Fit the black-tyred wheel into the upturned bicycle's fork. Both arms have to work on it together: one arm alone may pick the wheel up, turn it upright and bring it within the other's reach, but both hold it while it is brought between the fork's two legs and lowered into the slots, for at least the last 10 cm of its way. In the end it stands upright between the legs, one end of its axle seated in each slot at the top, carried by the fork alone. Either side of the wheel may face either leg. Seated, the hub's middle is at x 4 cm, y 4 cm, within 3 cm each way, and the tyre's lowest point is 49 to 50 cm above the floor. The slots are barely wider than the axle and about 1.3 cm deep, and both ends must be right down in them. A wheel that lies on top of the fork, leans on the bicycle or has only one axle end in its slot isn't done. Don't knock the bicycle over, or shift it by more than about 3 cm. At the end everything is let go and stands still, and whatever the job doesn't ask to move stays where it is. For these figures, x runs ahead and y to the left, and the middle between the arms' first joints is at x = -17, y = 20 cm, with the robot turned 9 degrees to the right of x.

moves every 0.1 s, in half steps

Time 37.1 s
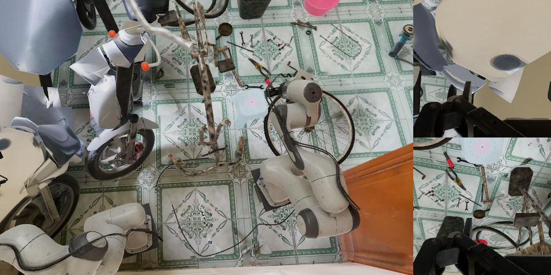C573 R579812407485587547404498473087e606771258 L290777317484587546405499468088e400751224

R519504514498508504476 L519502510498498498483
R539510529497516508476 L536502521494496497483
R560518545495526514478 L559504531490492495485
R575524558495532516488 L575506536487490493495
R575526560495532516500 L575508528487490493500
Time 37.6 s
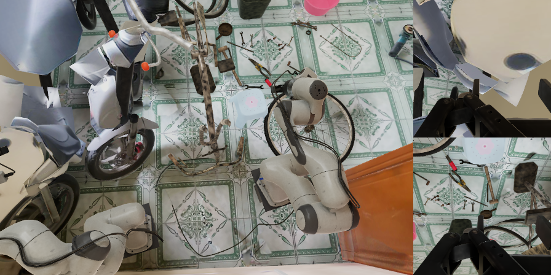C573 R586815411485587547402492483063e604767261 L298778323485589543406500467070e401750225

R573530562493532517500 L574510524488490495500
R571534562493534517500 L574512518488488495500
R567534561493532517500 L571512514488488495500
R567540561493534517500 L575512514488488495500
R567544563494534519500 L575514514488488495500
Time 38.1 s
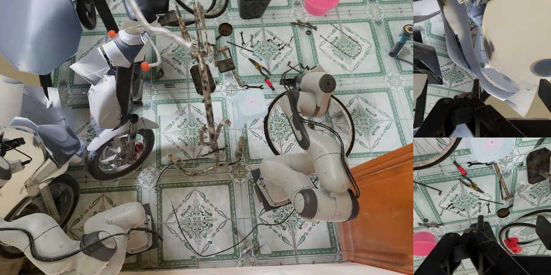C573 R598822421485587547402482502063e601758272 L311779330487592537407502463070e405750226

R567546561494534519500 L573514514488490495500
R567552561494534519500 L573514514488490495500
R567556561493534517500 L573516512488488495500
R565556559495534516500 L571516512488488495500
R563560559495534516500 L573516512488488497500
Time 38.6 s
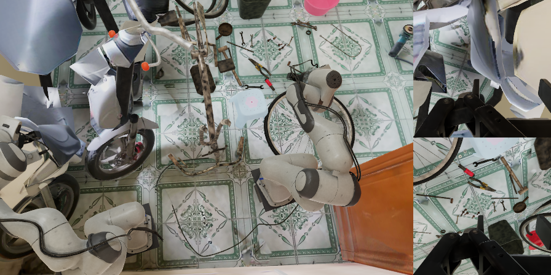C573 R609832430485587547407472522063e601750286 L325782335489595530409503459070e407750226

R563564559493534517500 L573516512488488497500
R559566559493534517500 L573516510488490497500
R555568560493532517500 L573516510488490495500
R553570562495532516500 L571518510488490495500
R553572562495532516500 L573518512490488495500
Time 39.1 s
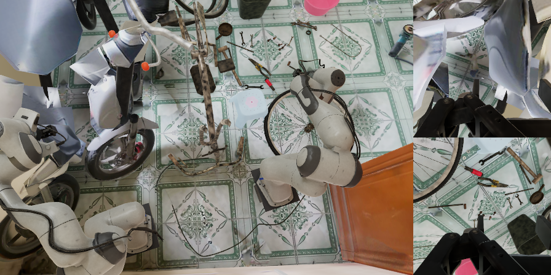C573 R619845439485587547417463541063e602745303 L338786339490597523411502455070e409750227

R553574560495532516500 L575518514490488495500
R553576560495530514500 L578518516489490493500
R553576558495528512500 L580518517491490493500
R553578558495528512500 L582520519491490491500
R555578558495528510500 L582520519491490491500
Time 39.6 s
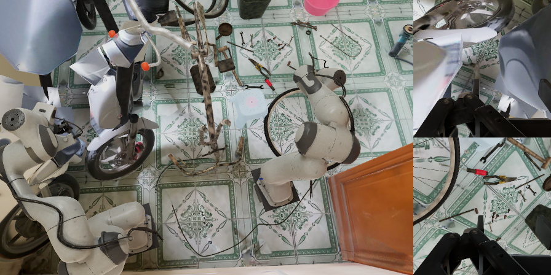C573 R627859447483587547432455558063e602744324 L351789343491598517413501451070e411749228

R555580558495528510500 L582522521489490491500
R555582558495528508500 L580522523489490491500
R551586556493528511500 L580522525489490491500
R549586556493526511500 L580524525489490491500
R549588554493526513500 L582524523489490491500
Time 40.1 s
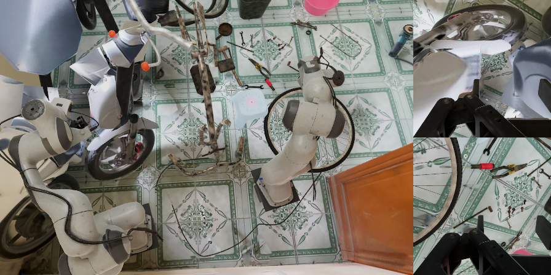C573 R634874454485587547449452571063e594749347 L365794347494599510416501446070e412749230

R549588554493528515500 L582526523489490491500
R546588550495528514500 L580524523489490491500
R542588551495528516500 L582526523487490491500
R538590551495528516500 L582528523487490491500
R536586549495528516500 L580526523487490491500
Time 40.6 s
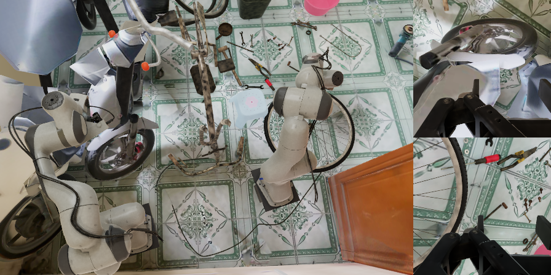C573 R642890461486587546466452581063e590760367 L378799351498600504418500442070e412748234

R534586549497522514500 L570522520489490491500
R532588550499514510500 L560518519489492491500
R532590550501508508500 L553514516489492491500
R532594550500504506500 L539506513493494493500
R530596550 L527498510496496494500
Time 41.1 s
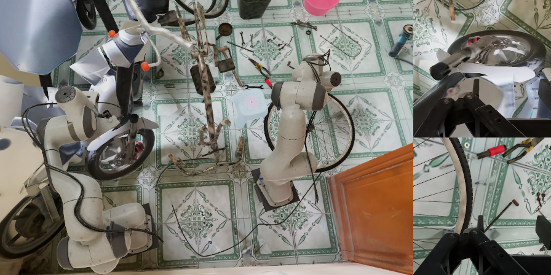C573 R646904467486588546475452584063e591771379 L387804353501600499420500440070e412746237

R530596550 L519492508
R528596548 L515488507
R524588544 L515488507
R521578540 L515488507
R517564537 L515488507
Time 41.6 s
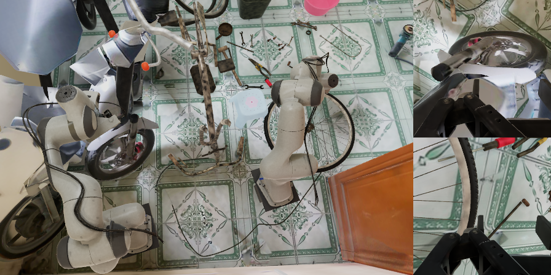C573 R651921473486588545475453585063e595785389 L387804353501600498420500439070e411746237

R512546529 L512490505
R508536525506500501500 L506494503
R506528522506500503500 L502498504
R506524520506500503500
R505522518
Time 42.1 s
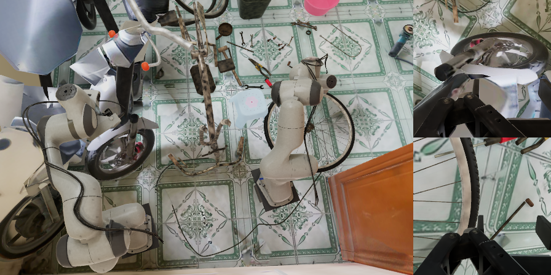C573 R652929476486588545475453585063e597793393 L389803354502600498421500439070e411746238

R505520516
R505520514
R503520514
R503516512
R503512510
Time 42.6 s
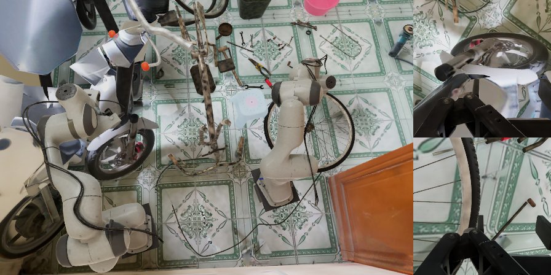C573 R653932478486588545475453585063e598796394 L389803354503600498421500439070e411746239

R503506508
R501502508
R500500506
R500498506
R500500504
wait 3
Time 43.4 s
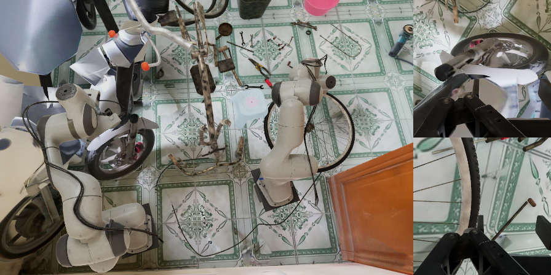C573 R653933478486588546475452584063e598797394 L389803354503600497421500439070e411746239

hold
hold
hold
hold
R498496502
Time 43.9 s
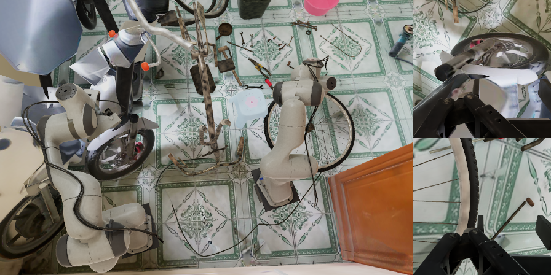C573 R653933479485587547476451584063e600797394 L389803354503600497421500439070e411746239

R496496500
R496496500
R496498498
R496498498
R498498498
R498498498
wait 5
R494516500490500497500
R488534503481500494500
R484564503469500491500
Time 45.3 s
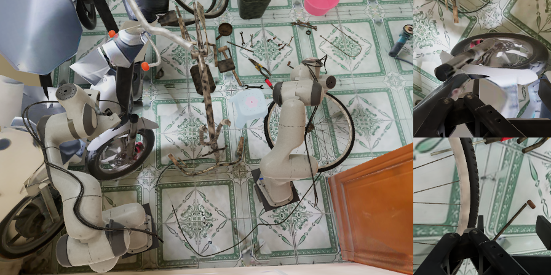C573 R652934479485588544475453585063e599799394 L389803354503600497421500439070e411746239

R482590503461500485500
R492584503467502485500
R502592504468502483500
R510596503468502481500
R516582505472502482500
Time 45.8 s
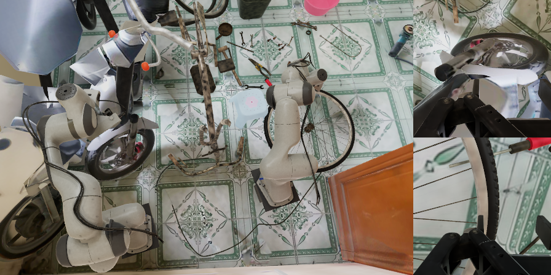C573 R648948478489596527473471592063e594810398 L389803354503600497421500439070e411746239

R515588507477502484500
R511594509481502488500
R509582509483502489500
R509580509487500491500
R509572511491500493500
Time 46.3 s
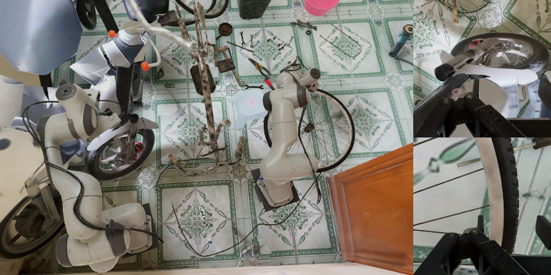C573 R648961479493598519472480594063e593823399 L389803354503600497421500439070e411746239

R507564511494500495500
R509556511496500494500
R509546511496500496500
R509538511
R507532509
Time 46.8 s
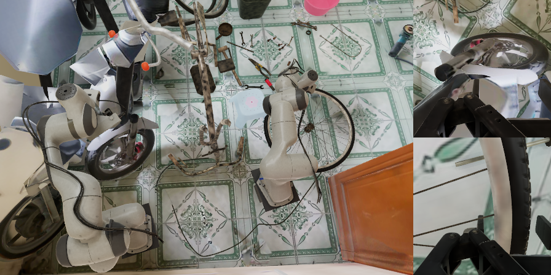C573 R648970480494598518472481594063e595833399 L389803354503600497421500439070e411746239

R505530510
R503530508
R500530506
R498528504e520526494
R498522504e518518497
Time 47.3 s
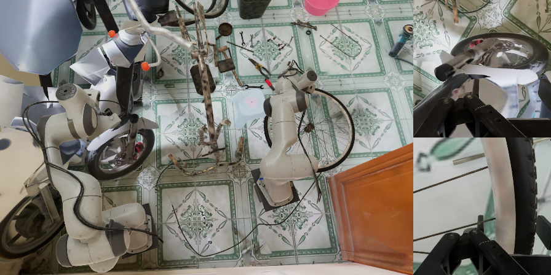C573 R648974480494598517471482594063e597837398 L389803354503600497421500439070e411746239

R500516504
R504510506
R504508506500502494500
R502510504500502494500
R500510502498502494500
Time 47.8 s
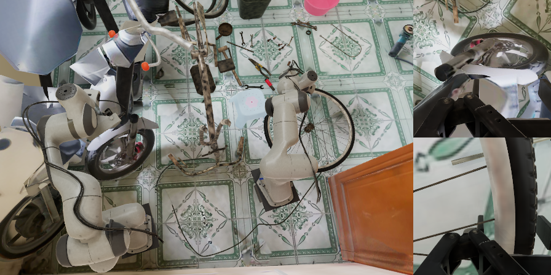C573 R648974481493598517471482594063e599837398 L389803354503600497421500439070e411746239

R500510502498502494500
R502510502498502494500
R502510502498502494500
R502510500
R502510500
R502510500
R502510500
R502510500
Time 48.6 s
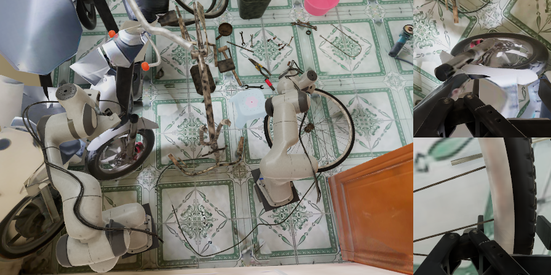C573 R648975481494598516472482594063e599837398 L389803354503600497421500439070e411746239

R502510500
R500508502
R500506500
hold
hold
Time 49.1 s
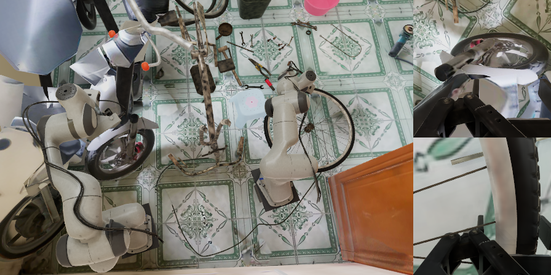C573 R649976481495599516472483595063e599838398 L389803354503600497421500439070e411746239

hold
hold
R500498500500500500460
R498500500500500500460
R498500500500500500460
R498500500500500500460
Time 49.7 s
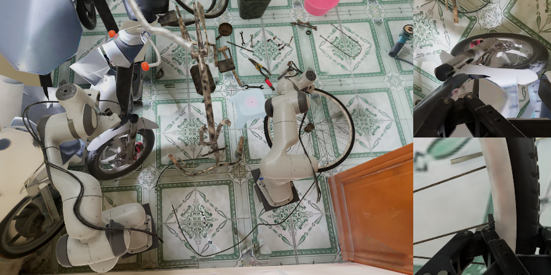C573 R649976481495599516472483595041e599839398 L389803354503600497421500439070e411746239

R498500500500500500460
R498496504500500500465
R498496504500500500465
R498496504500500500465
R498496504
R498496504
R498496504
R498496504
R498470504510500503490
R498446504518500504490
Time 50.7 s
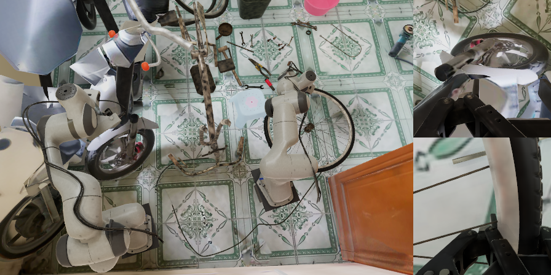C573 R649976480495599516472484595035e599839398 L389803354503600497421500439070e411746239

R497398506533500509490
R491354507541498515490
R482320505546496518490
R476342506536494517490
R471328508535494515490e552322470
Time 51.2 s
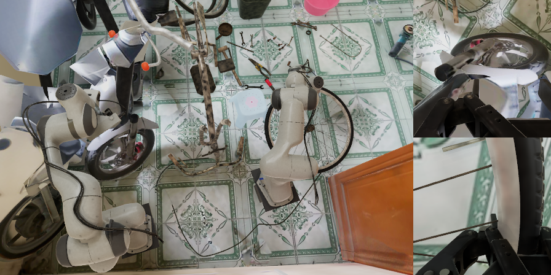C573 R652960481491593536475463590035e604820398 L389803354503600497421500439070e411746239

R466318507535494513490
R470350504529496510490
R474330504531496511490
R478314504535496511490
R480344502529496510490
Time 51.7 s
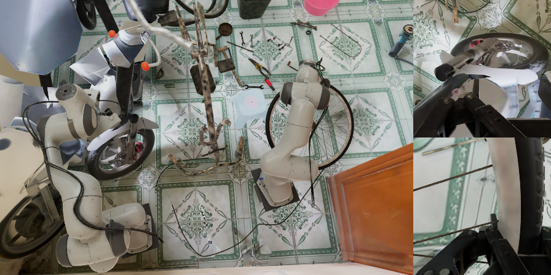C573 R651940482487586549476449583035e610801393 L389803354503600497421500439070e411746239

R480328498533496511490
R481314494535496513490
R481344494531496509490
R481326492535496511490
R482358496527496510490
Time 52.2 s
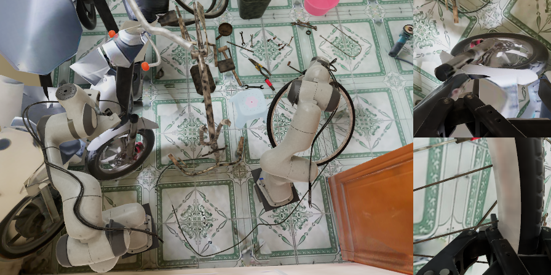C573 R651923482484579560479438576035e613787387 L389803354503600497421500439070e411746239

R481340490533496509490
R485318487539496511490
R485340487535498509490
R491320483539498511490
R489352487533498507490
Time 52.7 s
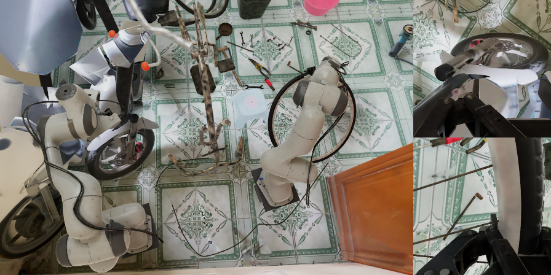C573 R651904479479568570482427566034e614774377 L389803354503600497421500439070e411746239

R488334481539498509490
R492316473545498510490
R490338477539500509490
R496318470545500510490
R492348481539500507490
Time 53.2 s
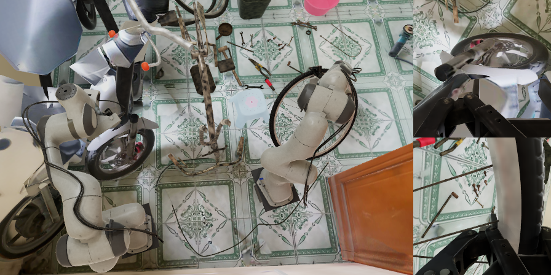C573 R652887475475556579486417554034e615765367 L389803354503600497421500439070e411746239

R495332468545500508490
R494358474537502507490
R501336462545502508490
R500356472539502507490
R505336457549502510490
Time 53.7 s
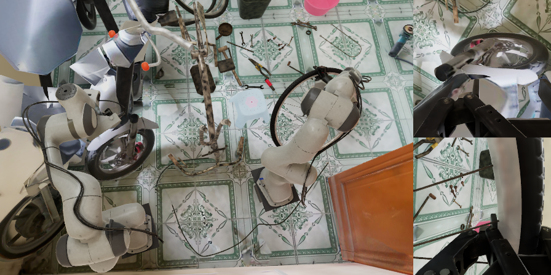C573 R653875470473544585489410543034e615759359 L389803354503600497421500439070e411746239

R503358468543504507490
R508338453551504510490
R505358465543504507490
R508340451553504510490
R505358465545504508490
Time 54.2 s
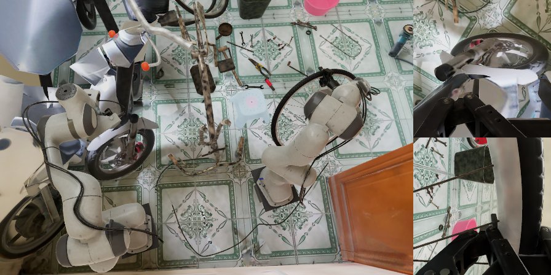C573 R655862461470527592494404526034e616755351 L389803354503600497421500439070e411746239

R512342449553506510490
R509362463543506507490
R512338447551506510490
R509356459543506507490
R513334443551506510490
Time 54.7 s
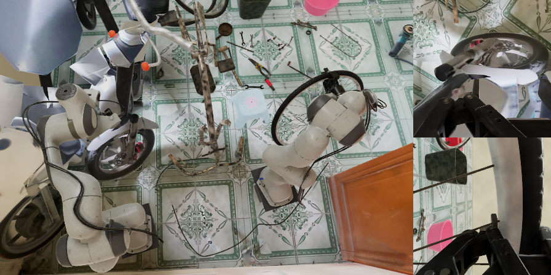C573 R657851454469509595500400509033e616753346 L389803354503600497421500439070e411746239

R510356455543506507490
R510328451543508507490
R509350465534508501490
R507320459536508503490
R505338467530506502490
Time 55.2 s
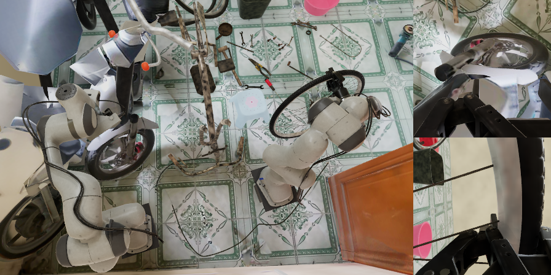C573 R658840449469496595504400497034e616751341 L389803354503600497421500439070e411746239

R506356471526506502490
R502332472524506502490
R502350474522506502490
R500318472522506504490
R500338472520506502490
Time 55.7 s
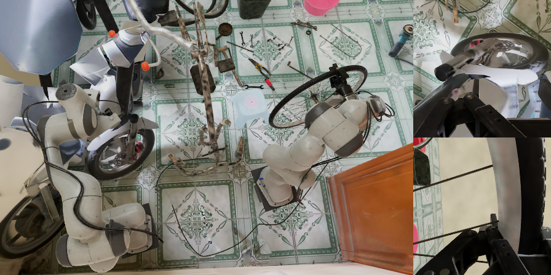C573 R657826448469490595505400491035e611747335 L389803354503600497421500439070e411746239

R502358474518506503490
R494336474518504501490
R494356478516504501490
R486324479516502501490
R486342481516502501490
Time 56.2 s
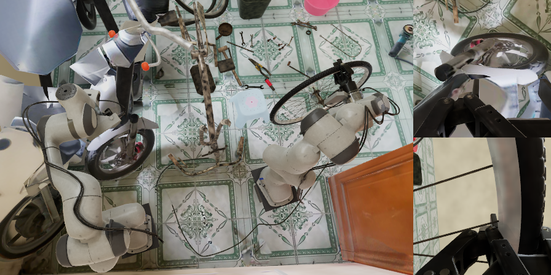C573 R657814447470489595505401490035e605745327 L389803354503600497421500439070e411746239

R476314482516500501490
R479338484516502501490
R473316484516500501490
R479340484516502501490
R473318484516500501490
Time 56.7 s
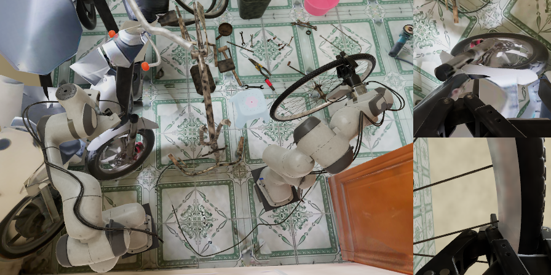C573 R655801447469488594506401489035e598743320 L389803354503600497421500439070e411746239

R479342484514500501490
R473318484514500501490
R481340486514500501490
R473314486516498501490
R479338486516500499490
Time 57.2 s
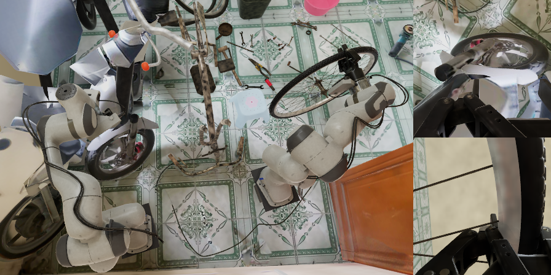C573 R650785447468488594506401489035e591743312 L389803354503600497421500439070e411746239

R473316488516498499490
R479340486514500499490
R469318487514498501490
R477342486514498501490
R467318485516496503490
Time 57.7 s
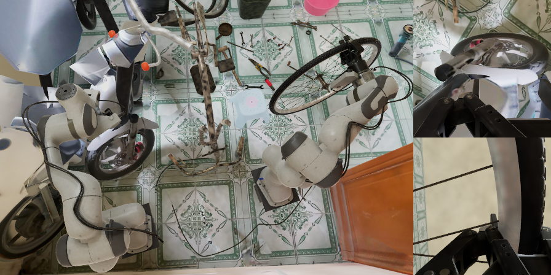C573 R646770448465488593506401489035e587744306 L389803354503600497421500439070e411746239

R475342484516498501490
R463322485514498501490
R473346484514498501490
R460322483514496501490
R470344480514498503490
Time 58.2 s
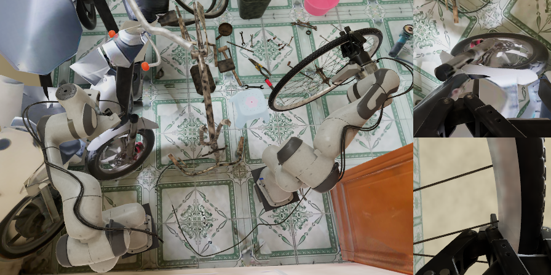C573 R640756448462487592506401489035e584745303 L389803354503600497421500439070e411746239

R458324481514496503490
R468348481514498503490
R456326480514496503490
R468350481514498503490
R456328478514494503490
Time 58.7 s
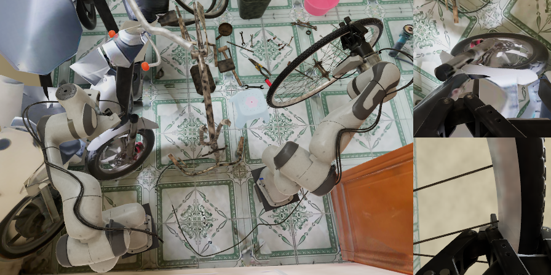C573 R633742448459487590507401489035e581746300 L389803354503600497421500439070e411746239

R466352479514496503490
R454330478514494503490
R466354479514498503490
R452334476514494503490
R464356475514496503490
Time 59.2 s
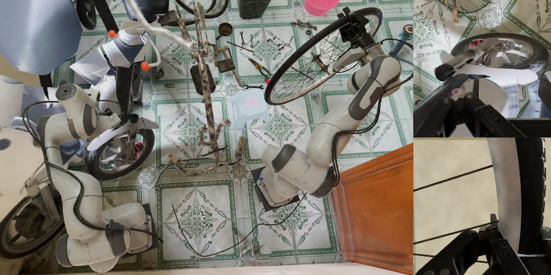C573 R626729448455486588507401488035e580746298 L389803354503600497421500439070e411746239

R450336472514492503490
R464358475512496505490
R448338472512492505490
R462360473512496505490
R445340470514492505490
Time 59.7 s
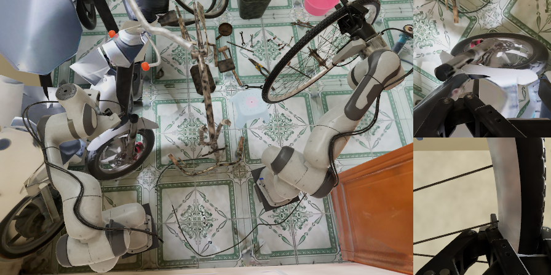C573 R618716446450486586508401489035e579747297 L389803354503600497421500439070e411746239

R461362471514494505490e507502489
R445344466514490505490
R461366469512494505490
R447346464512490505490
R463366467512494505490
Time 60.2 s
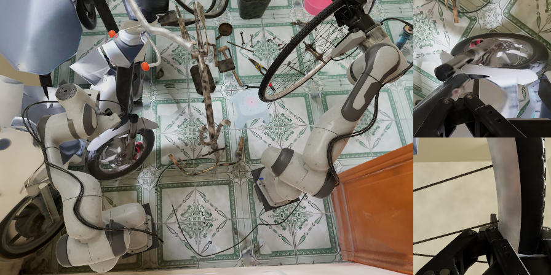C573 R608704445445486582509401489035e580747296 L389803354503600497421500439070e411746239

R445348462513490507490
R428334456513484507490
R440354459513486507490
R428344452513482507490
R453372460512486505490
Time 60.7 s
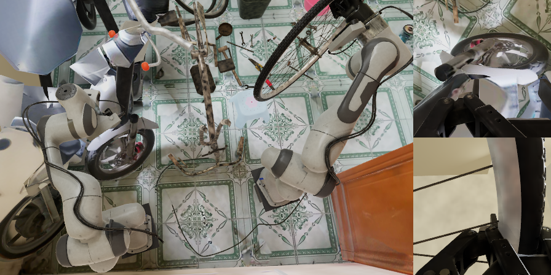C573 R598690441439485578511401489035e580747296 L389803354503600497421500439070e411746239

R440362455512484505490
R427350448510478505490
R442366457510482505490
R430356450511478507490
R423352442511476507490
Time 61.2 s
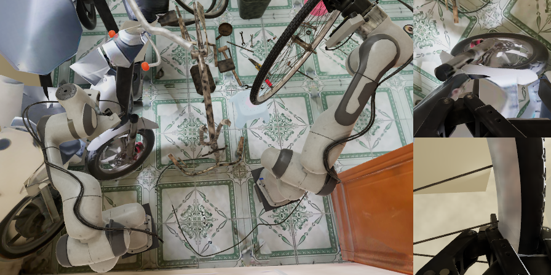C573 R584676434430484570512401490035e581746297 L389803354503600497421500439070e411746239

R444372452511480507490e528492524
R435364445511478507490e531490530
R428360434511472509490
R449378444511478509490
R442370433509474509490
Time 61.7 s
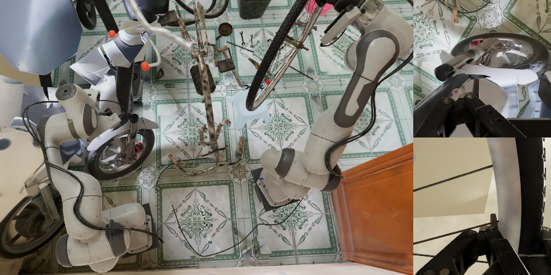C573 R569663426421484559513401492035e584746299 L389803354503600497421500439070e411746239

R437368421509470509490
R426358406509464509490
R447376422511470511490
R458384425511472513490
R466392431511472513490
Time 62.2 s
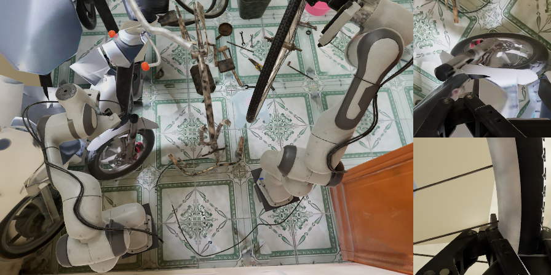C573 R555652414412485545514401495035e586745302 L389803354503600497421500439070e411746239

R466394427509472513490
R477404438509476513490
R476402432509474515490
R476404424509472515490
R471400414509468515490
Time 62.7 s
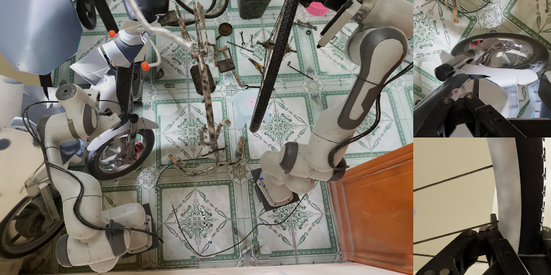C573 R546645404406485531515401496035e588744305 L389803354503600497421500439070e411746239

R482410427507474515490
R483410421507472515490
R485414417505470516490
R482412407507466515490
R490418423505472516490
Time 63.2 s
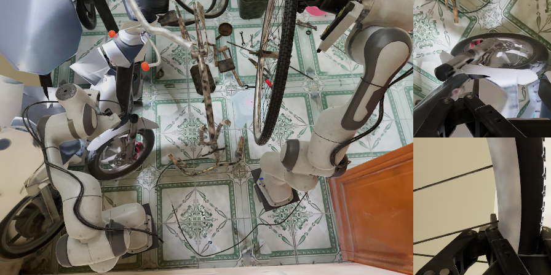C573 R539638390402484515516401499035e589744308 L389803354503600497421500439070e411746239

R491420420505470516490
R495424414505468516490
R494424404505464516490
R502430428503472516490
R506432427503472516490
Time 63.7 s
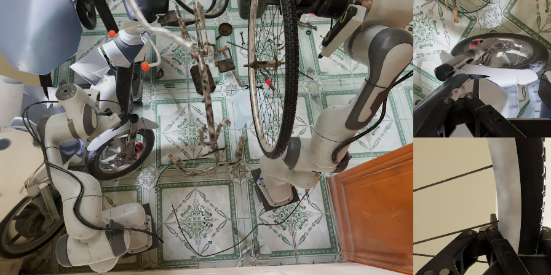C573 R533634377401484497516401502035e590743311 L389803354503600497421500439070e411746239

R508436429501472516490
R510438429501472518490
R513438435501474518490
R516442449501478518490
R518444456501482518490
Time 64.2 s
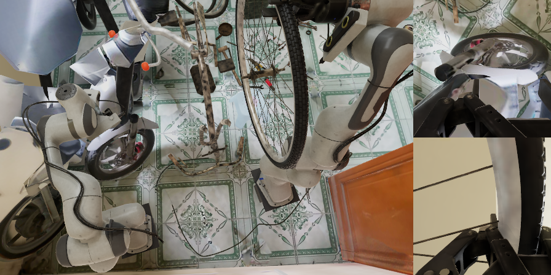C573 R530632366403484483516401505035e591743313 L389803354503600497421500439070e411746239

R521446464501484516490
R523448468501486516490
R524448470499488516490
R524448472499488518490
R524448472499488518490
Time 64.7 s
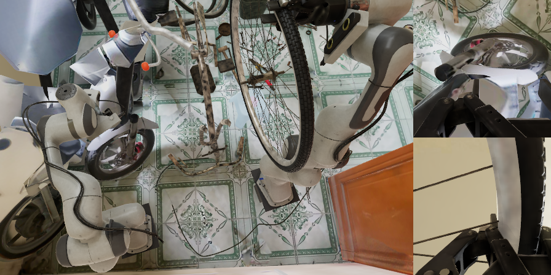C573 R530631361404484477515401505035e591743314 L389803354503600497421500439070e411746239

R524448472499488518490
R524450478499490518490
R527450484499492516490
R527452490499494516490
R527452492499496516490
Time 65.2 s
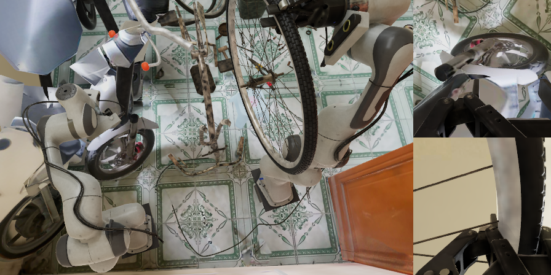C573 R529630359405484474515401506035e591743314 L389803354503600497421500439070e411746239

R528452494499496518490
R528452494499496518490
R528452494499496518490
R528452494499496518490
R528452494499496518490
R528452494499496518490 L502500500500502502500e500500500
R524456496499498516490 L504498502500508506500e498500498
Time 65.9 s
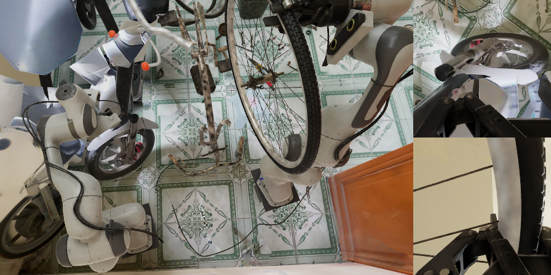C573 R531628358406481472518402506035e591743315 L389803354503600497421500439070e411746239

R514466499499500512490 L510496505501520510500e494500497
R506478500499500508490 L517494509501534516500e490500495
R502484500 L525490516502550524500e483500491
R502486500 L532486521502562530500e479500490
R504486500 L541480529505574534500e475500490
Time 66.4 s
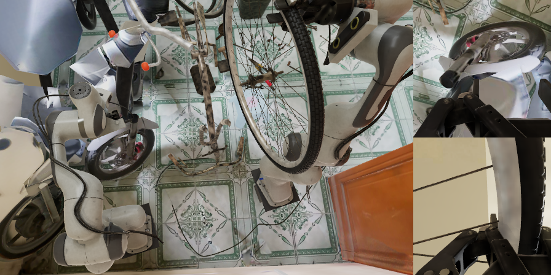C573 R532626358406479472520402506035e592743316 L392802356491600499408491462070e408746238

R504486500 L549472534503586538500e471502490
R504486500 L557464539504596544500e467502491
R504486500 L570454544504606548500e463502491
R502488502 L586444547504614552500e459502493
R502490500 L602434550503620558500e455502496
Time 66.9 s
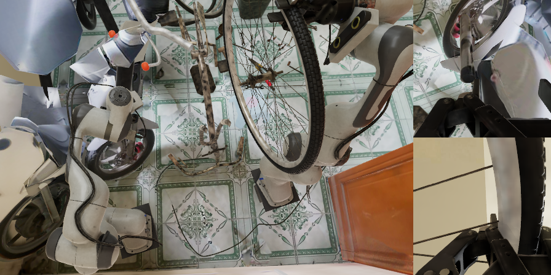C573 R533625358407478472521402506035e592743316 L405795363466593515410463523070e402746236

R500494500 L620424548503624562500e454502500
R500496500 L638416545506628568500e452502504
R500496500 L660406537506630572500e450502508
R500496500 L679398523508630578500e449502512
R500496500 L695390506511628581500e449502518
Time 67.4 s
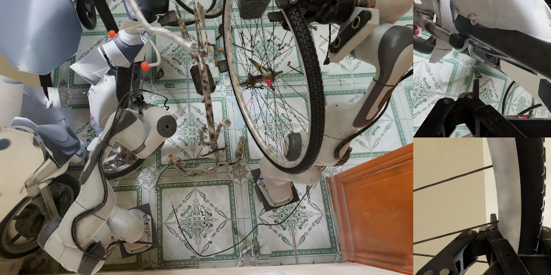C573 R533625358407478472521403506035e592743316 L434779370457572554478434572070e393746237

R500496500 L710384487515626587500e450502522
R500496500 L720380464521622589500e452502526
L726378439526618590500e454502532
L726378413532612592500e457502534
L721378387538606591500e461502537
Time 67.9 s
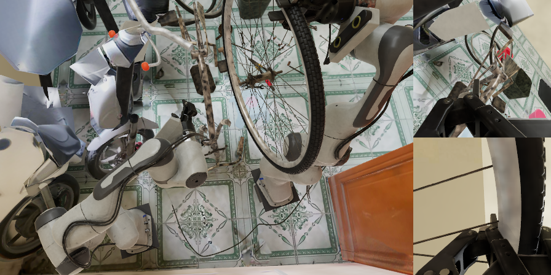C573 R533624358407477472522403507035e592743316 L473759362478544587560436547070e386747241

L712382364543598589500e463502541
L698386345549590584500e467502543
L680392329555582578500e472502544
L660400320556574572500e478502544
L637408318557566563500e481502542
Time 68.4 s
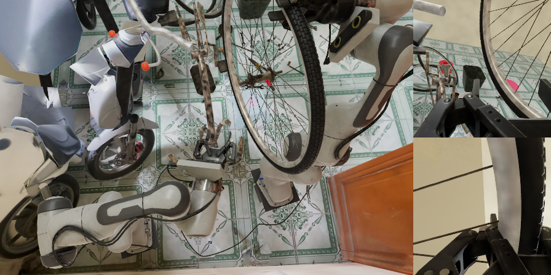C573 R533624358407477472522403507035e592743316 L511738332520512597595475483070e380747249

L616418320557558558500e483502542
L594426328556550550500e487500539
L575436341552544542500e491500537
L559446361547536534500e493500533
L543456384538528527500e494500527
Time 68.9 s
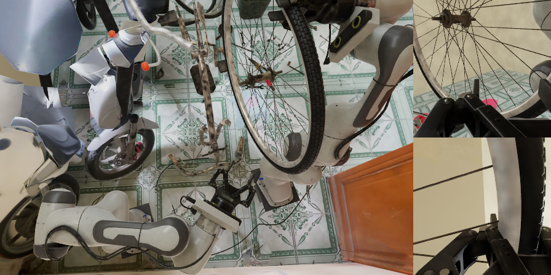C573 R533624358407477472522403507035e592743316 L530724296552489584585518450070e378747255

L529466411532522519500e496500522
L519476442521514514500e497500516
L512484471513508509500e499500510
L507490489506504505500
L504492498504504504500
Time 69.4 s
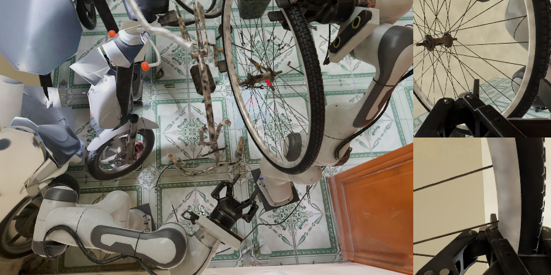C573 R533624358407477472522403507035e592743316 L533722287559484579579529447070e378747257

L504492498
L504492498
L502492498
L502492496
L502492496
L502492496
L504494496
L504494496
L502494498
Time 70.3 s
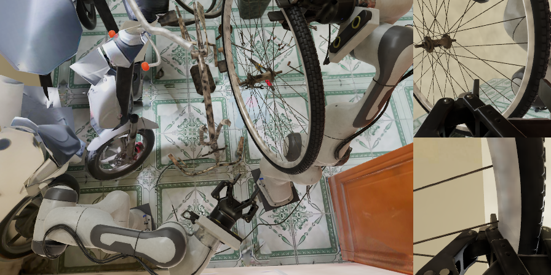C573 R533624358407477472522403507035e592743316 L533721286560484579579530446070e377747257

L502494498
L502494500
L502496498
L502496498
L502496498
L502496498
L502496498
L502496500
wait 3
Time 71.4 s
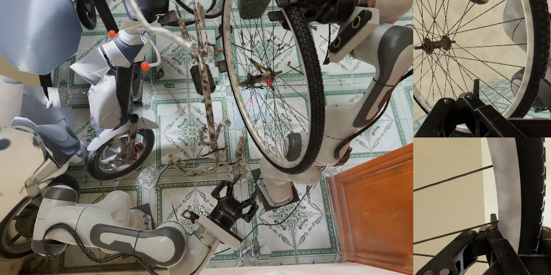C573 R533624358407477472522403507035e592743316 L533721286560484578578531446070e377747258

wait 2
L525496506502494496500
L547494512501488494500
L576494518501482492500
L598496522499476488500
L596498518499478488500
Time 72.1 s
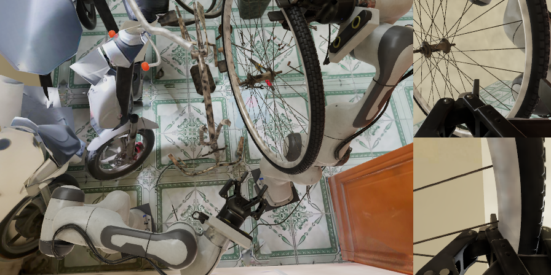C573 R533624358407477472522403507035e592743316 L538720288557482580581531450070e384745257

L602498522499480488500
L601494530499480488500
L583490531499482488500
L575488538499486490500
L566486541497490490500
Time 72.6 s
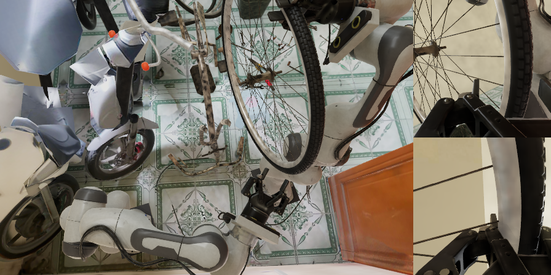C573 R533624358407477472522403507035e592743316 L555721292549479585586530458070e404743256

L556486542497492490500
L549486540497494492500
L539490531497496492500
L534492527498498494500
L530492526498498494500
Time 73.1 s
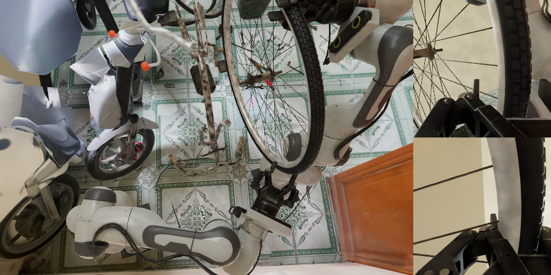C573 R533624358407477472522403507035e592743316 L560719297546479586587529460070e411744256

L528492526498500494500
L526492528498500494500
L526494528
L524494526
L522496522
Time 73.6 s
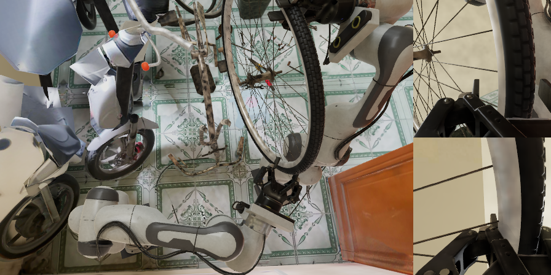C573 R533624358407477472522403507035e592743316 L563718300546479586587528460070e414744257

L520498518
L517498515
L515498513
L515498513
L515500511
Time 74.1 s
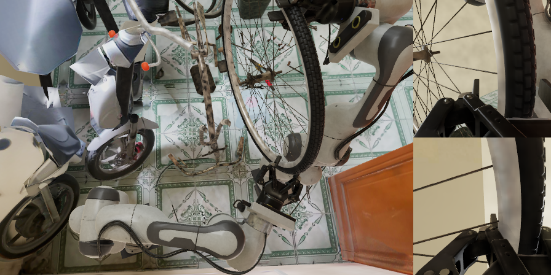C573 R533624358407477472522403507035e592743316 L563718301546479586587528460070e414744257

L513500511498500496460
L513500511498500496460
L513500511498500496460
L513500511498500496460
L513500511498500496460
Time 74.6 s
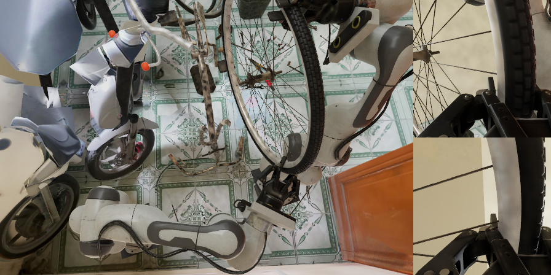C573 R533624358407477472522403507035e592743316 L564718301546479586587528460037e415744257

L511500511498500496461
L509498509498498496466
L506498505498498496466
R500500496 L502498504498500496466
R500500496
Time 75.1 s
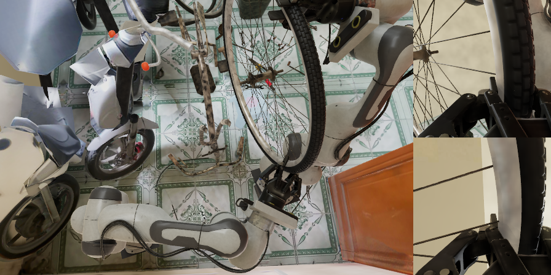C573 R533624359407477473523403506034e592743316 L565718302546479586587528460035e416744257

R500500496
R500500496
R500500496
R500500496
R500500496
R500500496
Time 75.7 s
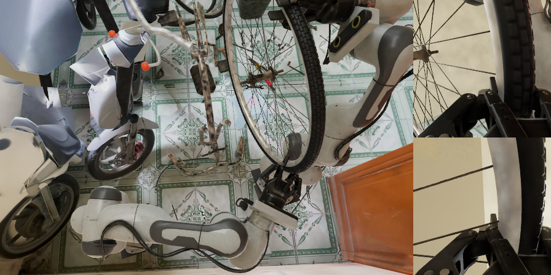C573 R533624359407477473522403506034e592743316 L565718302546479586587527460035e416744257

R500500496
R500500496 L498498504
L498500504
L496500504
L496500504
R484498495 L480498498
R465498493 L463496491500500500490
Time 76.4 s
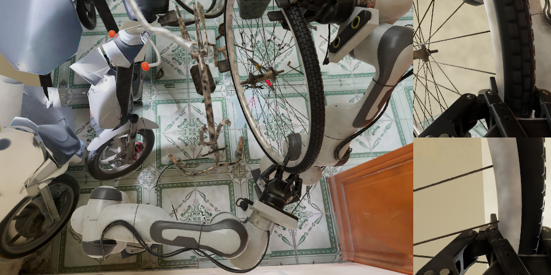C573 R532624358407477472522403507034e591743315 L565718301547478586587526459035e415744257

R445494489500502502490 L435494485500502502490
R429490488 L406492480
R431490488500506502490 L398496480501502508490
R433496489500508504490 L386502477501502512490
R437498491500508504490 L378506478501504514490
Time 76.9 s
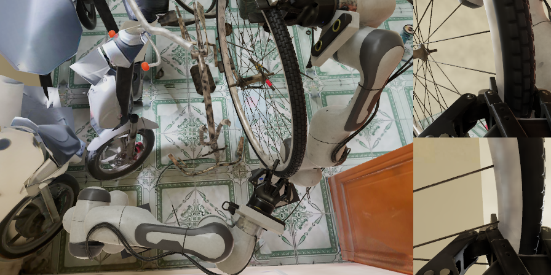C573 R521622355407475473524403507034e589743313 L555715298548478585587524457035e406743256

R448502496500508506490 L386510483501504514490
R452530498500508504490 L395538487501502514490
R454558500500508502490 L403564490501502512490
R460566501500508500490 L417572493501500512490
R470586500500506500490 L431588494501498510490
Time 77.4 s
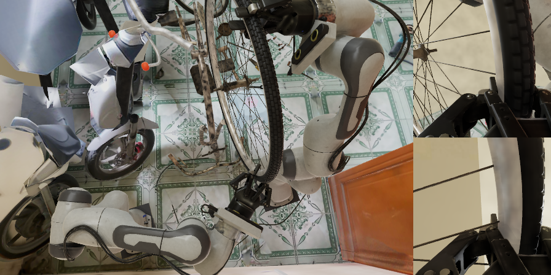C573 R512625353407472475527404507034e587744305 L543719295551480584585526454035e392744255

R480596502 L441600495501498510490
R490594501 L452598498503498510490
R496600500 L458606497503496510490
R502602496 L464610497505496508490
R507592493e524528424 L468600497507496507490
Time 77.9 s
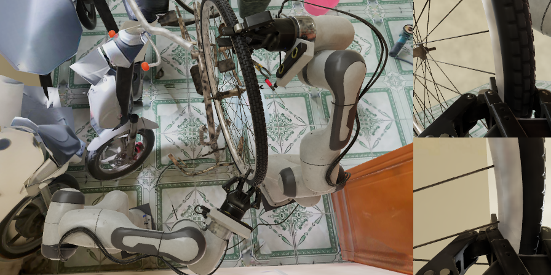C573 R506641354406473477526404507034e587748291 L538734294552483584584525453035e386745255

R513592491e528530427 L470602496507496507490
R517594491 L470604496509496507490
R515584491 L471594494509496507490
R515588491 L471596494509496507490
R515590489 L471598494508496505490
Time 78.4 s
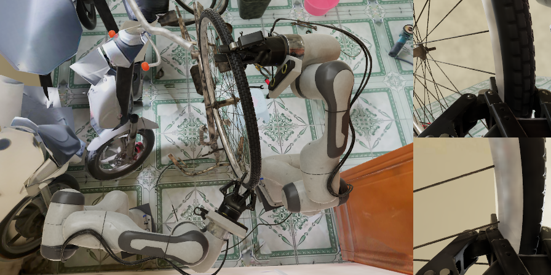C573 R505660354406473478526404508034e590753278 L537752294552484584584525453035e385745254

R517580487 L474590496509496507490
R517580485 L474594496511496507490
R519582482506496501490 L474598498511496507490
R518574480506496501490 L476588498511496507490
R518576480506496501490e527526464 L476592496511496507490
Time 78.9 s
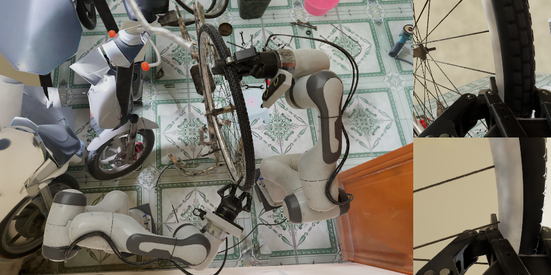C573 R504677355406473480526404509034e592758270 L536769294552484584584525452035e387745254

R518578478506494501490e529528465 L478594496511496507490
R518570476506494501490 L478586496510496505490
R518566476506494501490 L478582496510496505490
R518556474506494501490 L478574496510496505490
R520546474508494501490 L478564496510496505490
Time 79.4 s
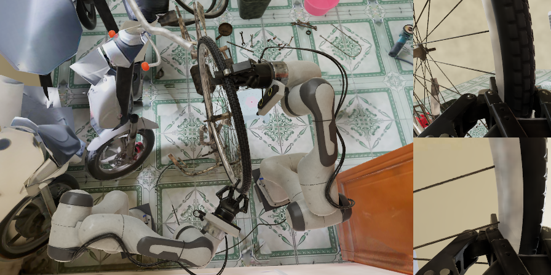C573 R503693356406473481526404509034e595763265 L535784294552485584584525452035e392744254

R520534474508494503490 L480554496510496505490
R520522472508492503490 L480542496512496505490
R520512472508492503490 L480534496512496505490
R520504472508492503490 L478526496512498505490
R518500472508492503490 L478520496512498505490
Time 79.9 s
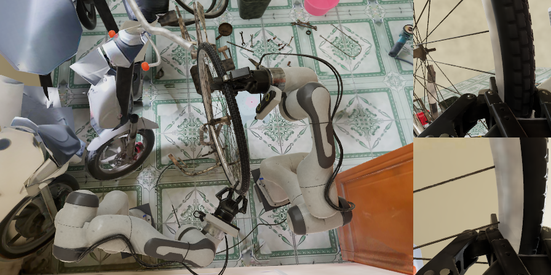C573 R503701356406473482526404509034e596765262 L535792294552485584584525453035e397743253

R518498472508492503490 L478518496510498505490
R518496470508492503490 L478518496510498505490
R516496471508490503490 L478518496510498505490
R516492471508490503490 L480514496512498505490
R515486469510490503490 L480508496512496505490
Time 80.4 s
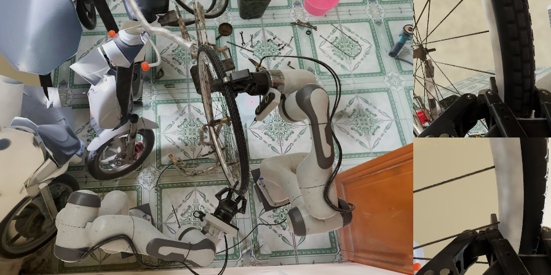C573 R503704356405473482526404509034e597767261 L534795294552485584584526453035e398743253

R515480469510490503490 L480502496512496505490
R515476469510490503490 L480498496512498505490
R515474469510490503490 L480496496512498505490
R515474469510490503490 L480496496512498505490
R515474469508490503490 L480496496512498505490
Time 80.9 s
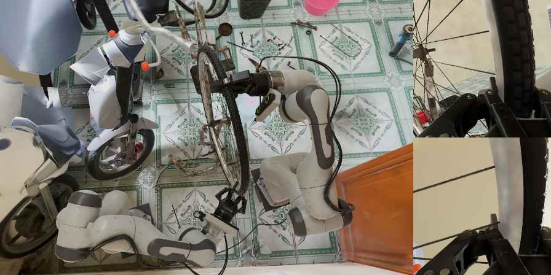C573 R504704355406473481526404509034e597767260 L535796294552485584584526453035e399743253

R514476473508492501490 L480494496510498503490
R508480481506494501490 L478494498510496503490
R505484488504496500490 L478494498508496501490
R503488492 L478494500506496501490
R503488494 L478494500506496501490
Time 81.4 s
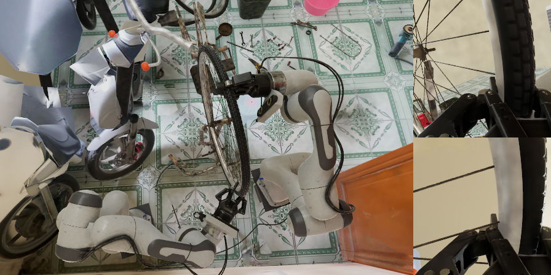C573 R505703353406472479527404507034e597767260 L535796293552484584584528453035e399743253

R504490496 L478494500506496501490
R504490496 L478494500506496501490
R504490496 L478494500506496501490
R504490496 L478494500506496501490
R504490496 L478494502506496501490
R504490500 L480494504506496501490
R504492504 L484496505
R504496506 L486496505
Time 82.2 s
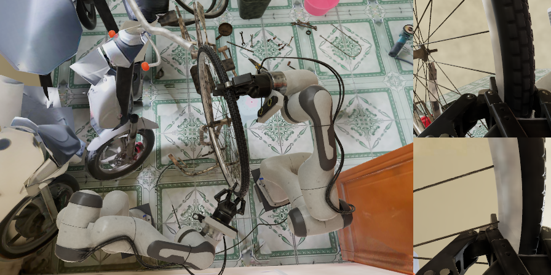C573 R505702351407473477527404506034e597767260 L533796292552482584584529454035e399743253

R505496508 L488498505
R503496508 L488498505
R503496508 L488498505
R503498508 L488498505
R503498508 L490498505
R503498508 L490498505
R503498508 L490498505
R503498508 L490498505
R502498506 L490498505
R500498506 L492498505
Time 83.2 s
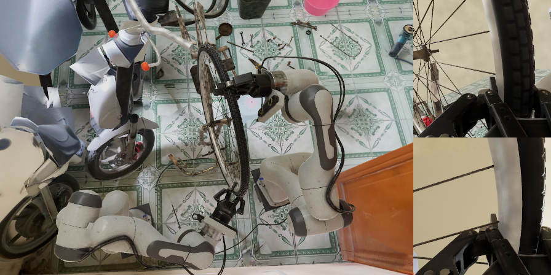C573 R505702352407472477527404506034e597767260 L532796293551481584584529455035e398743254

R500498504 L494498504
L496500502
hold
hold
hold
hold
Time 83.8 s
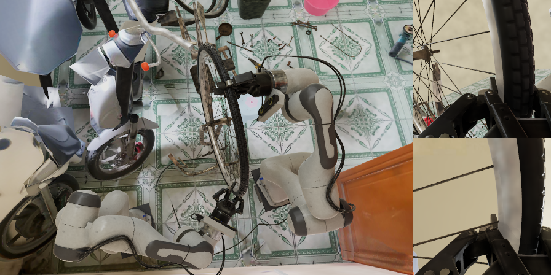C573 R506702352407472477527404506034e597766261 L532795293551481584584530455035e398743254

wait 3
R500510502498498500490 L500512504498498502490
R500520504498496502490 L500522506498496504490
R500530506498494504490 L501532510498494504490
R501538508497492506490 L503540512497492506490
R500542506497494506490 L505546510498494504490
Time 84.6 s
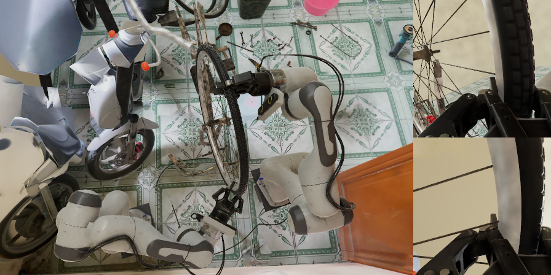C573 R505704353407473475526404507034e597766262 L531798294550482585585531456035e399743254

R502544502499496506490 L504546506498496502490
R501536494499498506490 L508540497
R505530486499498506490 L509534491
R506524481499498506490 L511528487
R506526481 L513528483
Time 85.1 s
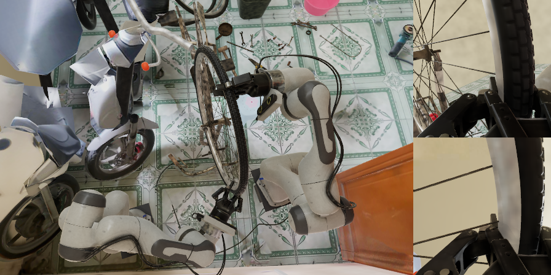C573 R505707353407473474526404507034e598765262 L531801295549482585585532458035e402743254

R505540484 L513530483
R503550486 L512530481
R503554488494500504490 L512530481
R499560492494500504490 L512528481
R498566496494500502490 L511528483
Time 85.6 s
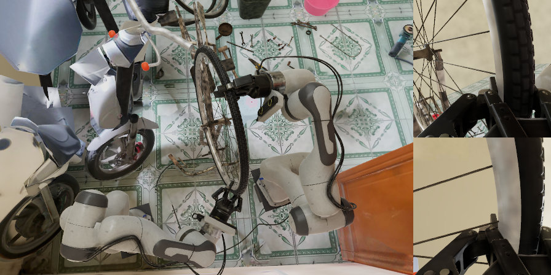C573 R506707352408472474528404505034e598766261 L530803295548481586585533459035e403743254

R496572498494500502490 L511528483494502499490
R494578500494500502490 L511530485494502499490
R494578500494500502490 L511530485494502499490
R492584501494500500490 L511530487494502499490
R490590503494500500490 L509530487494502499490
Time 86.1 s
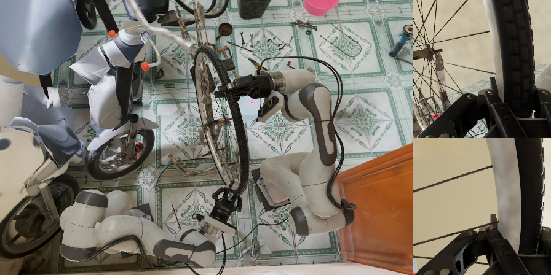C573 R507707352408471473529404505034e598766261 L530803296548481586585533460035e403743254

R490590505494500500490 L509530487494502499490
R490590505494500499490 L509528487494502499490
R488590505494500499490 L511528487494502499490
R488590505494500499490 L511528487494502499490
R488590505494500499490 L511528487494502499490
R488590505494500499490 L511528487494502499490
R488590505494500499490 L511528487494502499490
R488590505494500499490 L511528487494502499490
R492566501496500498490 L509522489
R496546498 L507518491496500498490
R498530496498500500490 L505516492498500500490
R500518494500498500490 L503512492
R501512492 L503512494500498500490
R501512488 L507512487
R503512482 L509512483
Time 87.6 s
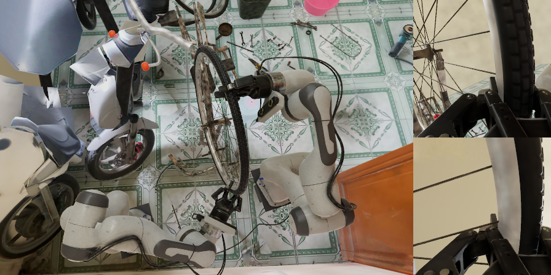C573 R507707352409470473530405505034e599767261 L530803296548481586585534460035e404743254

R502514480 L510512479
R504516478 L512514477
R504520482 L514518479
R503524486 L515520483
R503526494 L513522491
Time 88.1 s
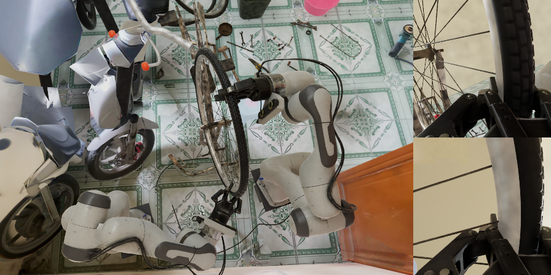C573 R507708349408472472528404505035e599768260 L530804294547480586585534460035e405743253

R502524500 L512522499
R500522502e514502499 L510520503
R499522506e514500501 L508520505
R499522506 L508520505
R499522506 L508520505
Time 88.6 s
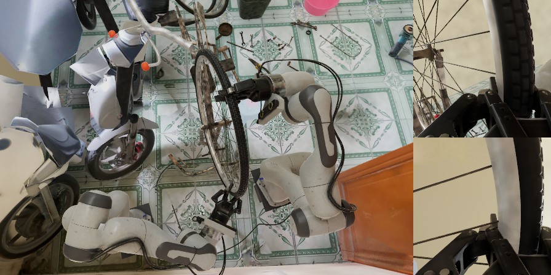C573 R507709349409471471528404505035e599768260 L530805294547480586585534461035e406743253

R499522506 L508520503
R497522508 L508518503
R497522508 L508518503
R495520506 L508516505
R494512502 L508512505
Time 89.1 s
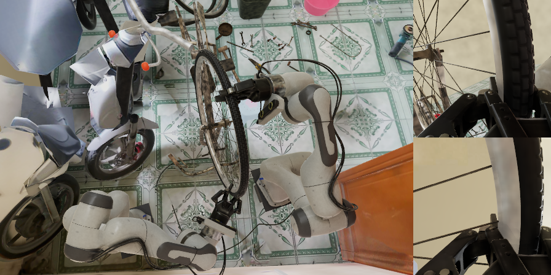C573 R507710350409471471529404506035e601768260 L530806293547480586585534461035e407743253

R494510502 L508512505
R494510502 L508510505
R494510502 L508512505
R494510502 L508512505
R494510502 L508510505
R494510502 L508510505
R494510502 L508512505
R494510502 L508512505
R494510502 L508512505
R496510502 L508512505
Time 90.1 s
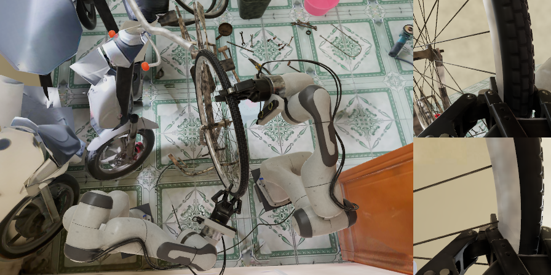C573 R507710350409470472530405506034e601768260 L530806293547480586585534461035e407743253

R496512502 L508512505
R496512502 L508512505
R494512502 L508510505
R494512502 L508510505
R496512504 L508510505
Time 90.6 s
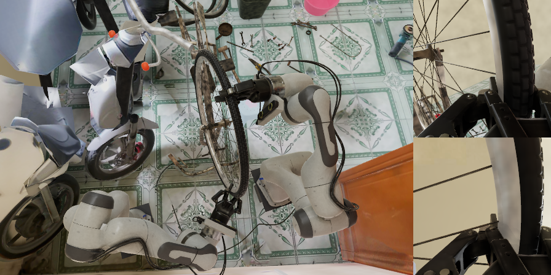C573 R507710349409470472530405506034e602768260 L530806294547480586586534461035e407743253

R496512504 L508508505
R497510506 L506508503
R497510506 L506508503
R497510506 L506508503
R498512504500500498490 L504510502498498500490
R502512502500498500490 L502510500
R502512502 L502510500
R502512502 L504510500
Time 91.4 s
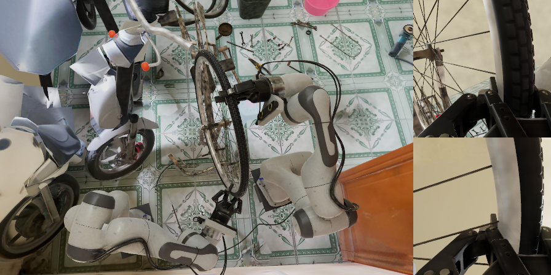C573 R507710349409469471530405505034e602768260 L530807294547480586586534461035e408743253

R502514502 L504512500
R502516502 L504514500498498500490
R502520502 L504516500
R502524502 L504520498
R500528504 L502524498
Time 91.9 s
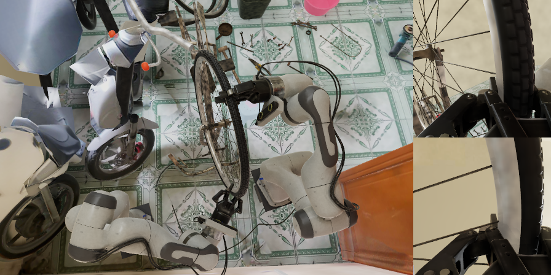C573 R507710348410469471531405505034e602769260 L531807294546479586586534462035e410744253

R500532506 L502526498
R501534508 L502526498
R499536510 L502528498
R499536510 L502526498
R499536512 L502526496
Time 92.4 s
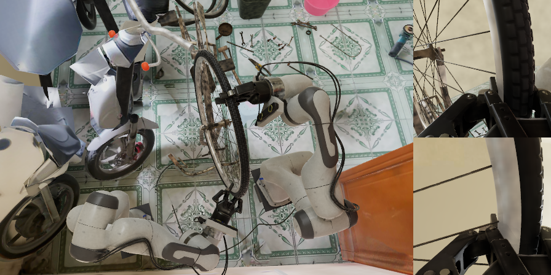C573 R507710348410468470532405505034e603769259 L531808294545478587587534463035e411744253

R499536512 L502524496
R499536512498498494490 L502524496
R499536514498498494490 L502524496
R499536514498498494490 L502524496
R499536514498498494490 L502524496
R499536514498498494490 L502524496
R499534514498498494540 L502518496496500500540
R499530514498498494540 L502512496496500500540
R499526514498498494540 L502506496496500500540
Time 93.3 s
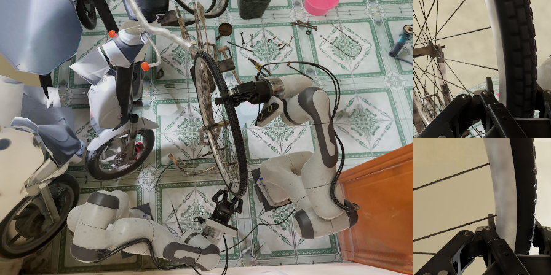C573 R507711348410468471532405505041e603769259 L530809295545479587587534464043e412744253

R499518508500498494534 L503492494496502500532
R523516508502498496524 L496488472498502500523
R547522512504498498515 L486492453500502498514
R561528515504498498506 L479494438500504498505
R563536511506498496500 L476494434
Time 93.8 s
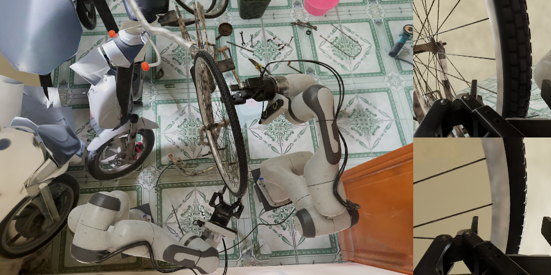C573 R514712353411465473534406508074e604769260 L529811291544480588587534464075e412744252

R555538506507498493500 L477496440
R534534497509496493500 L482494457
R528534494509496491500 L483494463502502500500
R522532494509498491500 L485494467
R522532496509498491500 L485494467
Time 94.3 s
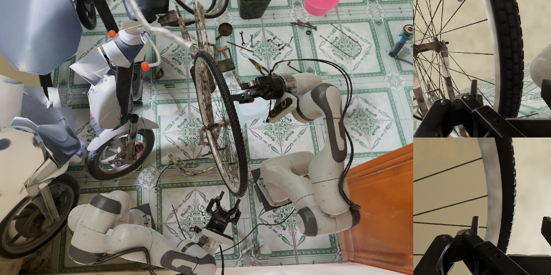C573 R521714355411464473535407508074e605769260 L526812285544480588587534464075e412744251

R522530496509498491500 L487494467
R522530494509498491500 L489494469
R520530494507496493500 L489494469502504498500
R520530494507496493500 L489494469
R515530493507496491500 L492494471
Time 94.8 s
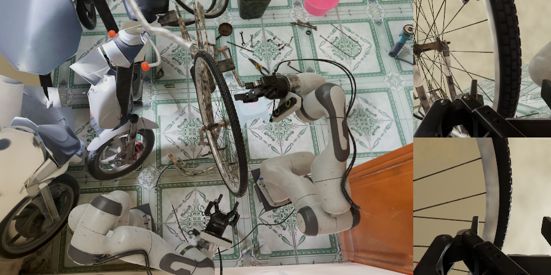C573 R524715356411463473536407508074e605769260 L524812283544479588587534465075e412744251

R509528493507498491500 L494494474
R505524492507498491500 L494492478
R501524490509498491500e496498502 L497490482
R501524490509498491500e496498502 L497490482
R501524490507496491500 L497490482
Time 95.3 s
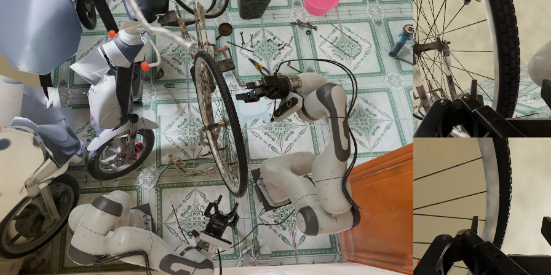C573 R525716356411464473536407507074e605769260 L524813282544479587587534465075e412744250

R499522488507496491500 L497490482
R499522488507496491500 L497490482
R499522488507496491500 L497490482
R499522488507496491500 L497490486
R499522488507496491500 L495492490
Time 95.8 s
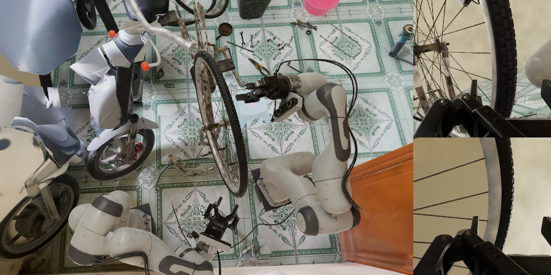C573 R525717356411465472534406506074e606769260 L524812280545479587587534464075e412744250

R499516490505496494500 L496492498
R500510496504498496500 L496494500
R500504500 L496494502
L496494502
L496494502
L496494502
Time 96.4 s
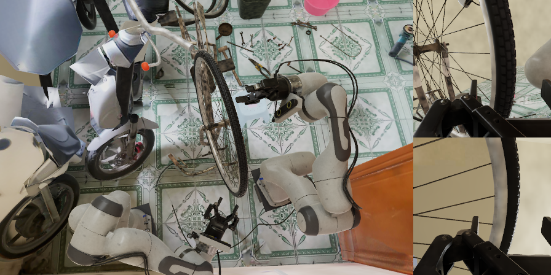C573 R525719355410467471533406505074e606769260 L524812280545479587587534464075e412744250

L496494502
L496494502
L498496502
hold
hold
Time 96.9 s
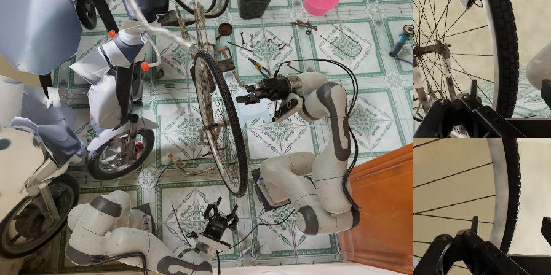C573 R525719355410468470532406505074e605768260 L523811280545478587587533464075e411744250

hold
hold
hold
hold
hold
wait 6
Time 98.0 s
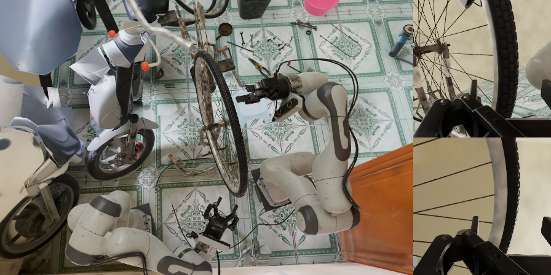C573 R525719355410468470532405505074e605768261 L523811280545478587587534463075e411744250

hold
hold
hold
hold
hold
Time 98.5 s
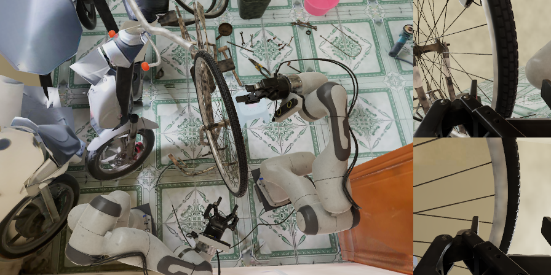C573 R525719355410468470532405505074e605768261 L523811280545479587587534463075e411744250

hold
hold
hold
hold
hold
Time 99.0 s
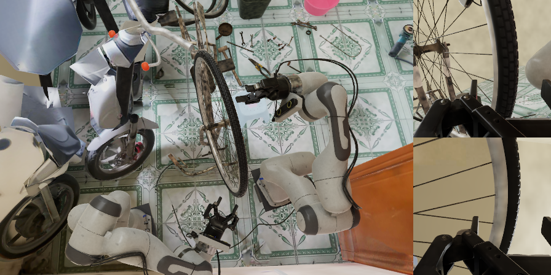C573 R525719355410468470532405505074e605768261 L523811280545479587587534463075e411744250

done
